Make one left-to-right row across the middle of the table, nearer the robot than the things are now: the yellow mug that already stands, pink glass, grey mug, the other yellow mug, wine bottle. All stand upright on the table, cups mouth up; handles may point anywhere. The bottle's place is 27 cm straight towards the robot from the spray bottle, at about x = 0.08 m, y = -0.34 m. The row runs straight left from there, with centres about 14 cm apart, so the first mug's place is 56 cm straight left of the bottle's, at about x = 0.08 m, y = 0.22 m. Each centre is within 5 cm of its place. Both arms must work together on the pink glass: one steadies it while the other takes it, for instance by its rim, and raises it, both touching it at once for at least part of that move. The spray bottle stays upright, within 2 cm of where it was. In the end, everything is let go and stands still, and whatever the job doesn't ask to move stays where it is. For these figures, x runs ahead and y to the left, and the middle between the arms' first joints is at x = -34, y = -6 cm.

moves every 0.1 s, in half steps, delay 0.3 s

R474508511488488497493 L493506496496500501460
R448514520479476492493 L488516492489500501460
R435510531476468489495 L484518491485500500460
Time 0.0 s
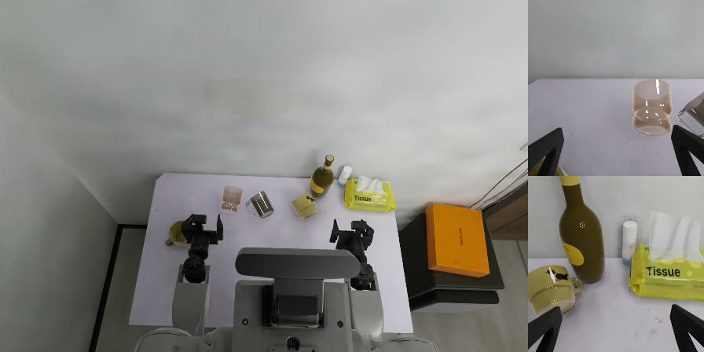C561 R580779361502535594600501497089e573771203 L458782366504535594600501496089e457771207

R442506535479470487500 L482518491485500500477
R442510533479472487500 L484518491487500500494
R440512533478470489500 L484518489487500500500
R440510533476470489500 L484518489485500500500
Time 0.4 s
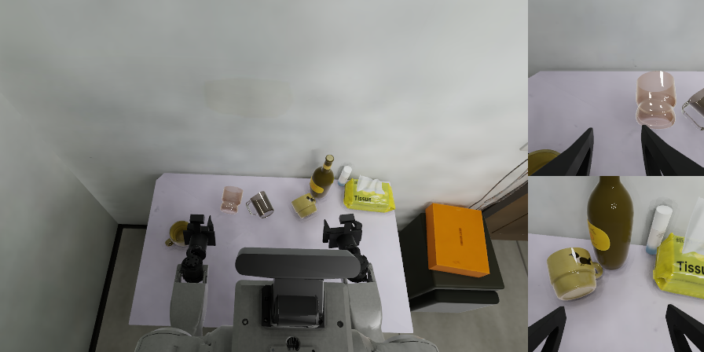C561 R569784364489550586599497515082e580774211 L455785364503542591600501496033e456771207

R446508534477472487500 L482518489485500500500
R458516529475474486500 L484518491487500500500
R470502525486482492500e737428644 L489512495492500500500
R470514523479478487500e747400683 L491512495492500500500
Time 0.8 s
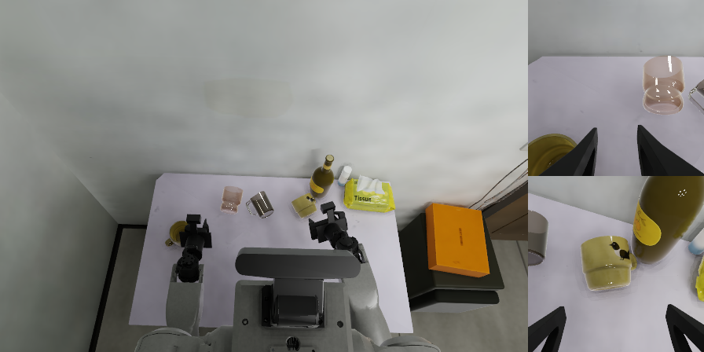C561 R555787369477565572593494535082e593776226 L452788362503550587600500497032e454771207

R455528526468472482500e743372736 L488516492490500499500
R435538531458466479500e724350782 L484516491487500500500
R458532536461472476500e699346773 L487512494491500502500
R453540538454476472500e664338794 L491510495492500500500
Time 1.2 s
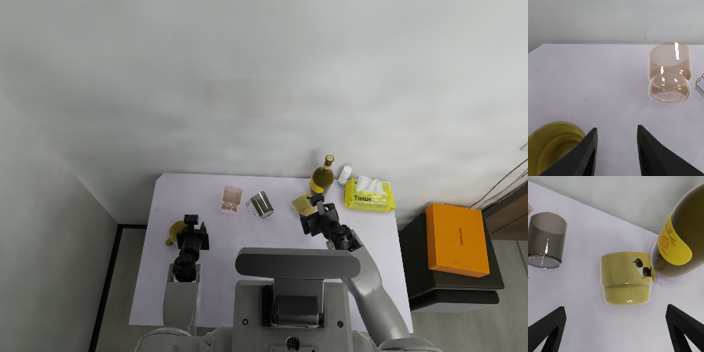C561 R546787372469568566589497545082e610772242 L450790361502555583600500497032e453771207

R448552541447478466500e634322817 L491512495490500499500e478500504
R450560542442480462500e610312820 L489512495490500499500e476498505
R444564550437488459500e572310836 L485510495491500502500
R438568557432494453500e537304851 L485512494491500502500
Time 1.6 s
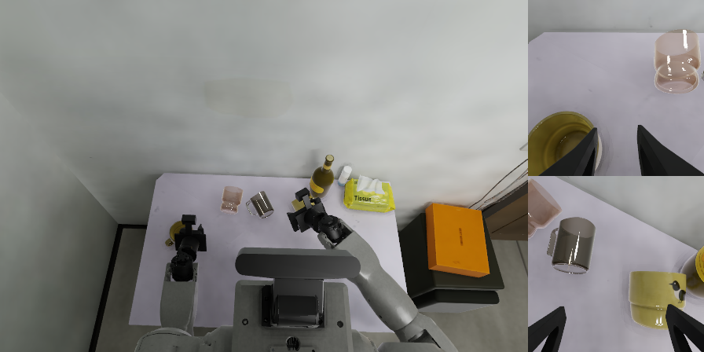C561 R535787375463572559585500553082e621767259 L448792359503560580600499497032e451771208

R438572561429498450500e512300850 L490514493492500500500
R433574566425506445500e472306850 L490514493490500499500
R431574572424514440500e441312843 L487514494490500499500
R434572575424518438500e419316833 L487512496491500502500e473498507
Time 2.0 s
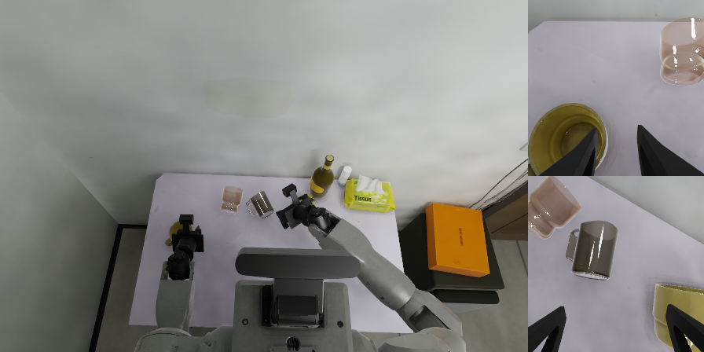C561 R525789377461577550582504558082e624761275 L446793358502564577600500497032e447771209

R450562573432518440500e422314809 L492508498e472496504
R448554570434518439500e414304802 L490508497495500503500
R458548571438520440500e410290793 L493510496494500500500
R468542572445522440500e408286779 L495512494494500498500
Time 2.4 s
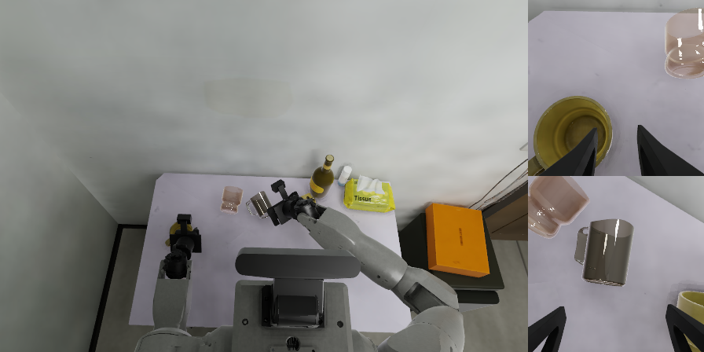C561 R517794379464585539582509557082e622755291 L443794357502568574600500497032e445771210

R477534570448522441500e407286760 L495510496
R488528569454522443500e407290739 L497510497496500499500e477496501
R496522570459522446500e409296717 L499510498e472494502
R503514570465522448500e410304699 L492508498495500503500
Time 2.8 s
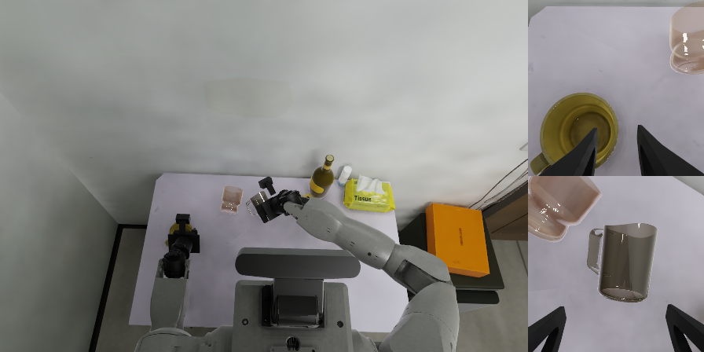C561 R510798380469591528583511555082e618748307 L443795357502569572600501497032e442771210

R508508571470522452500e413314677 L492508498
R509502569475522457500e415328656 L497508497
R514496565482520463500e429352627 L499508498e483496501
R518490559486518469500e442378600 L499508498e483496501
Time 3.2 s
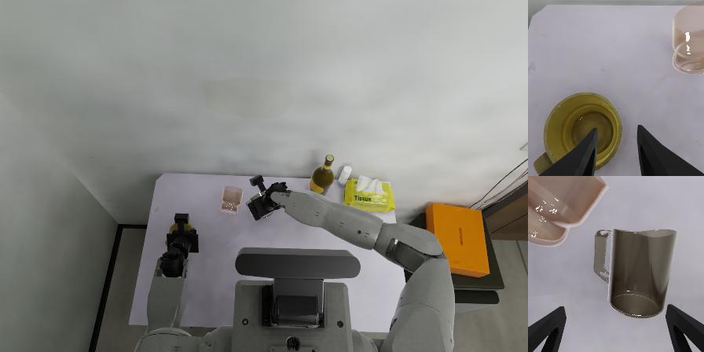C561 R505802382478596517585510552082e612737322 L441795356501570571600501497032e438770210

R520486554493514475500e455404574 L498506499
R514482546498510485500e471432550 L494506498
R505480533502506492500e484462525 L501504498
R499484518
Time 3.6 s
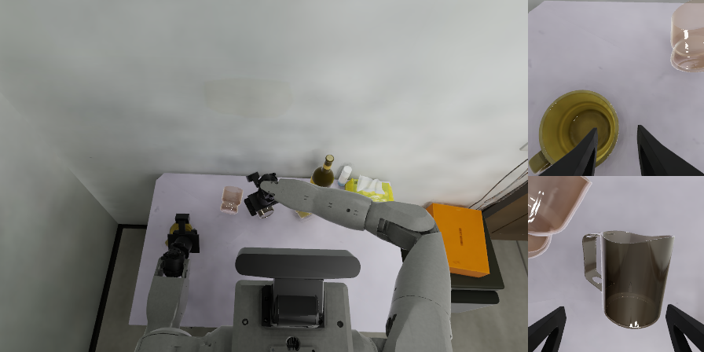C561 R506804385492599509589503546082e606725333 L442795356501571571600501497032e437770210

hold
R502508494
R504504495
R501502498
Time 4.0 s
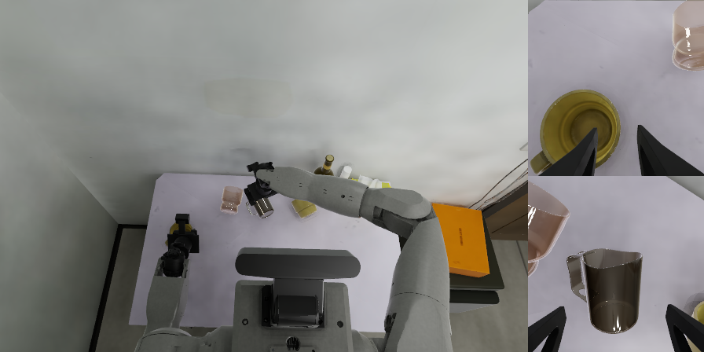C561 R506800392496599512590499543082e602718339 L442796356502571570600501497032e437770210

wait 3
R498524499 L498518506
R494546500 L499536512
R498564501 L496548520
R494570498 L501546523e479502523
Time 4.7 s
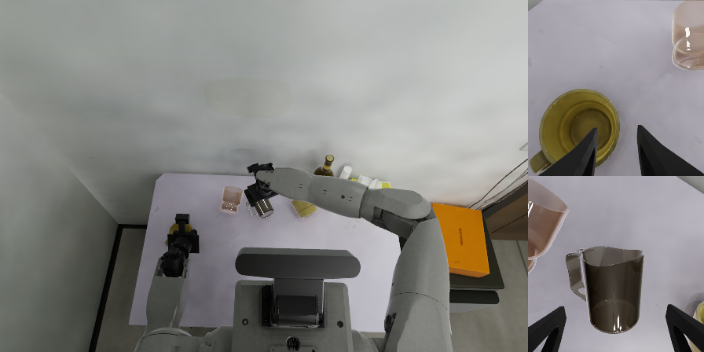C561 R506801391495599511590500543082e602719338 L442797356502571570600500497032e437770211

R494554500 L500532523e472502523
R495538503 L497522518
R495522503 L497518512
R495514503 L500514506
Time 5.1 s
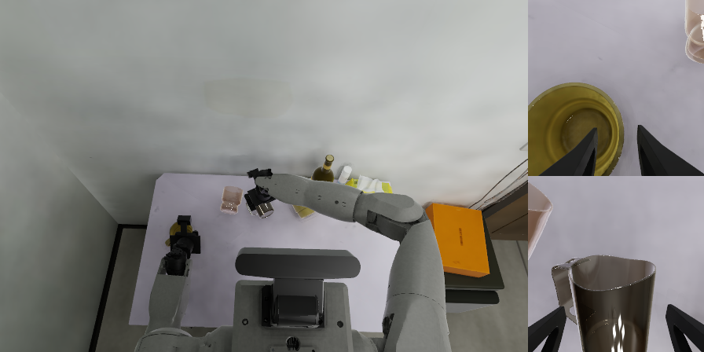C561 R506813391496599510590499543082e599724337 L442806360502571570600500498032e435770213

R497506503500498500491e498512493 L501508502498500499491e486498506
R497500503502498501491e500510494 L502506501498500499491e484496504
R499502498499500502482 L504506499498502499482
R501502498500500500482 L504504499498502499485
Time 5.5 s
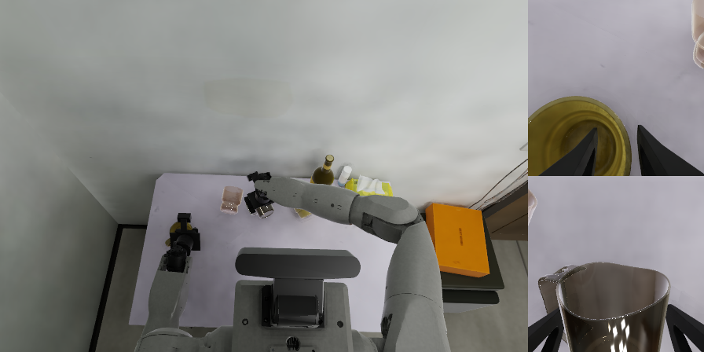C561 R506817392496599511590499543078e597726336 L440807362500570571600501499029e433770215

R500500500500500500482 L503506497498500499487
R498500499500500500491 L503506497498500499490
R501500498500500500491 L502504499498500499495
R501500498500500500491 L501504498498500499495
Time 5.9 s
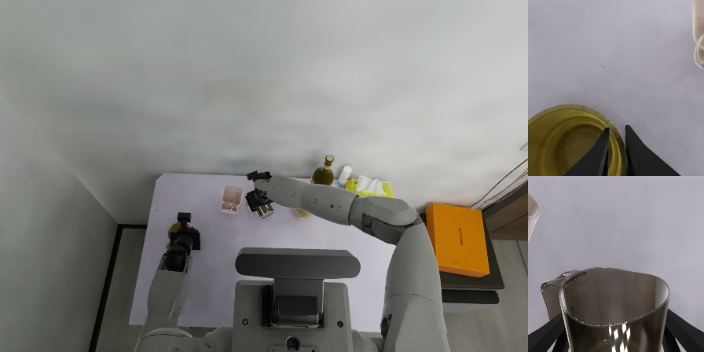C561 R505817392495599511590499543067e597727336 L440807362501571571600501498013e431770216

R501472496511500505490 L503498497498500499495
R498440491522500511490 L505490497
R505436491522500511490 L505486497
R517448492526502510490 L506478500e479492500
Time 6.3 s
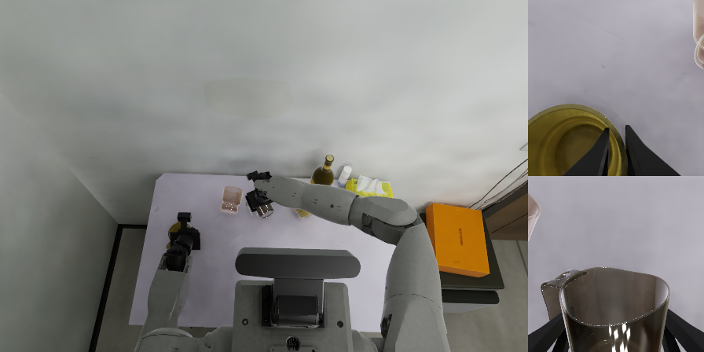C561 R505816392494599514590499544067e599727335 L440807362500571571600501498013e431770216

R517458484533504514490 L506472502e472490502
R520472468537502517490e574528447 L506466502
R524486461535502516490e569542435 L500460506
R525510445531502515490 L506464508506500502490
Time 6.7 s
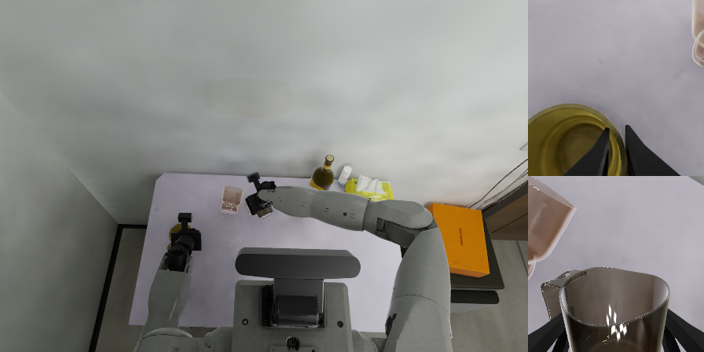C561 R505805389486593533590498543067e609727331 L443807360502573568600499498012e431770215

R523512442529502515490 L516468509508500502490e480494505
R518498453533502516490e550544427 L523474507506500502490e479494506
R518488461535502516490e545552417 L527476506506502500490
R518488459538502519490e545552411 L527476508508500500490
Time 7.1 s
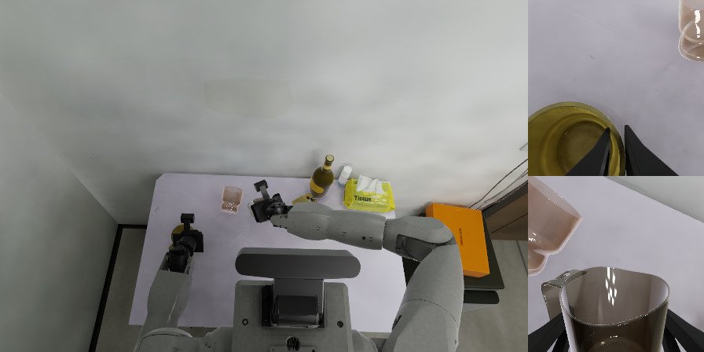C561 R509804380477580555591497542067e621733320 L444805359501574567600500498011e428769215

R523498444536502519490e543548409 L524476509508498502490
R526510439532502518490 L526480510506498502490e485498510
R523508444531502515490 L524482509506498500490e473494513
R518500453531502515490e523540415 L518488509506502500490
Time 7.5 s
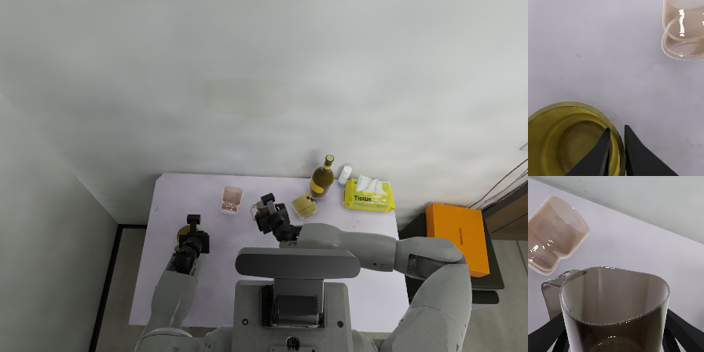C561 R511798376469559575591497540067e628740307 L450805358502574567600500497011e427768215

R518484466535502516490e517546407 L502494513507500504490
R519488464540504520490e513548400 L502500513507498504490
R521508444542502521490e508546396 L507502510508498500490e478494512
R518536447531502515490e498546408 L508498509506498500490e469492512
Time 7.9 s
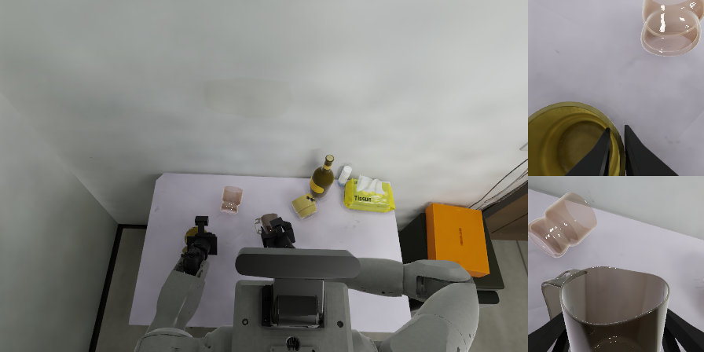C561 R514799367465540585592498539067e633747292 L456806357503574567600500497011e425768216

R514554460518500509490e488540426 L504498507
R508546481510500507490 L498498508
R502532492507502504490 L501500504
R496508505509502505490e483522472 L501500504e472492511
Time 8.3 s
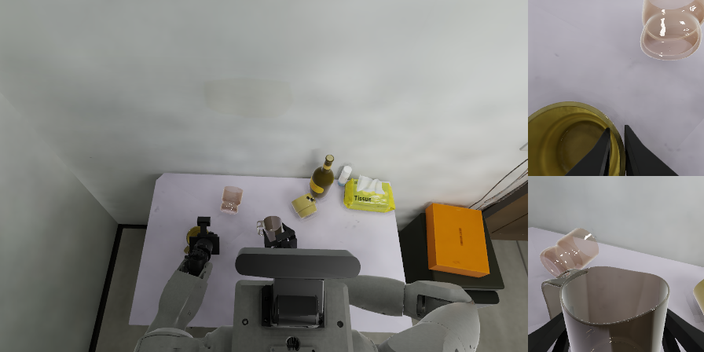C561 R517802360462518591592499539067e633753280 L457807358502573569600500497011e423768217

R494504507507500504490e483524466 L501500504e464490515
R499512498505500504490
R495526482 L496500505
R498522491503500503490 L499502504
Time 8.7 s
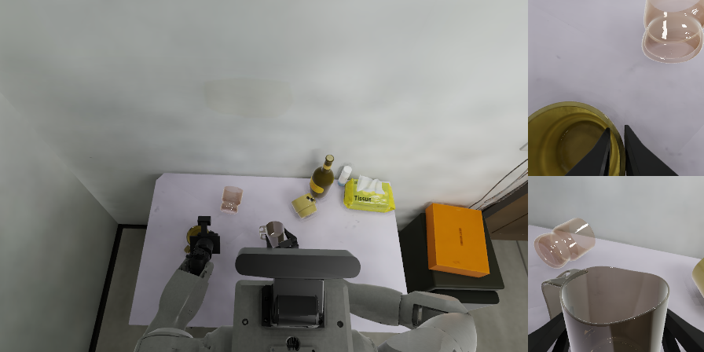C561 R518804363464510593593499537067e631757274 L458807359501572570600501498011e421767219

R498508501e484518470 Le476492510
R498506501e488516471 Le476492510
R500508492
R494510486 L498500501
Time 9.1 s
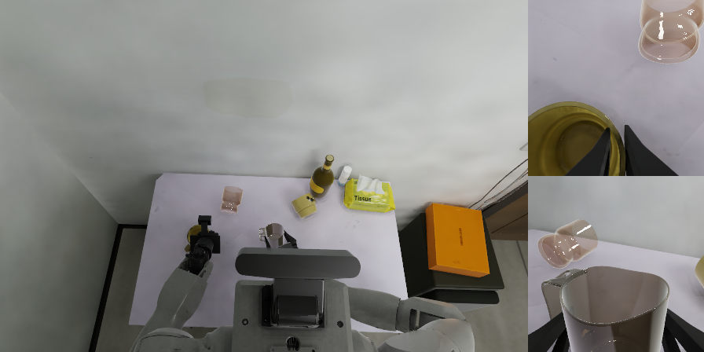C561 R517808360462508592592500538067e630760270 L458807359500571570600501499011e417766220

hold
hold
hold
hold
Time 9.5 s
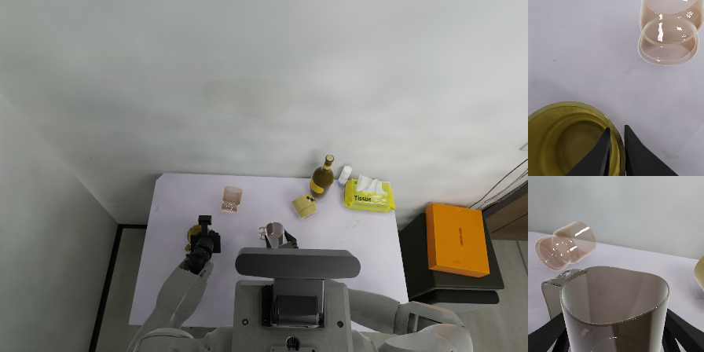C561 R517808360462508592593499538067e628761267 L458807359501571570600500498011e415765221

R503508490500500500509 L498502499500500500522
R509518478 L498502499500500500522
R508516479500500500523 L498502499500500500518
R505514483498500499522e499506477 Le488496505
R502506492498500499514e497506482 Le488496505
hold
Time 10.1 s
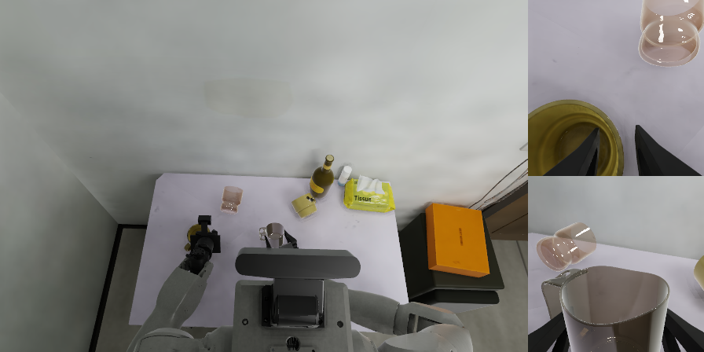C561 R517809358462507592593500538076e628761266 L458807360502571571600500498031e415765221

hold
R503496503
R504466499 L502492501500500500540
R505438491 L504484499500502500540
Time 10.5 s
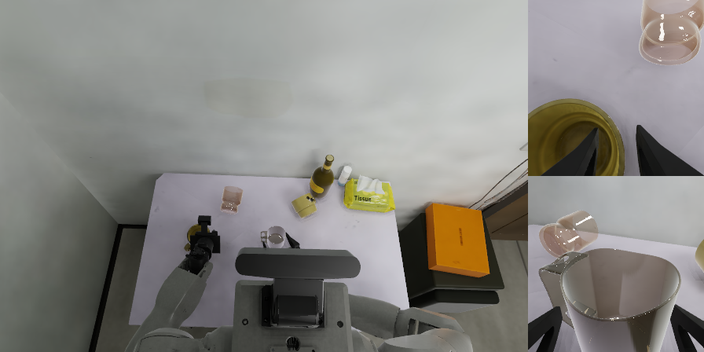C561 R518812356462510592592501538089e629762263 L458807359501571570600500498031e414765222

R506426487 L506478500500502500540
R514428496497500497500e527486466 L506474502500502500526e476490512
R517426499492498493500e527486464 L506470502502502499515e468486516
R518444497491500495500 L503474505504502499505
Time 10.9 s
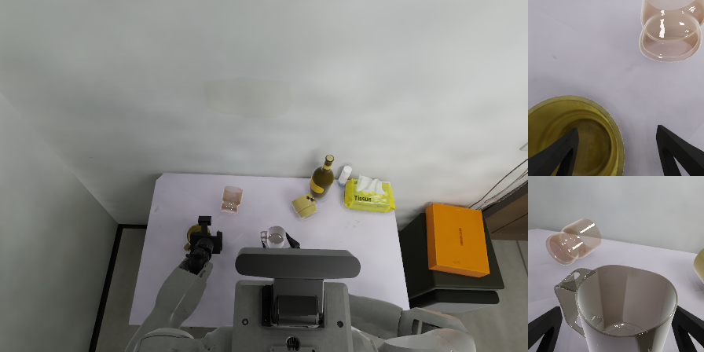C561 R517803353462510592592501539089e631760262 L458807358502572569600501497075e413764222

R512474487481494492500 L502468507
R518486503473494486500 L505466504502500499500
R523478519472492483500e526476510 L510466507e473490521
R529466536475494484500e523478515 L512474510500504500500e466488530
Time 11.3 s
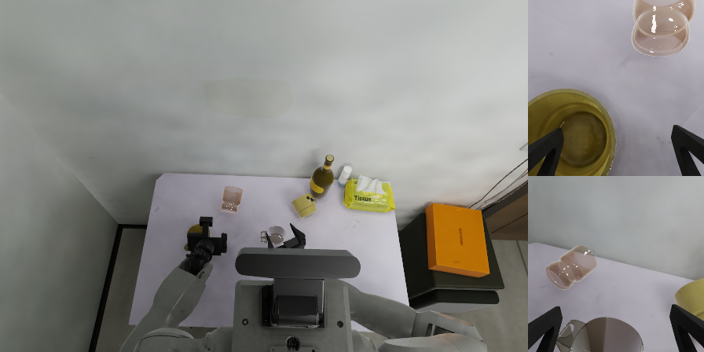C561 R521791355461517591592499539089e637756260 L459805357502573568600501496089e409762223

R530476534473494486500 L510480524502508501500
R521490521469492485500 L511486532502506501500
R524484526472492483500 L519492535502506499500
R524478532472494483500 L520496533500506500500e483500549
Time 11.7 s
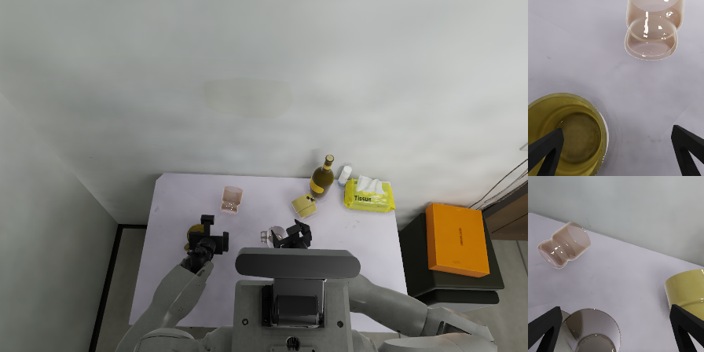C561 R526788360461541582590498544089e641752263 L461801358504574567600501493089e407762227

R523474534473494484500 L520498531e478496552
R522480531473494484500 L513492535502506501500
R526486533472494483500 L507490542504504501500
R527490535472496481500 L515494536502506501500
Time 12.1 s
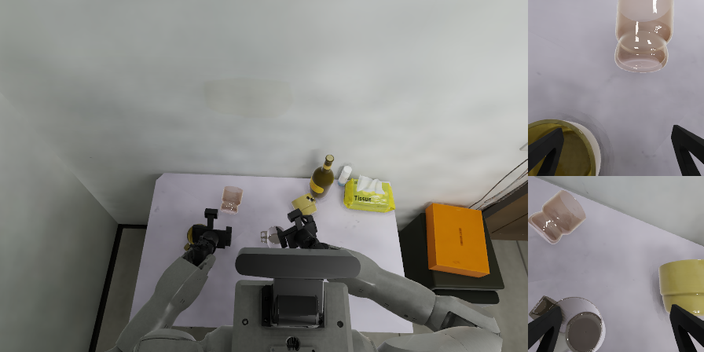C561 R530787364463563568587498549089e642749270 L467803361508576565599499488089e405763234

R532500547477502479500 L520496533500506500500e485494550
R530512548477504479500 L520498531499506498500e480490553
R530530546483510478500e484484562 L511492534500506500500
R529536542491512481500e491478558 L499488537
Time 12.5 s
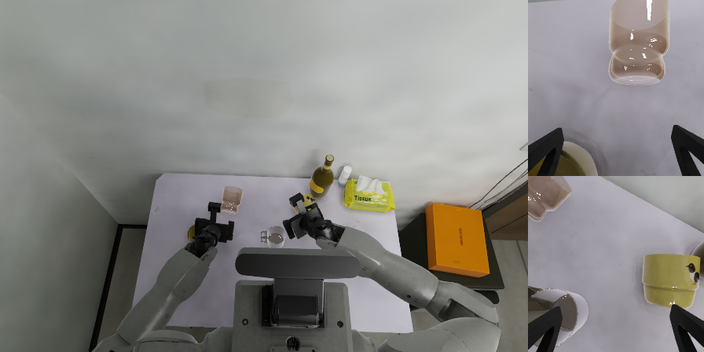C561 R537786370472580554586496551089e641747279 L468803368509576564599500486089e403762242

R528532539494512484500e493476552 L509490528504502499500
R529522542498512487500 L511494520502504499500e479486536
R520514537501510490500 L513494514e475482536
R509518519500508492500e497484530 L502492513
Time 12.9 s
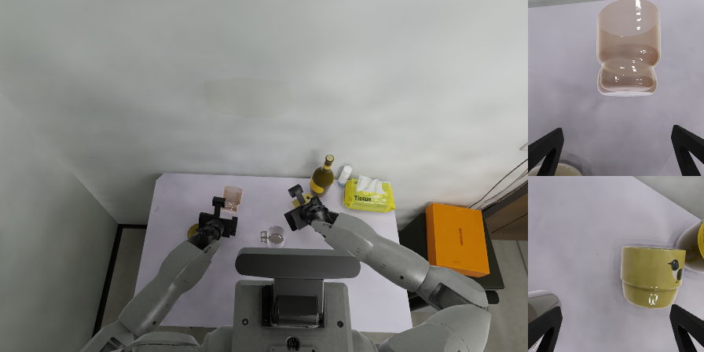C561 R542794376486588545588490547089e637746288 L469803373510576564599501483089e402762249

R503518511500506494500e504474535 L491482524
R504514509 L501488517502500499500
R515494527503506497500 L505492510e483484524
R515498525504506495500e506472529 L504492509e478482527
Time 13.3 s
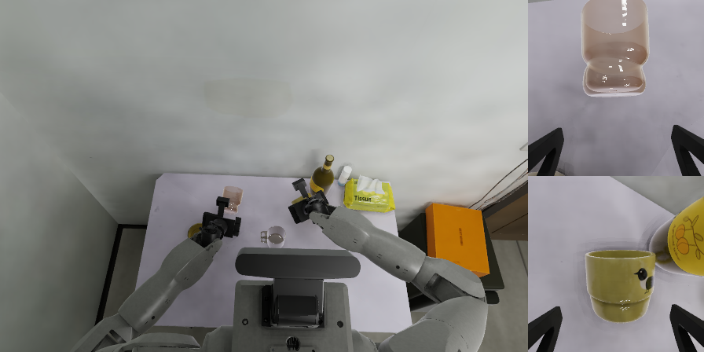C561 R544800379495589545589484542089e636743293 L471805374512577563598500481089e399760253

R507512510501504496500e507466533 L500488513
R505510510499502496500 L494484519506500502500
R509494517 L501490511
R508492515e505480518 L502490507
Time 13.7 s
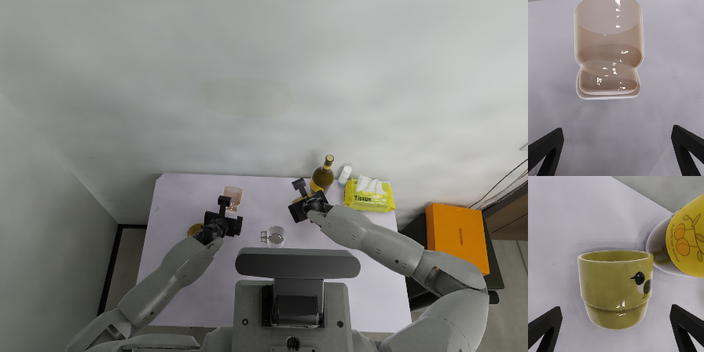C561 R546801381499589546590481540089e637740298 L473806374513578561598499480089e398759256

Re506482514 L503490505e490490512
R501498502 L503490505e490492512
R503490511 L498490508
L498492506
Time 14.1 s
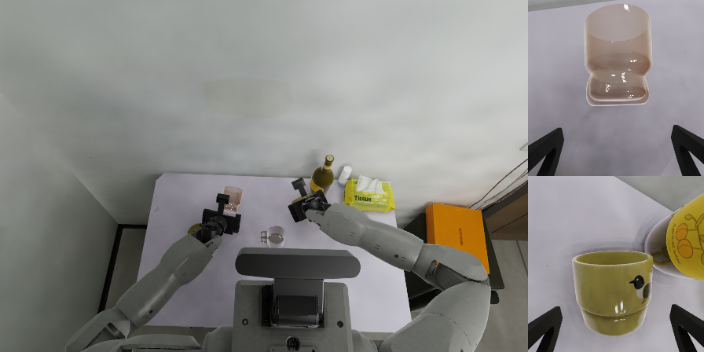C561 R547801383501589546590479539089e637737301 L473805375513577562598500480089e397758257

hold
hold
hold
hold
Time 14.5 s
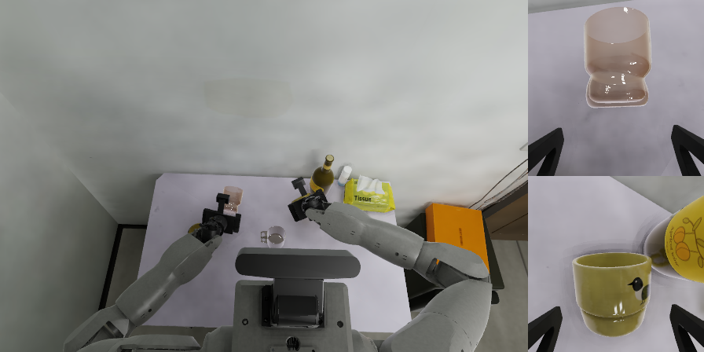C561 R548799385501589547590479538089e637736302 L472804375513577563598500480089e396757258

hold
hold
hold
hold
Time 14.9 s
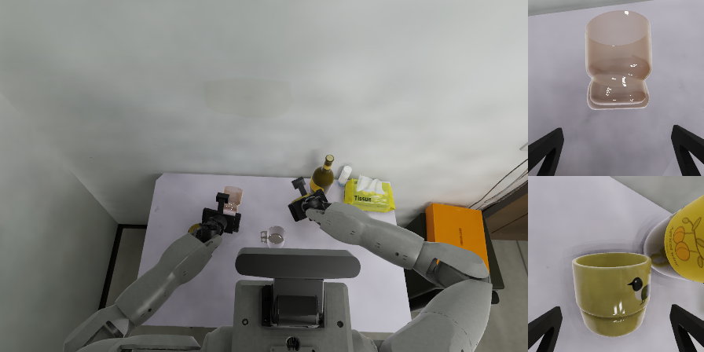C561 R548799385501588547590479538089e637736302 L472804376513577563598500480089e396757258

R500520506500498500500
R498538514500494500500
R500554523
R498556529e483492528
R491542524e482488532
R497524526
R498504529
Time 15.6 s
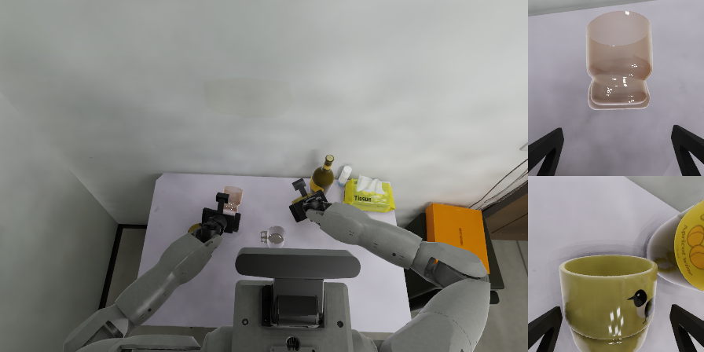C561 R548810387500589546589479540089e636736303 L472804376513577563598500480089e396757258

R497506516
R494504505502498501491e496490513
R497500503500500500491e499488512
R498494506500500500482
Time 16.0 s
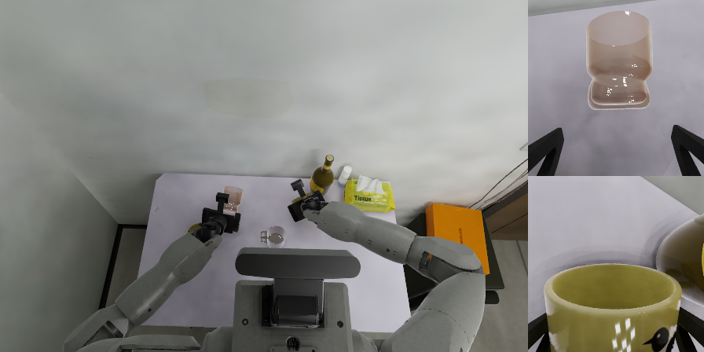C561 R548814390500589546589479540089e634735307 L472804376513577563598500480089e396757258

R498496506500500500491
R498498501500500500491
R498456493515504505491
R500414485528508510490
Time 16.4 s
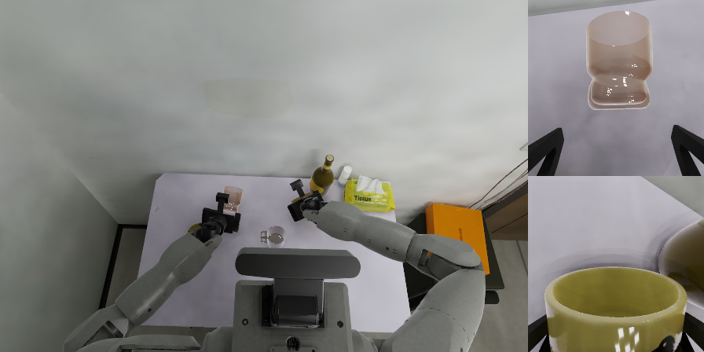C561 R548814390499589546589480541085e635734307 L472804376513577563598500480089e396757258

R502418473535510515490
R516452467536512513490
R519484458536512513490
R518502445533510514490e529530421
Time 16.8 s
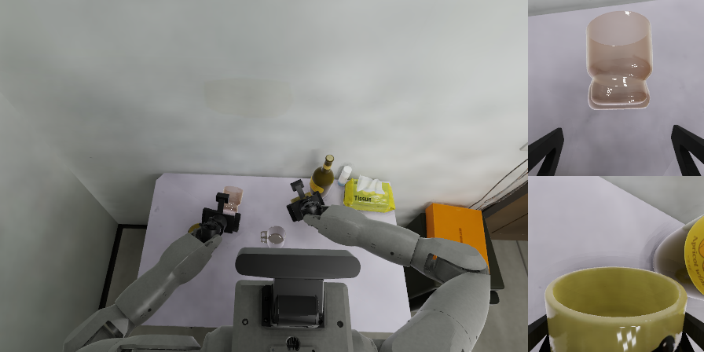C561 R546803388496581559592480534085e639733303 L472804376513577563598500480089e396757258

R513504441533510514490e522536419
R514500444537512515490e518536418
R512498439539512518490
R511496441539512518490
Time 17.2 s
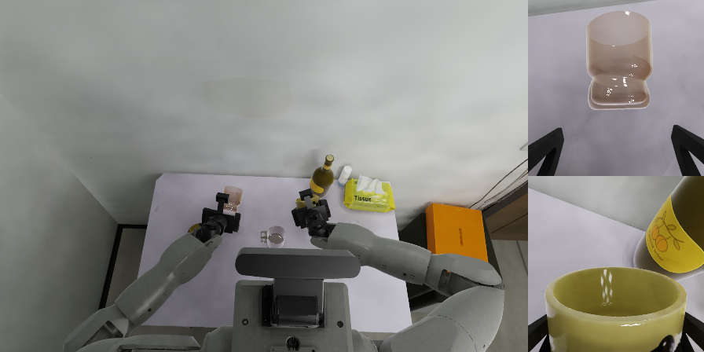C561 R550801381496564577596480521085e645736292 L472804376513577563598500480089e396757258

R511494447535512515490e497548405
R515494448535514515490e484562383
R514496444542514519490e473570365
R516502432550516521490e460578345
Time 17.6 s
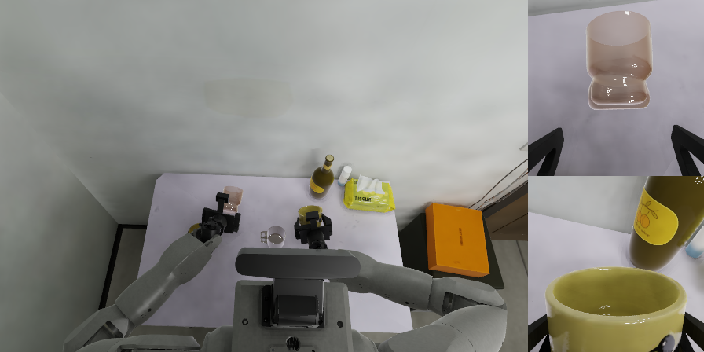C561 R552801371496543590598486511085e646742278 L472804376513577563598500480089e396757258

R511524434544514519490e450578352
R509536442539512518490e442576362
R507544448533510514490e439570374
R505548456528510512490e438564384
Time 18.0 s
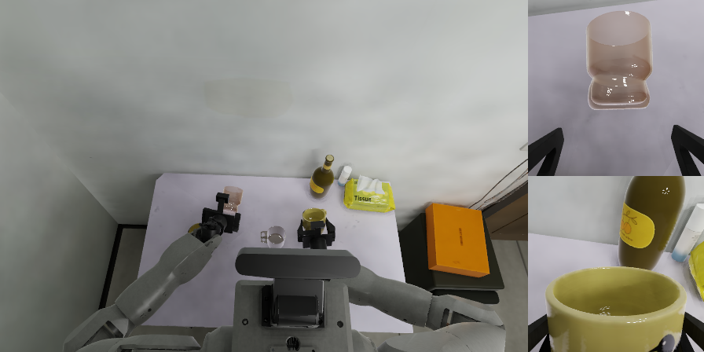C561 R554799368499528596599491504085e644749266 L472804376513577563598500480089e396757258

R503546461522508511490e441556397
R501540469515506506490e445548411
R499534477511504505490e449538427
R495528482507502504490e457530441
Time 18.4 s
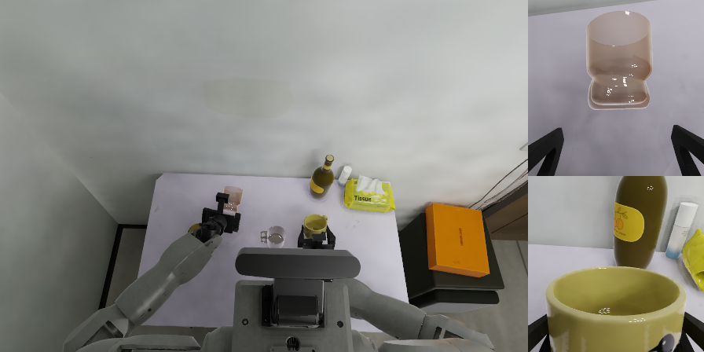C561 R555804364501516599600496499085e637756252 L472804376513577563598500480089e396757258

R493520488505502506490
R491508495
R495500503e478512477
Re481510478
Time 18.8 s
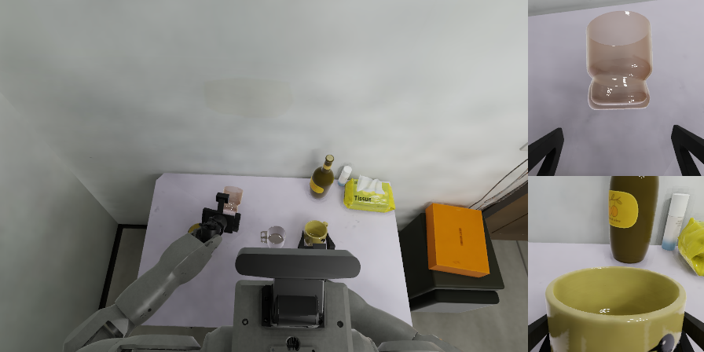C561 R555810360503511599600498497085e630762242 L472804376513577563598500480089e396757258

R500496500
R490500491
R494494498
R499496502
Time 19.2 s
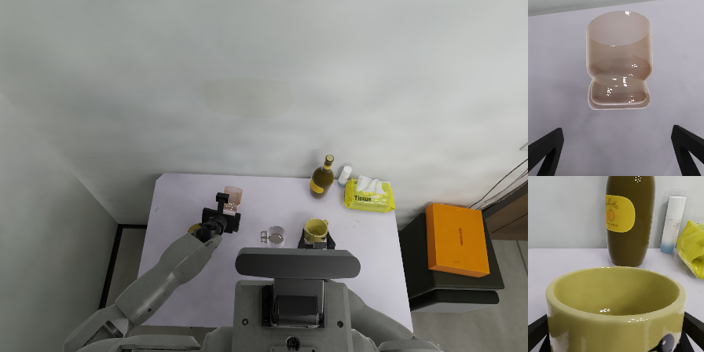C561 R556810362504510599600499496085e627764239 L472804376513577563598500480089e396757258

hold
hold
hold
hold
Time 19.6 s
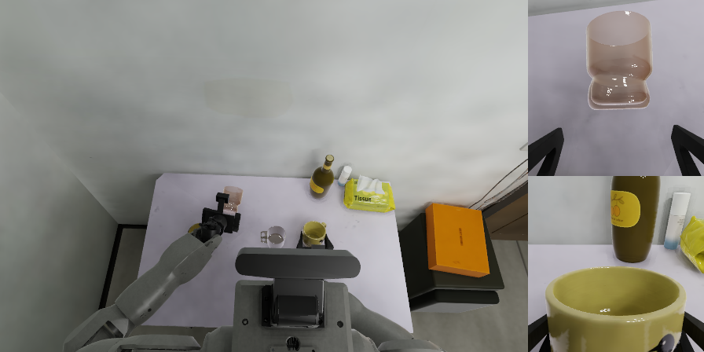C561 R555810361503510599600499497085e627764238 L472804376513577563598500480089e396757258

R501506490500500500509
R500512479
R499514475e473510448
R498514470e464512437
R497516474498502501514
R490514478498500501505
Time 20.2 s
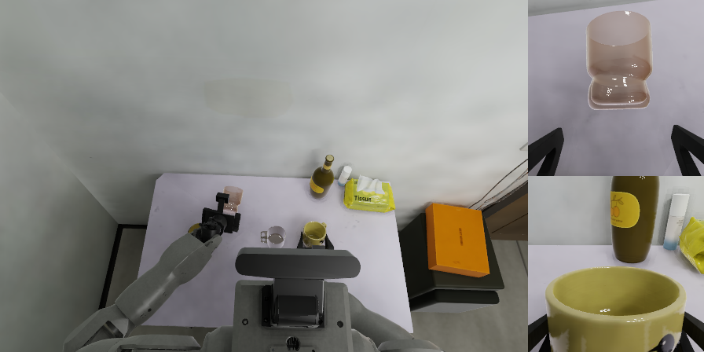C561 R555810360502508600600499498085e626764236 L472804376513577563598500480089e396757258

R490510491
hold
hold
hold
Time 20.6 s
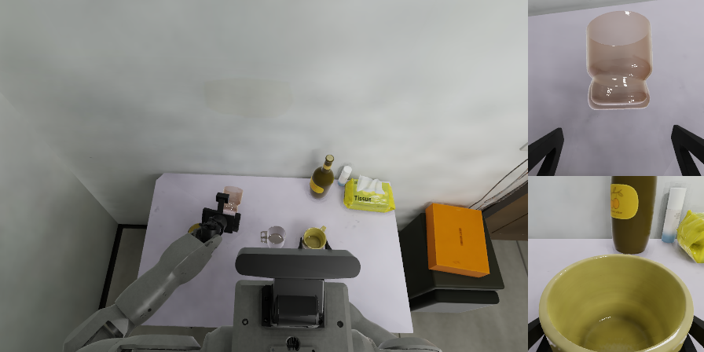C561 R554813355503509600600499497089e623765229 L472804376513577563598500480089e396757258

R500462492
R499420483
R498392479e507482442
R505396476e494486427
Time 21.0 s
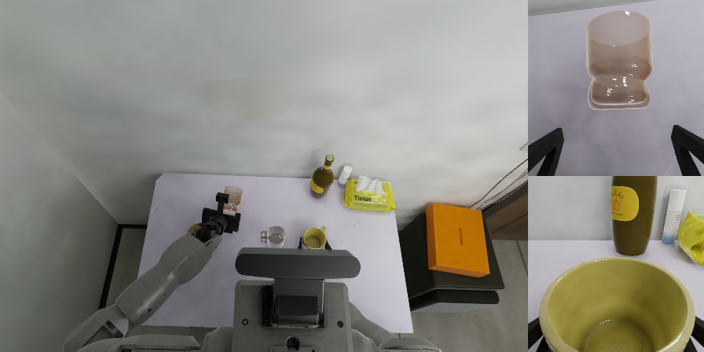C561 R554811356504509599600500496089e623765228 L472804376513577563598500480089e396757258

R500448471e488492440
R486494471493498502500
R489514486
R504506499
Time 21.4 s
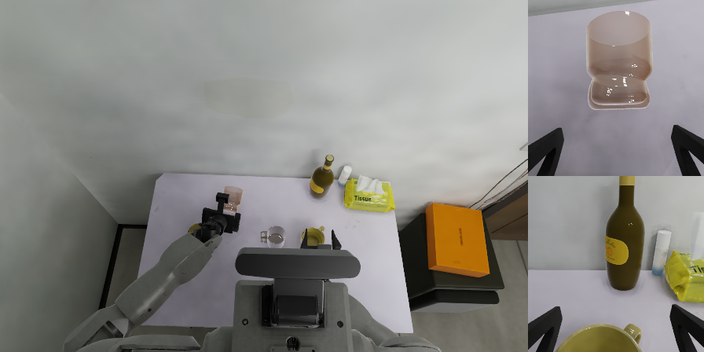C561 R556789354504506600600500496089e624763223 L472804376513577563598500480089e396757258

R505502504
R500504500
hold
hold
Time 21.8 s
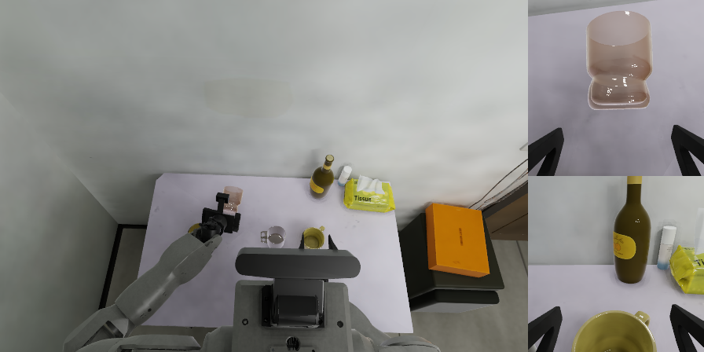C561 R554791352503508600600500497089e624762220 L472804376513577563598500480089e396757259

hold
R488498511491494510491 L506516516
R476496524484490520491 L511530532500502500500
R471486533483488524482e481514507 L512542545
R474478538483490524482e477516508 L514542544
R472486531480492525482 L508536536e515504534
R460492524479488527482 L507528527e508500529
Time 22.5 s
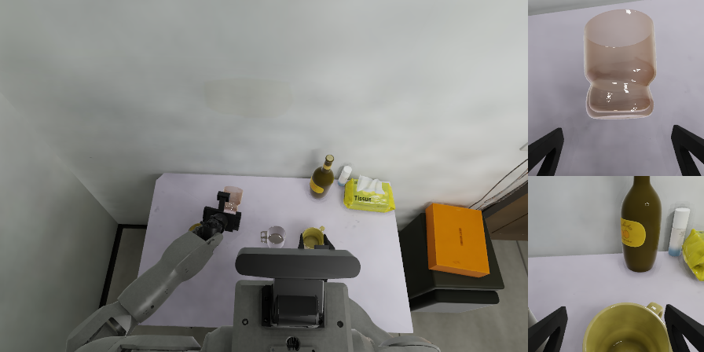C561 R550792355495519598599510503074e623763221 L473809380513577563598501479089e398758262

R468488530480490525482 L505516520
R473484536481490523483 L500508515
R472484538483490524491 L500502508500500500491
R469486535482488526500 L504502501500500500491
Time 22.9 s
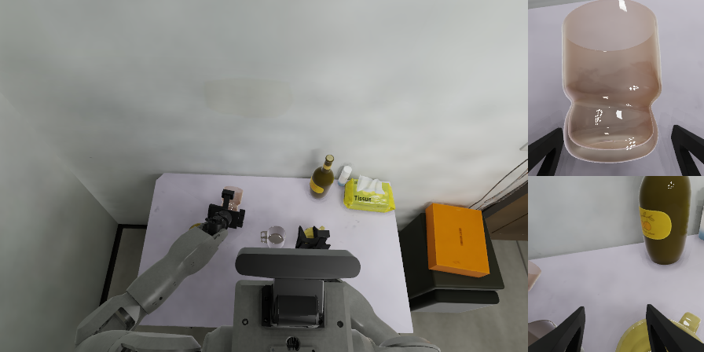C561 R545792361484533593596529506042e620766225 L475816385513577562598500479089e401760266

R470490533480488525500 L506502500500500500482
R471492533480490525500 L504502499500500500482e493492510
R473496536481490523500 L502500501500500500482e490490512
R470498533481490523500 L499496504501502498482
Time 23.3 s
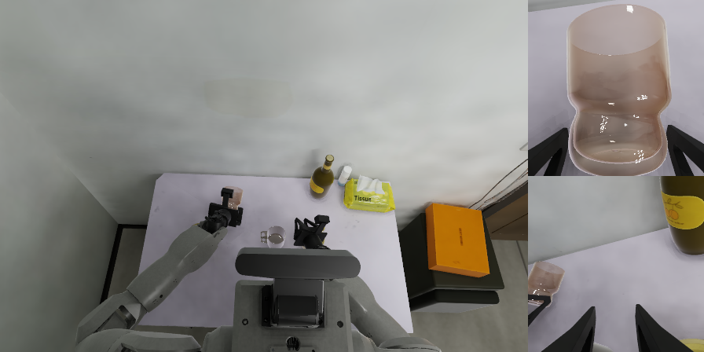C561 R538789367470542586588547508033e617768232 L475816386513577563598500479074e401759268

R470500533480490525500e463520535 L498500501500500500491
R471500535482490526500 L498502499500500500491
R472504531483492522500 L502470499500508500491
R478506527486492519500 L502442499500518500490
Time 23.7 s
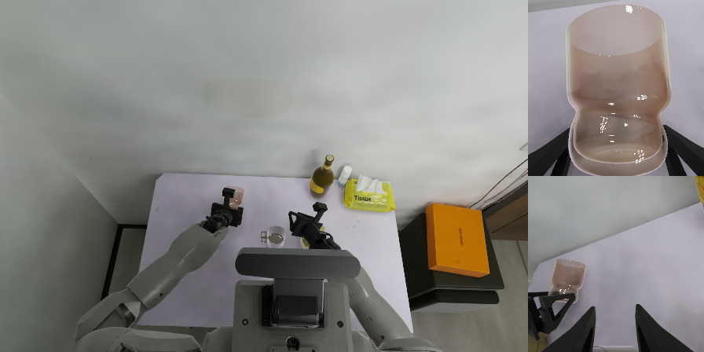C561 R533789373456548576578562506033e613771239 L475816386514577563598500479071e400758269

R481506523487492517500 L502424501501522498490
R478510527484492518500 L497432516506526500490
R474510532481492522500 L502452513504534499490
R471512535480490525500 L503472511504538501490e449436546
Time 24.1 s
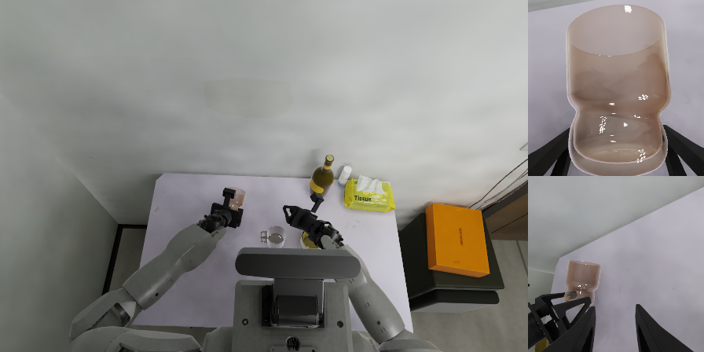C561 R528791377444549567568574503033e607774245 L476809384520578559595499469071e396754271

R471512535480490525500 L504482509502538501490e455438545
R473516536480490525500 L501480517504538499490
R471518535480490525500 L497474524506536500490
R469518535478490525500 L500472523508536500490
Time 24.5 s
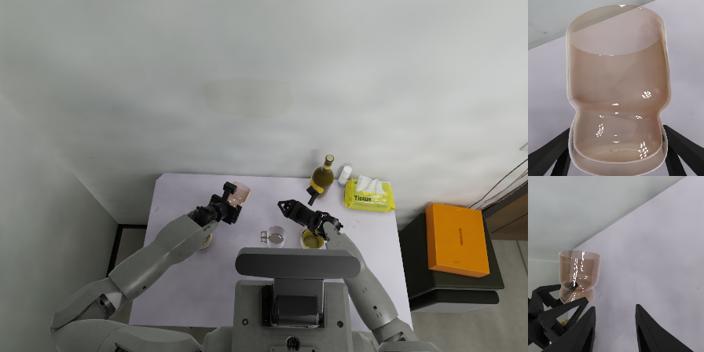C561 R522794383432548555555583495033e602776253 L479805384536577552584498445071e388745277

R471518535479490523500e501490569 L506478516504538499490
R473514534481490522500e515484569 L506480514503534497490
R484514533487492517500 L506480516505528497490
R499510533490496514500 L503480518504522499490
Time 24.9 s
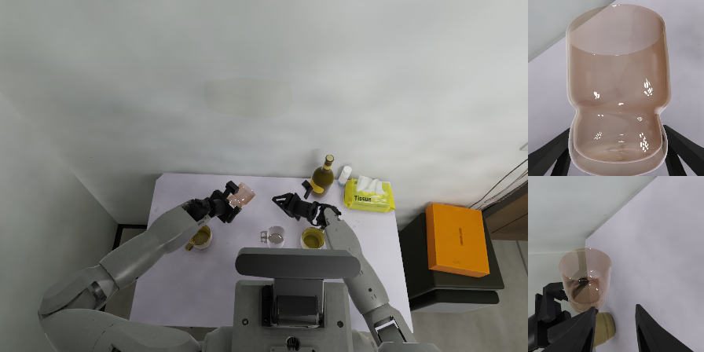C561 R516798388419541542538591485033e598776263 L480803385550576541565499424071e383737283

R495508517493498508500e521486535 L503488511502514499490
R486504511494498507500e529482536 L504488509503510497490
R490508505494496505500 L507490504502512499490
R508504521494498507500 L506492502501514498490
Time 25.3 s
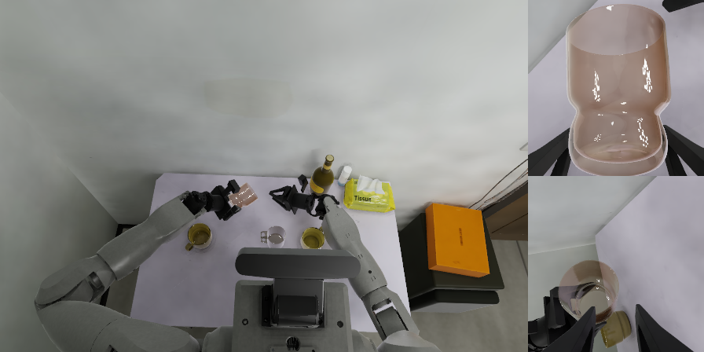C561 R513800394414536536529593479033e599773273 L481801387556576534552499415071e383734288

R503504520494498507500 L505490506501514498490
R492504514493496508500e509488532 L504488507502512499490
R488504511493496508500e509486532 L506488508502512499490
R495502509 L507490506501508496490
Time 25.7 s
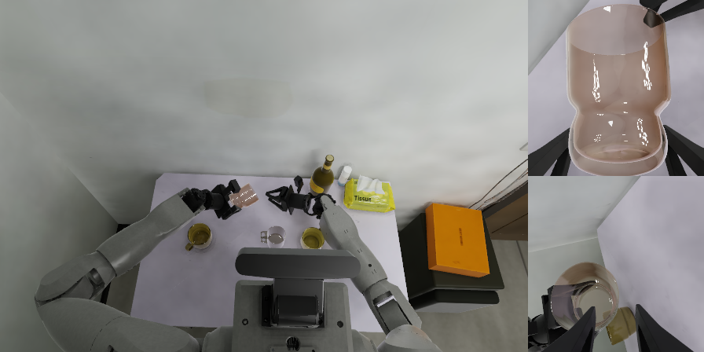C561 R512802395411534531527593475033e600772278 L482801387559575529545499411071e383732290

R507496512 L505492506
R505502504 L503494503
L506494500
L506492502
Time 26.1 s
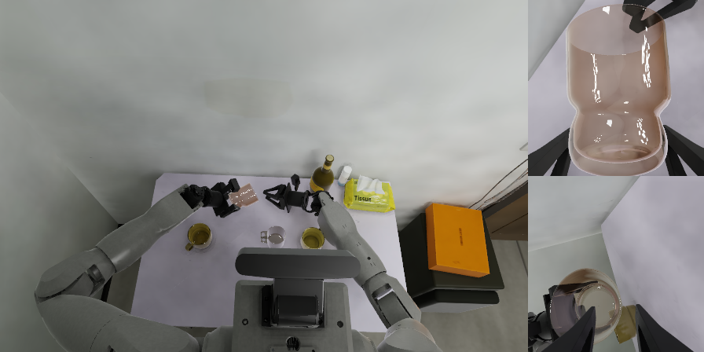C561 R509802396409531529523593473033e601770282 L481800387560576526540500408071e383731291

L504494501
L502496501
hold
hold
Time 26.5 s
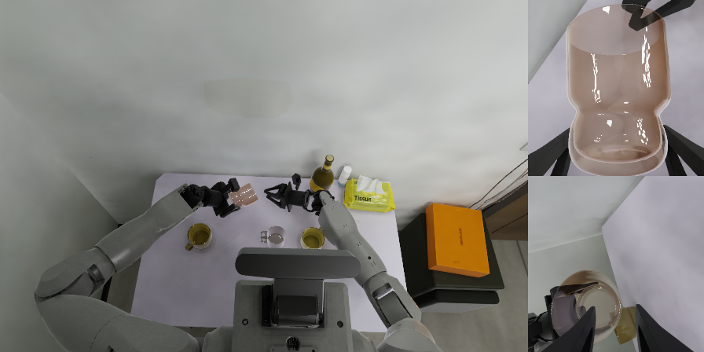C561 R509802396409531529523593473033e601770282 L481800388561575526540500408071e383731291

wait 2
R484508499
R465516498
R447518495
R433508493
R443500494e480502511
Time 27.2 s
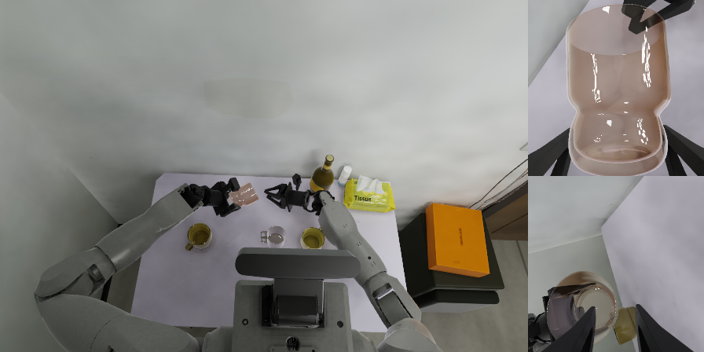C561 R509804396410532529524593473033e599770282 L482800388561575526540500408071e383731291

R459496498e492498512
R476496503
R487498502
R492498500500500500491
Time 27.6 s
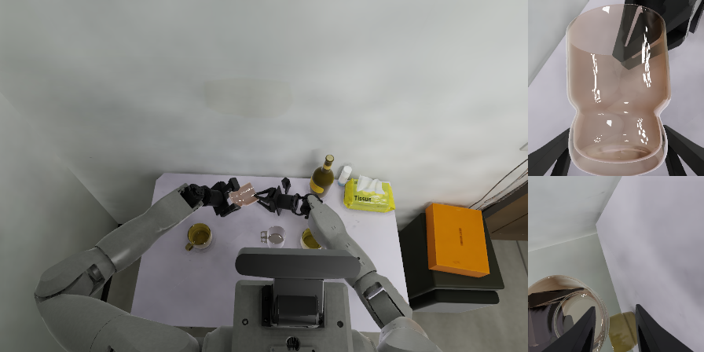C561 R498807394410532529524593472033e595771283 L481800387561575526540499408071e383731291

R494498498500500500491
R496498499500500500482
R496500499500500500484
R496502499500500500488
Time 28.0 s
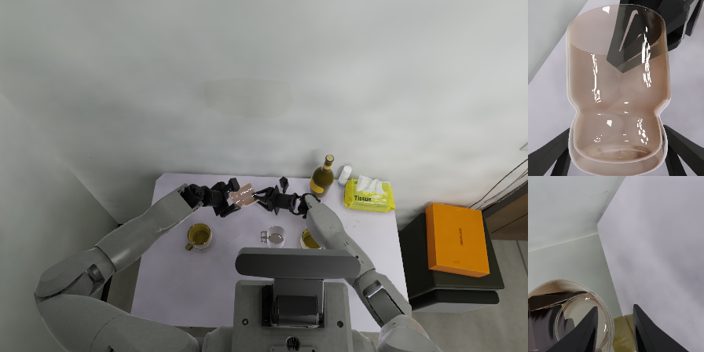C561 R497806395410531529523593473023e595771284 L482800387561575526540499408071e383731291

R496502499500500500491
R498502499500500500495
R498502499500500500495
R502492501505500491495 L502494501505500491490
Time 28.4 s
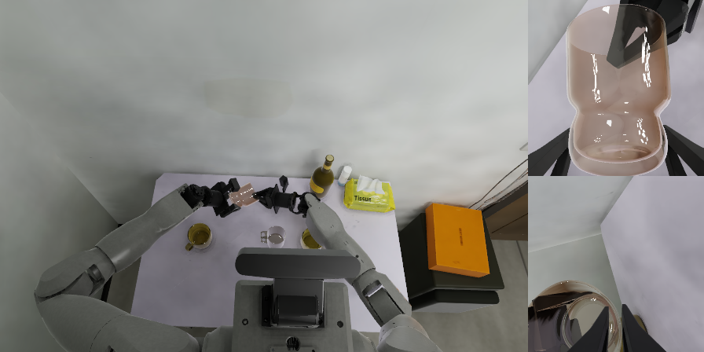C561 R497805396409531529523594473011e595771284 L482800387561575526540500408071e382731291

R504480501509500482490 L502490501508500481490
R510472503513500468490 L506484500513500468490
R512464503515500465490 L508482500515500465490
R512462503515500463490 L511482499515500463490
R508464502513500468490 L509486498514500467490
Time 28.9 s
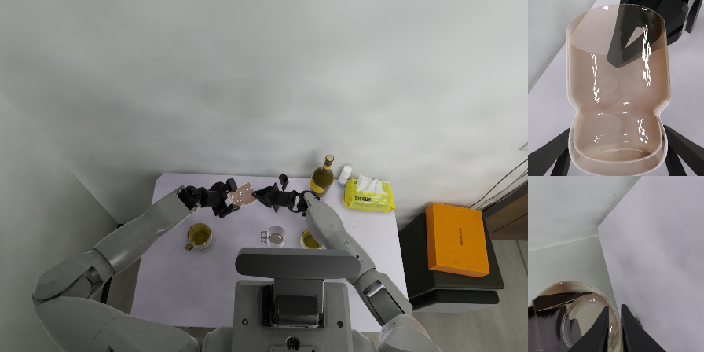C561 R497802396413538531532592478011e597770285 L481798388568567530539500408071e382732289

R506478500509500478490 L506494495509500478490
R506482500508500481490 L506494495506500481490
R506482500507500483490 L509492498507500483490
R508486500507500483490 L509492498507500483490
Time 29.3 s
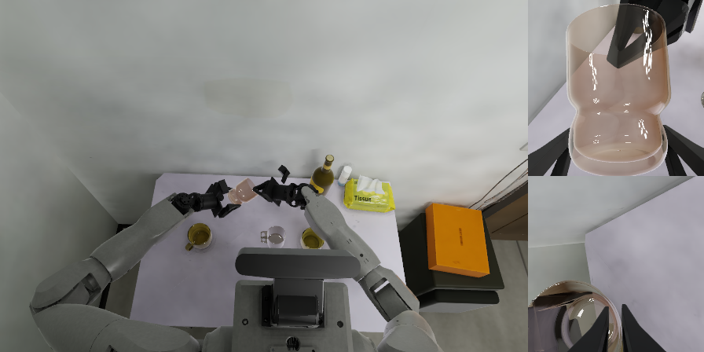C561 R498794397423553535552584486011e600768287 L482795388581547535540500408071e381734284

R504488499506500487490 L506492500506500485490
R504490501505500489490 L506494500503500488490
R504490499503500488490 L504496499503500488490
R506488500505500489490 L507494498504500487490
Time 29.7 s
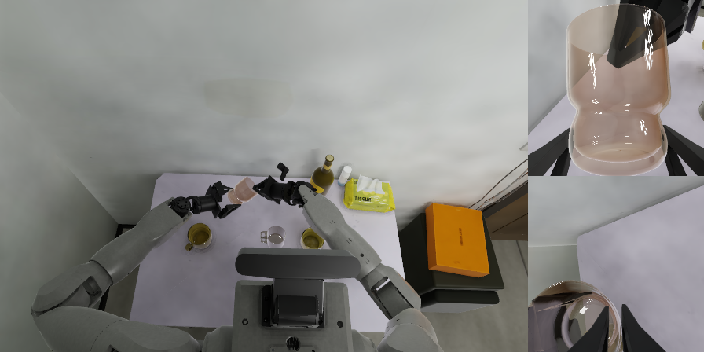C561 R499790397429559538560579490011e601767289 L483794389585537537540501408071e381735283

R508490502505500489490 L506494500504500487490
R506496502502500494490 L504496499502500492490
R504498501
hold
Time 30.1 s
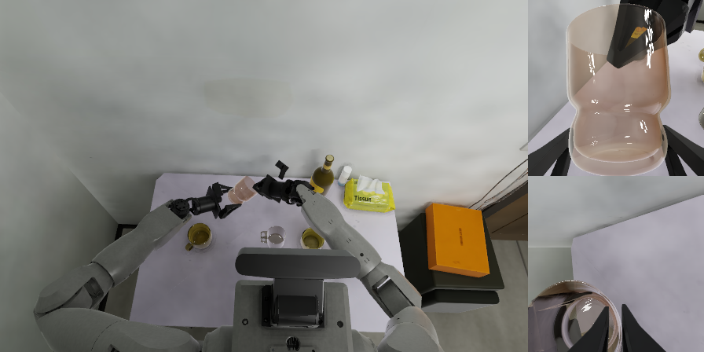C561 R499788397433563540566575493011e602766290 L484793389587530538540501408071e382737282

hold
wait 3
L500498500501500498520
L502498501500500500520
L501504498499500502515
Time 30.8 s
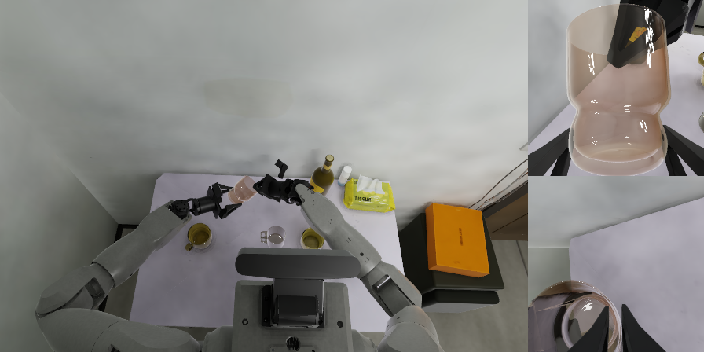C561 R499788397433563540566574493011e602766291 L484793389588529538540500408071e383737282

R496496499 L498516493
R494490500 L497514495
R496492501 L497508497
R495490503 L499504498
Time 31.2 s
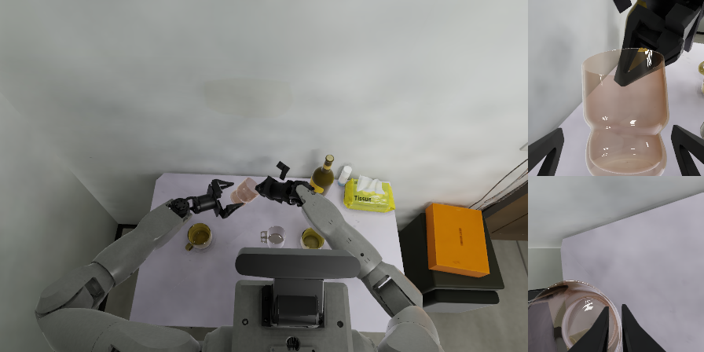C561 R502792396436566539568572491011e603766290 L484789390588526539541501409088e383737282

R498494501 L472496488
R498496501 L447486476
L443488475
L439478480
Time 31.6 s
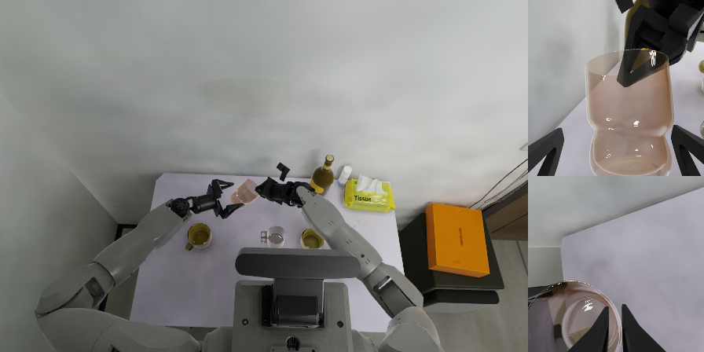C561 R501792396435565539568573491011e603766290 L484790389588527539540501408088e381736281

L444464479
L460466480
R496500484509494490490 L459460484
R491498466516488482490 L459450482
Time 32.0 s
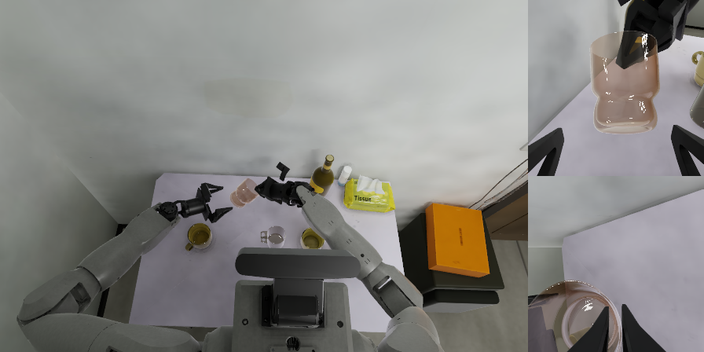C561 R501791396435565539568573492011e603766290 L474786384588527539540500409088e375729276

R491496468513488483490 L472456481
R492502462514488481490e524490505 L479478492
R495504461518486474490e526488505 L490496499
R493494454523482471490
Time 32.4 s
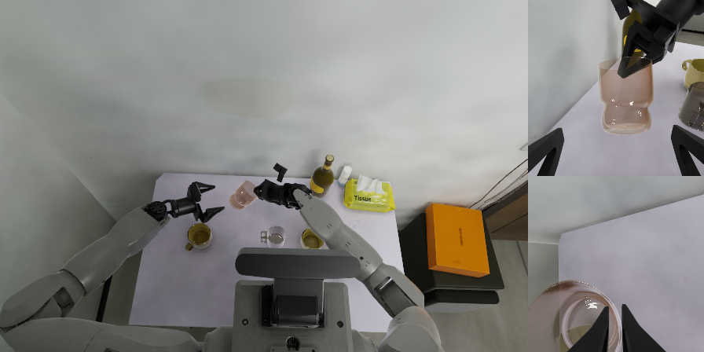C561 R498790391437567540573568501011e605765290 L467777381588527539540500408088e370722273

R493498454521482471490 L503502497
R493498454521482471490
R489496453521482473490
R489496453522482473490
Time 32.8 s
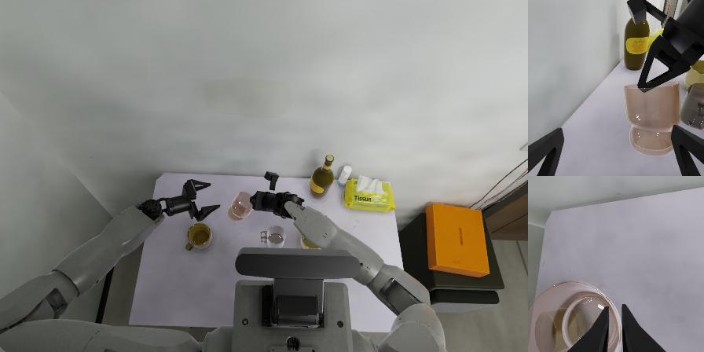C561 R496790383446572544583552518011e608764290 L465776382588527539541501409088e369719272

R491498454523482471490
R493498454523482471490
R492496456523482471490
R495512461523482471490
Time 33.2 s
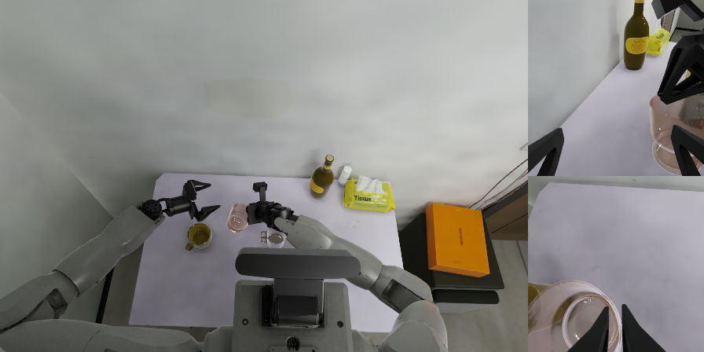C561 R492790373453574547587533536011e610763291 L465776382588527539541501409088e369719272

R494526463523482471490
R500522479513492483490
R506526495505498491490
R508532507506500493490
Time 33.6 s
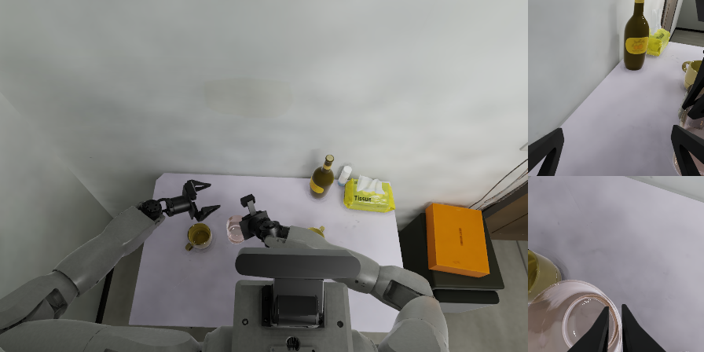C561 R489791364459575553585510551010e610762293 L465776382588527539541501409088e369719272

R508538507507498492490
R508534502504498493490
R508526502
R507518504
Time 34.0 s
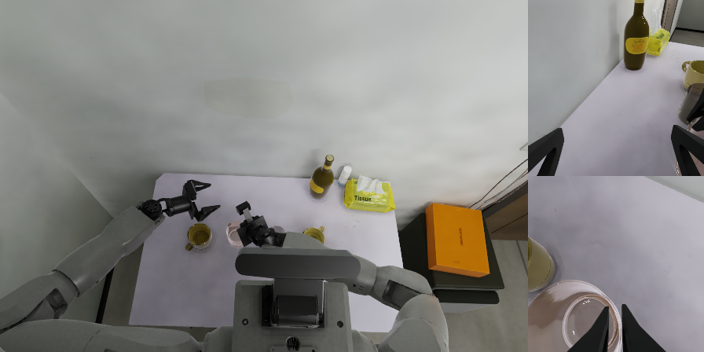C561 R489797363462575554584504554010e610761293 L465776382588527539541501409088e369719272

R508518507504502495490e497506489
R506520502504500495490
R506520500
R503520497503500497490
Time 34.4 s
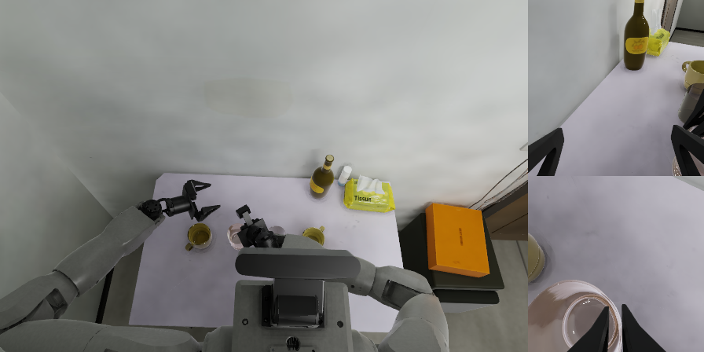C561 R490801363463575555584502555010e611761293 L465776382588527539541501409088e369719272

R505518497
R505514497
R506512495
R507512496
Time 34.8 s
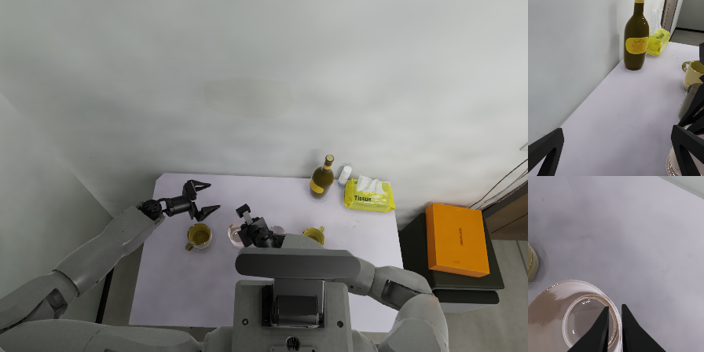C561 R490801364463573557583500555010e610762293 L465776382588527539541501409088e369719272

R507512496
R506510495
R503508497
R503508497
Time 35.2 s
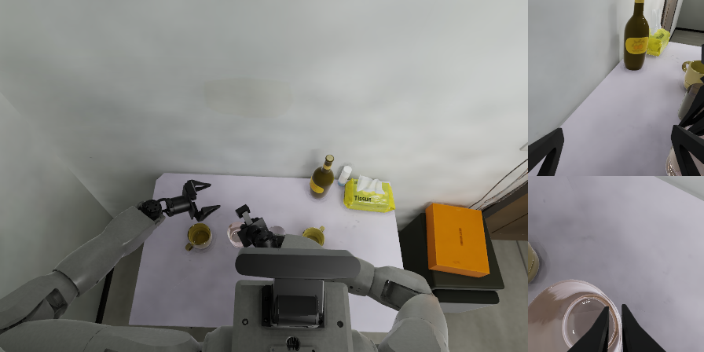C561 R489801364462573557584500555010e610762292 L465776382588527539541501409088e369719272

R503506497
R503506497
R501504498
R501504498
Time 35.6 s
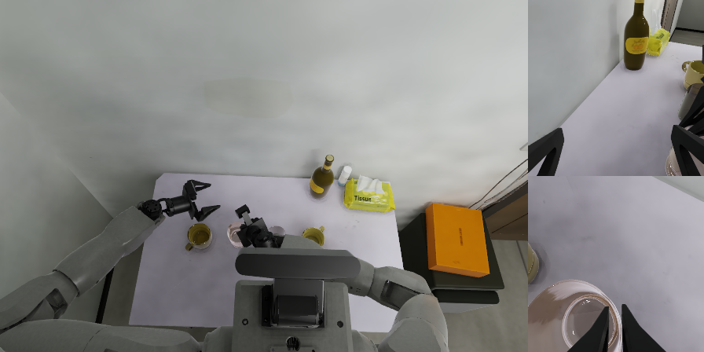C561 R489801364463573558584499555010e610762292 L465776382588527539541501409088e369719272

R501504498
R501504498
R501504498
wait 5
R501502498498498499523
R501502498498498499523
R500500500500500500519
R497492503
R498492501
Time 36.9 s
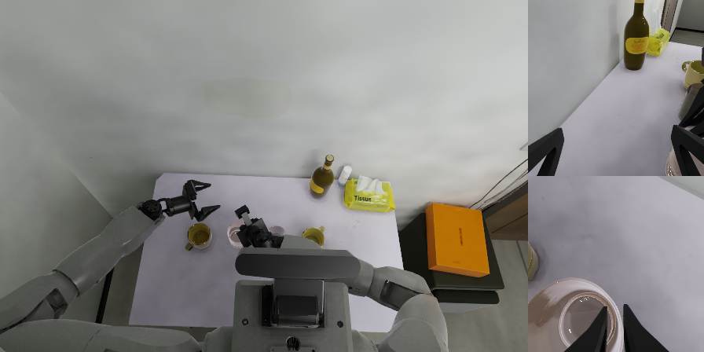C561 R490802364464574557583498555029e610762292 L465776382588527539541501409088e369719272

R498492501
R498494501
R516454494504502501531
R533412487506504502531
R553418503509508505519
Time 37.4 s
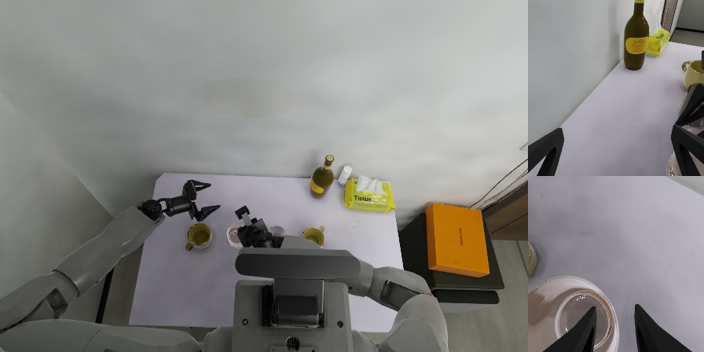C561 R490802364464574557583499555031e611762292 L465776382588527539541501409088e369719272

R564446531513514504500e538494469
R572472540516518503500e535498465
R546486520510512501500
R540488512508508502500
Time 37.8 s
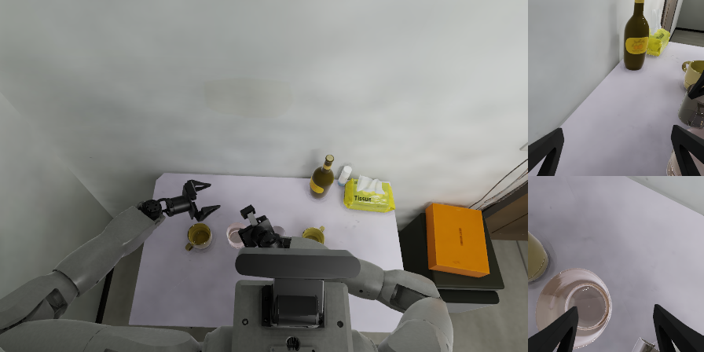C561 R497789363464570561586499552062e616760289 L465776382588527539541501409088e369719272

R552474530512512503500
R563464539517516505500e524502461
R553474532514512502500e510510459
R546486520510512503500
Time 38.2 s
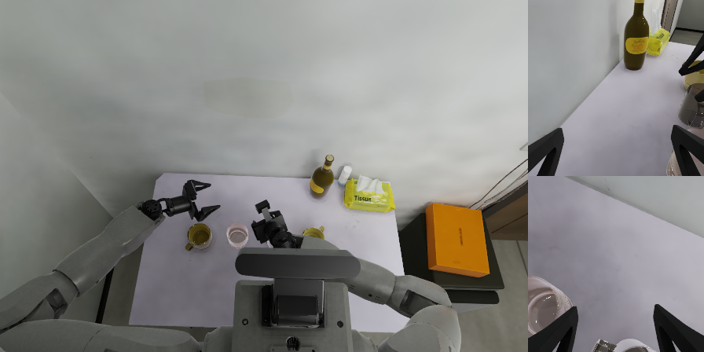C561 R507787367468566568590497544062e622760284 L465776382588527539541501409088e369719272

R544490513507510504500
R563472533515514505500
R551474532512512501500e505510462
R553474532512512501500e496516457
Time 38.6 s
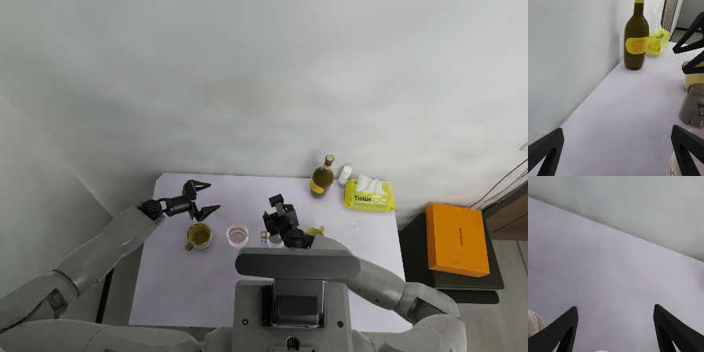C561 R517784372473560575593496536062e625760278 L465776382588527539541501409088e369719272

R548476527513514506500
R547486516511512505500
R541484518510510503500
R552472530512512501500e497510468
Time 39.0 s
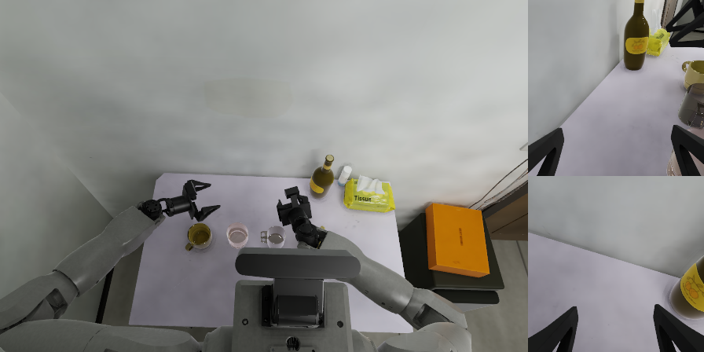C561 R529778380480551584596495526062e628760272 L465776382588527539541501409088e369719272

R558466536516514503500e490516464
R565470536515516505500
R529496508505508504500
R539484518510510503500e492510477
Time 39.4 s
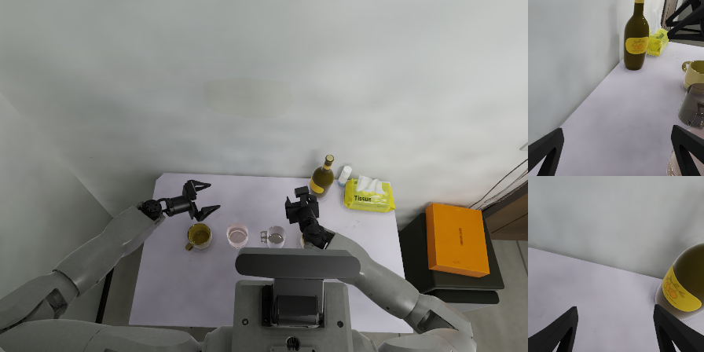C561 R541772387488543590598494517062e630760268 L465776382588527539541501409088e369719272

R557470533515514505500e489512474
R567470536515516505500
R538486519508510502500
R531486515508508502500e486512483
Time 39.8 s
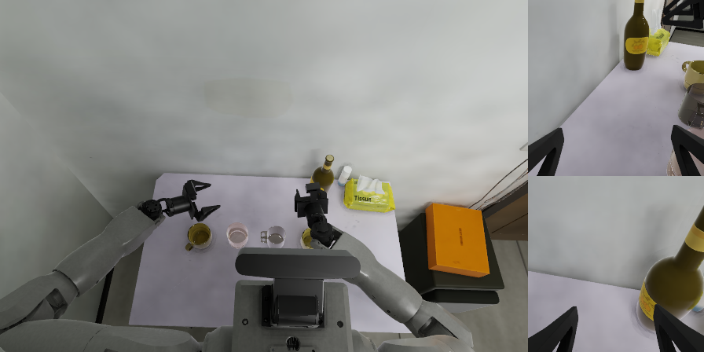C561 R550769390493536593599496510062e629762263 L465776382588527539541501409088e369719272

R536480521510508503500e480516482
R534482518510510503500
R519490512506506502500
R517486513506506502500
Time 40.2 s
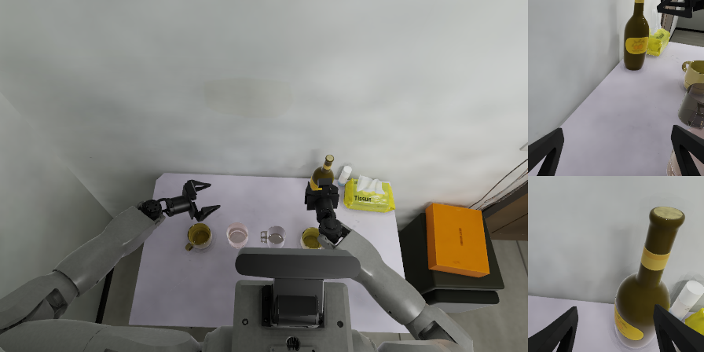C561 R558766394498531595600497503062e628763260 L465776382588527539541501409088e369719272

R519486512506506502500e482512489
R519484512506504502500e477516487
R512490508504504501500
R509496505
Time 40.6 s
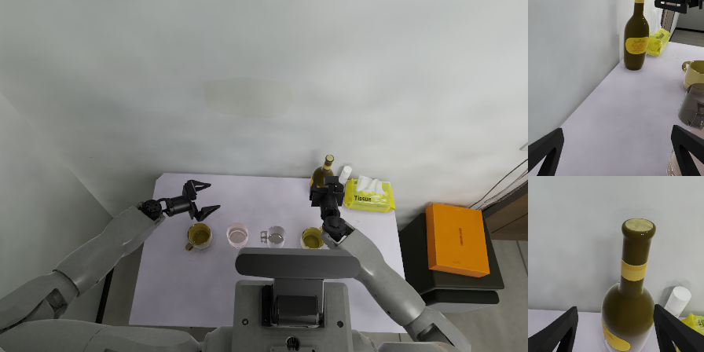C561 R561765396500528596600498500062e626764258 L465776382588527539541501409088e369719272

R512492508504504501500
R510490507e483510493
R507492506e483510493
R501494502
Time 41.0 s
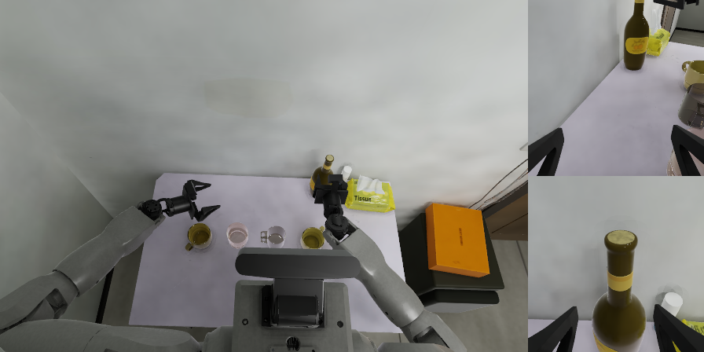C561 R563765397502527596600499499062e624766256 L465776382588527539541501409088e369719272

R499496502
R501494502
R501494502
R501496502
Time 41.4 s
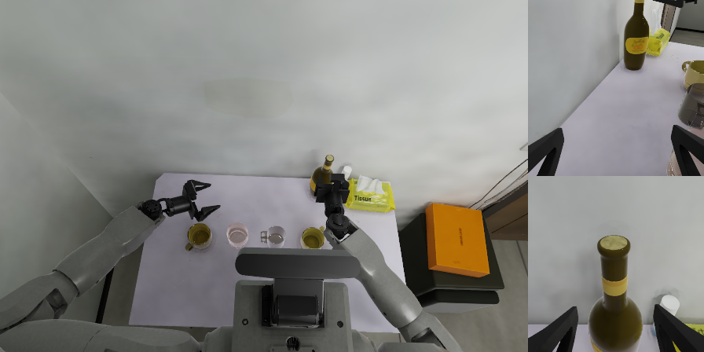C561 R564764397503526597600500497062e622767256 L465776382588527539541501409088e369719272

hold
R500504523
R498510543
R502516559
R502504565
R501504552e471510533
R502502542e474508526
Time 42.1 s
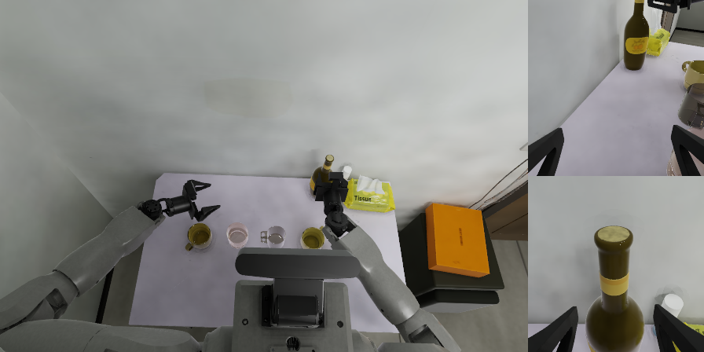C561 R564768403503527596600499497062e620767259 L465776382588527539541501409088e369719272

R495504524
R498502514
R498500508500500500491
R501500504500500500491
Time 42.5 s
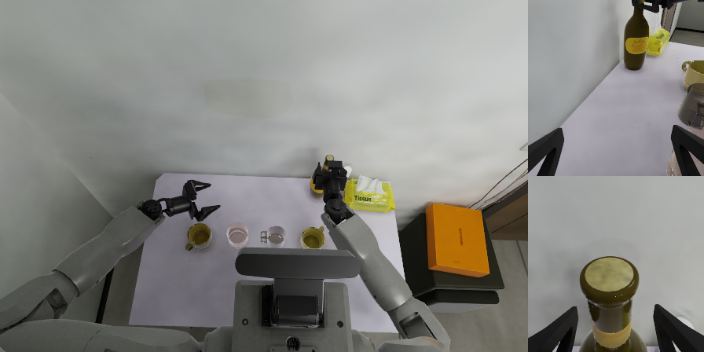C561 R564768412503526597600500497062e616769265 L465776382588527539541501409088e369719272

R501496502502500501482
R501498502502500501482
R501498502500500500482
R502498501500500500482
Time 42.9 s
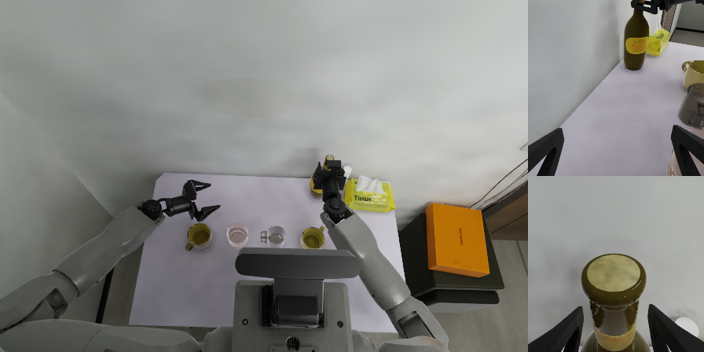C561 R564769412503526596600500497047e615769266 L465776382588527539541501409088e369719272

R500498500500500500482
R500498500500500500482
R500500500500500500491
R501500502500500500491
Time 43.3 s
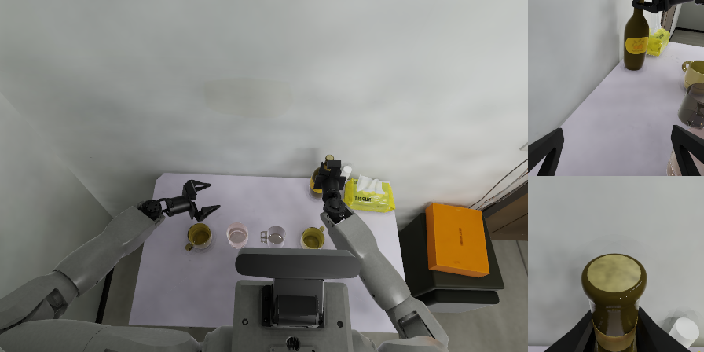C561 R564769412503526596600500497030e615769266 L465776382588527539541501409088e369719272

R501468498500500500491
R501436496
R509438476
R519434462508500500490
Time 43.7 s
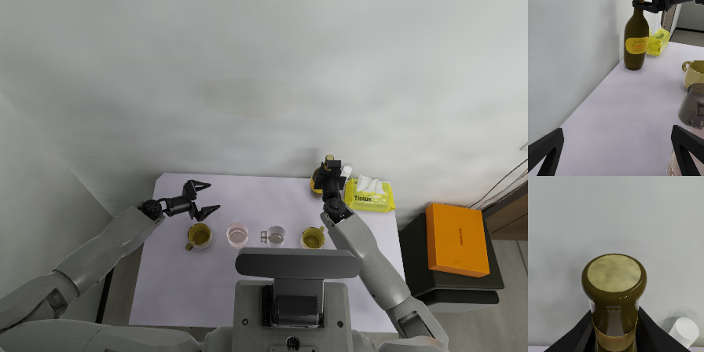C561 R564769412503527596600500497030e616769265 L465776382588527539541501409088e369719272

R534438447515502500490
R544438444516504501490e529492438
R535442465516504501490e517496455
R530444461516504501490
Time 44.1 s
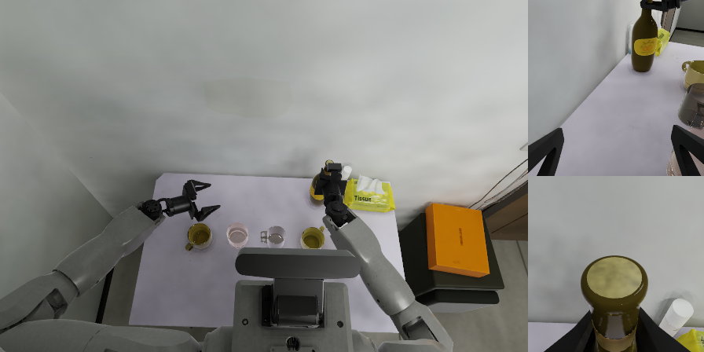C561 R565768403501534594600499499030e619768260 L465776382588527539541501409088e369719272

R526440453516500503490
R530440442516500503490
R538446440515502500490
R542446441516504501490e531476430
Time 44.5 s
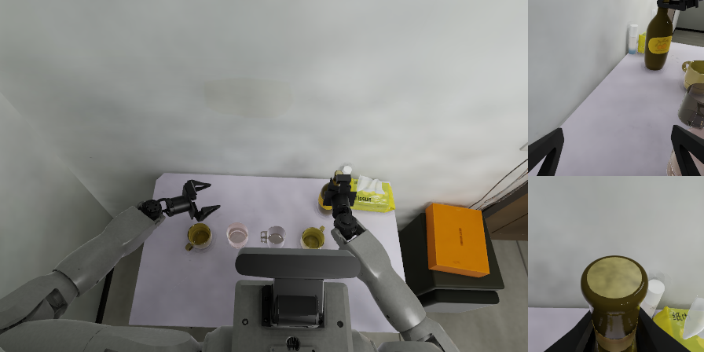C561 R571768392502534594600499498030e624766248 L465776382588527539541501409088e369719272

R538442440516502503490e528474427
R533442439516502501490
R529446438516500501490
R528448439516500501490
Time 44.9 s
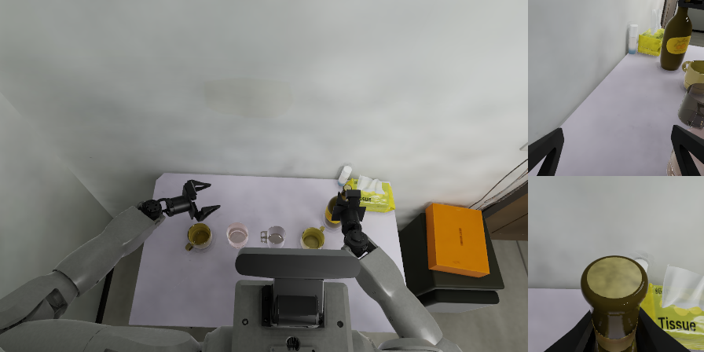C561 R578768379503535594600499497030e631760235 L465776382588527539541501409088e369719272

R534446439516502501490
R533446443515502500490
R526446447515500500490
R517450463515500500490e514466452
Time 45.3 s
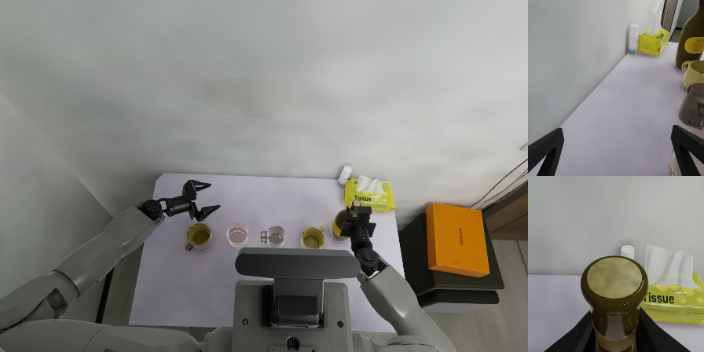C561 R584768365503534594600499497030e637753221 L465776382588527539541501409088e369719272

R507466483516500501490e501484469
R503474497518500501490
R503474503518500503490
R503478503514500502490
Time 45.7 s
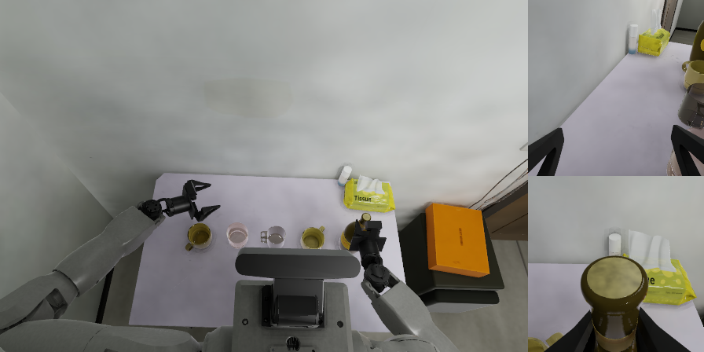C561 R588769355504535594600498497030e641746211 L465776382588527539541501409088e369719272

R503482503510500501490
R503486503508500500490
R504490501508500500490
R504496501506500500490
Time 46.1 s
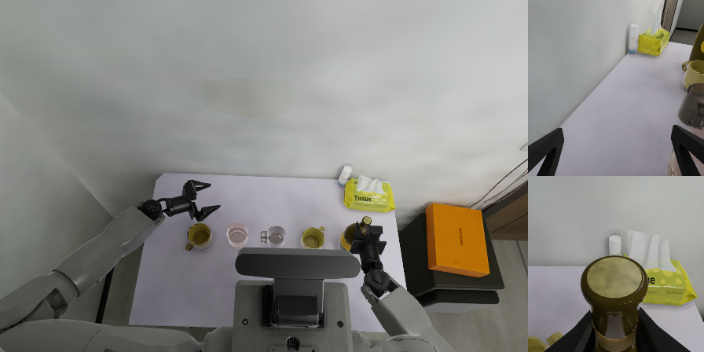C561 R589769355503531595600499497030e640745208 L465776382588527539541501409088e369719272

R504500499
R504502499
hold
R502496501
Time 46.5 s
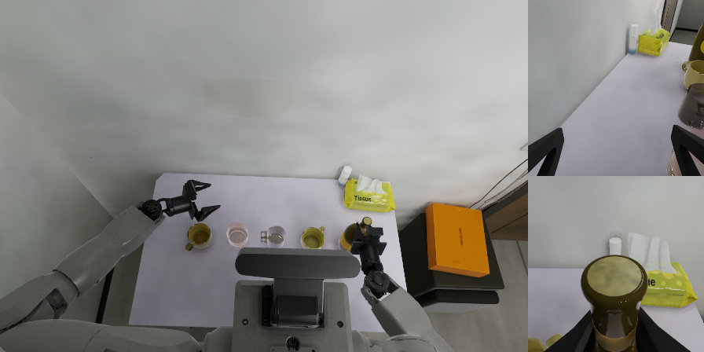C561 R589769355503529596600500498030e640745208 L465776382588527539541501409088e369719272

hold
hold
hold
hold
hold
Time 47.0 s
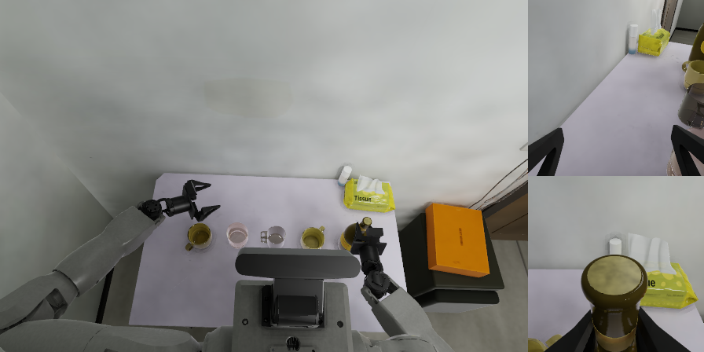C561 R589769354502528596600500498030e640744208 L465776382588527539541501409088e369719272

hold
R502500501502500501533
R502500501500500500533
R501504498498500499524
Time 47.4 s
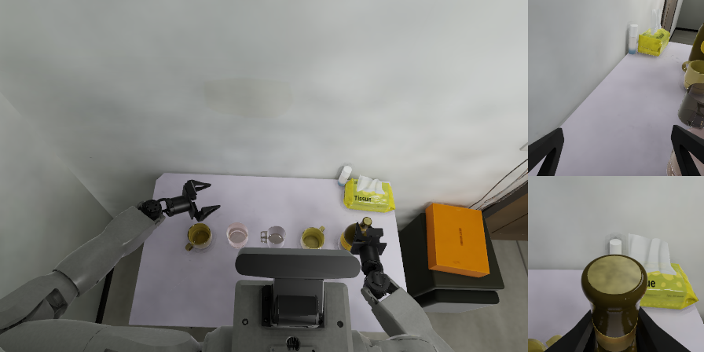C561 R589769354502527596600500498030e640744208 L465776382588527539541501409088e369719272

R497508497498500499505
R499506498
hold
hold
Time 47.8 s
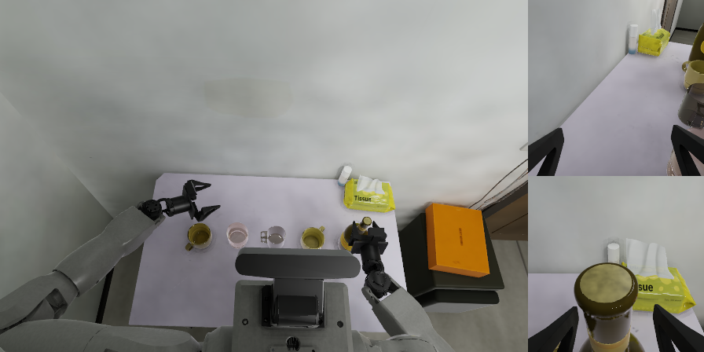C561 R590768355503525597600499497061e640744207 L465776382588527539541501409088e369719272

R498482470
R497462439
R495452419
R494454415
R494444421
R495432424e501430425
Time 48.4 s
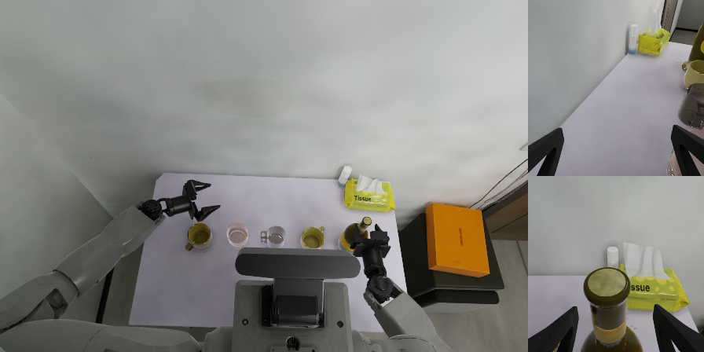C561 R589762347503525597600500497061e641739202 L465776382588527539541501409088e369719272

R495454446e495454446
R495478467e493474467
R496498486
R500506500
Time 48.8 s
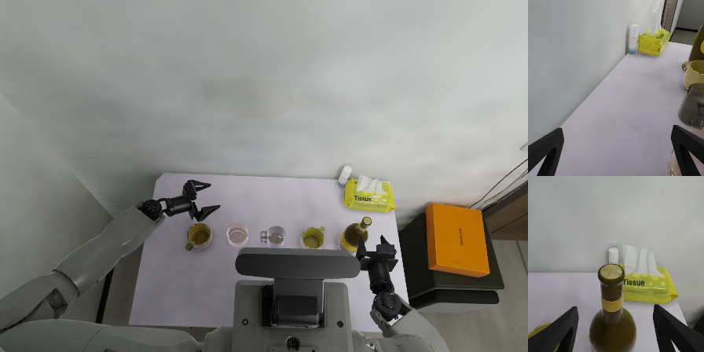C561 R589751336503524597600499497061e643729192 L465776382588527539541501409088e369719272

hold
hold
hold
hold
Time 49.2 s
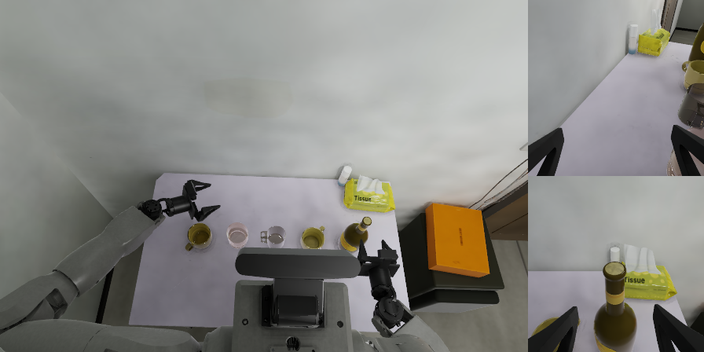C561 R588751334503526597600500497061e643726189 L465776382588527539541501409088e369719272

hold
hold
hold
hold
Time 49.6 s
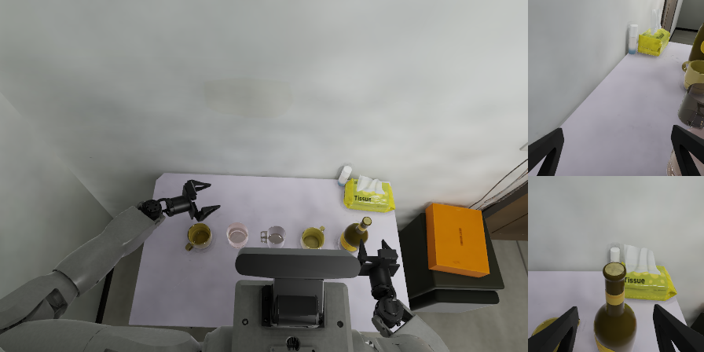C561 R588751334503526597600500497061e643726189 L465776382588527539541501409088e369719272

hold
hold
hold
hold
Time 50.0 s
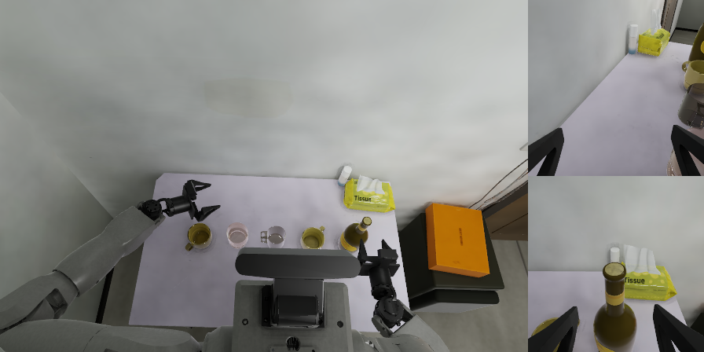C561 R588751334503526597600500497061e643727189 L465776382588527539541501409088e369719272

hold
hold
hold
hold
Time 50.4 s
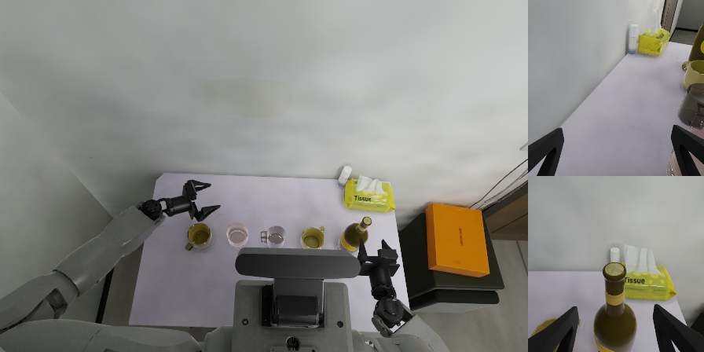C561 R588751334503526597600500497061e643727189 L465776382588527539541501409088e369719272

done
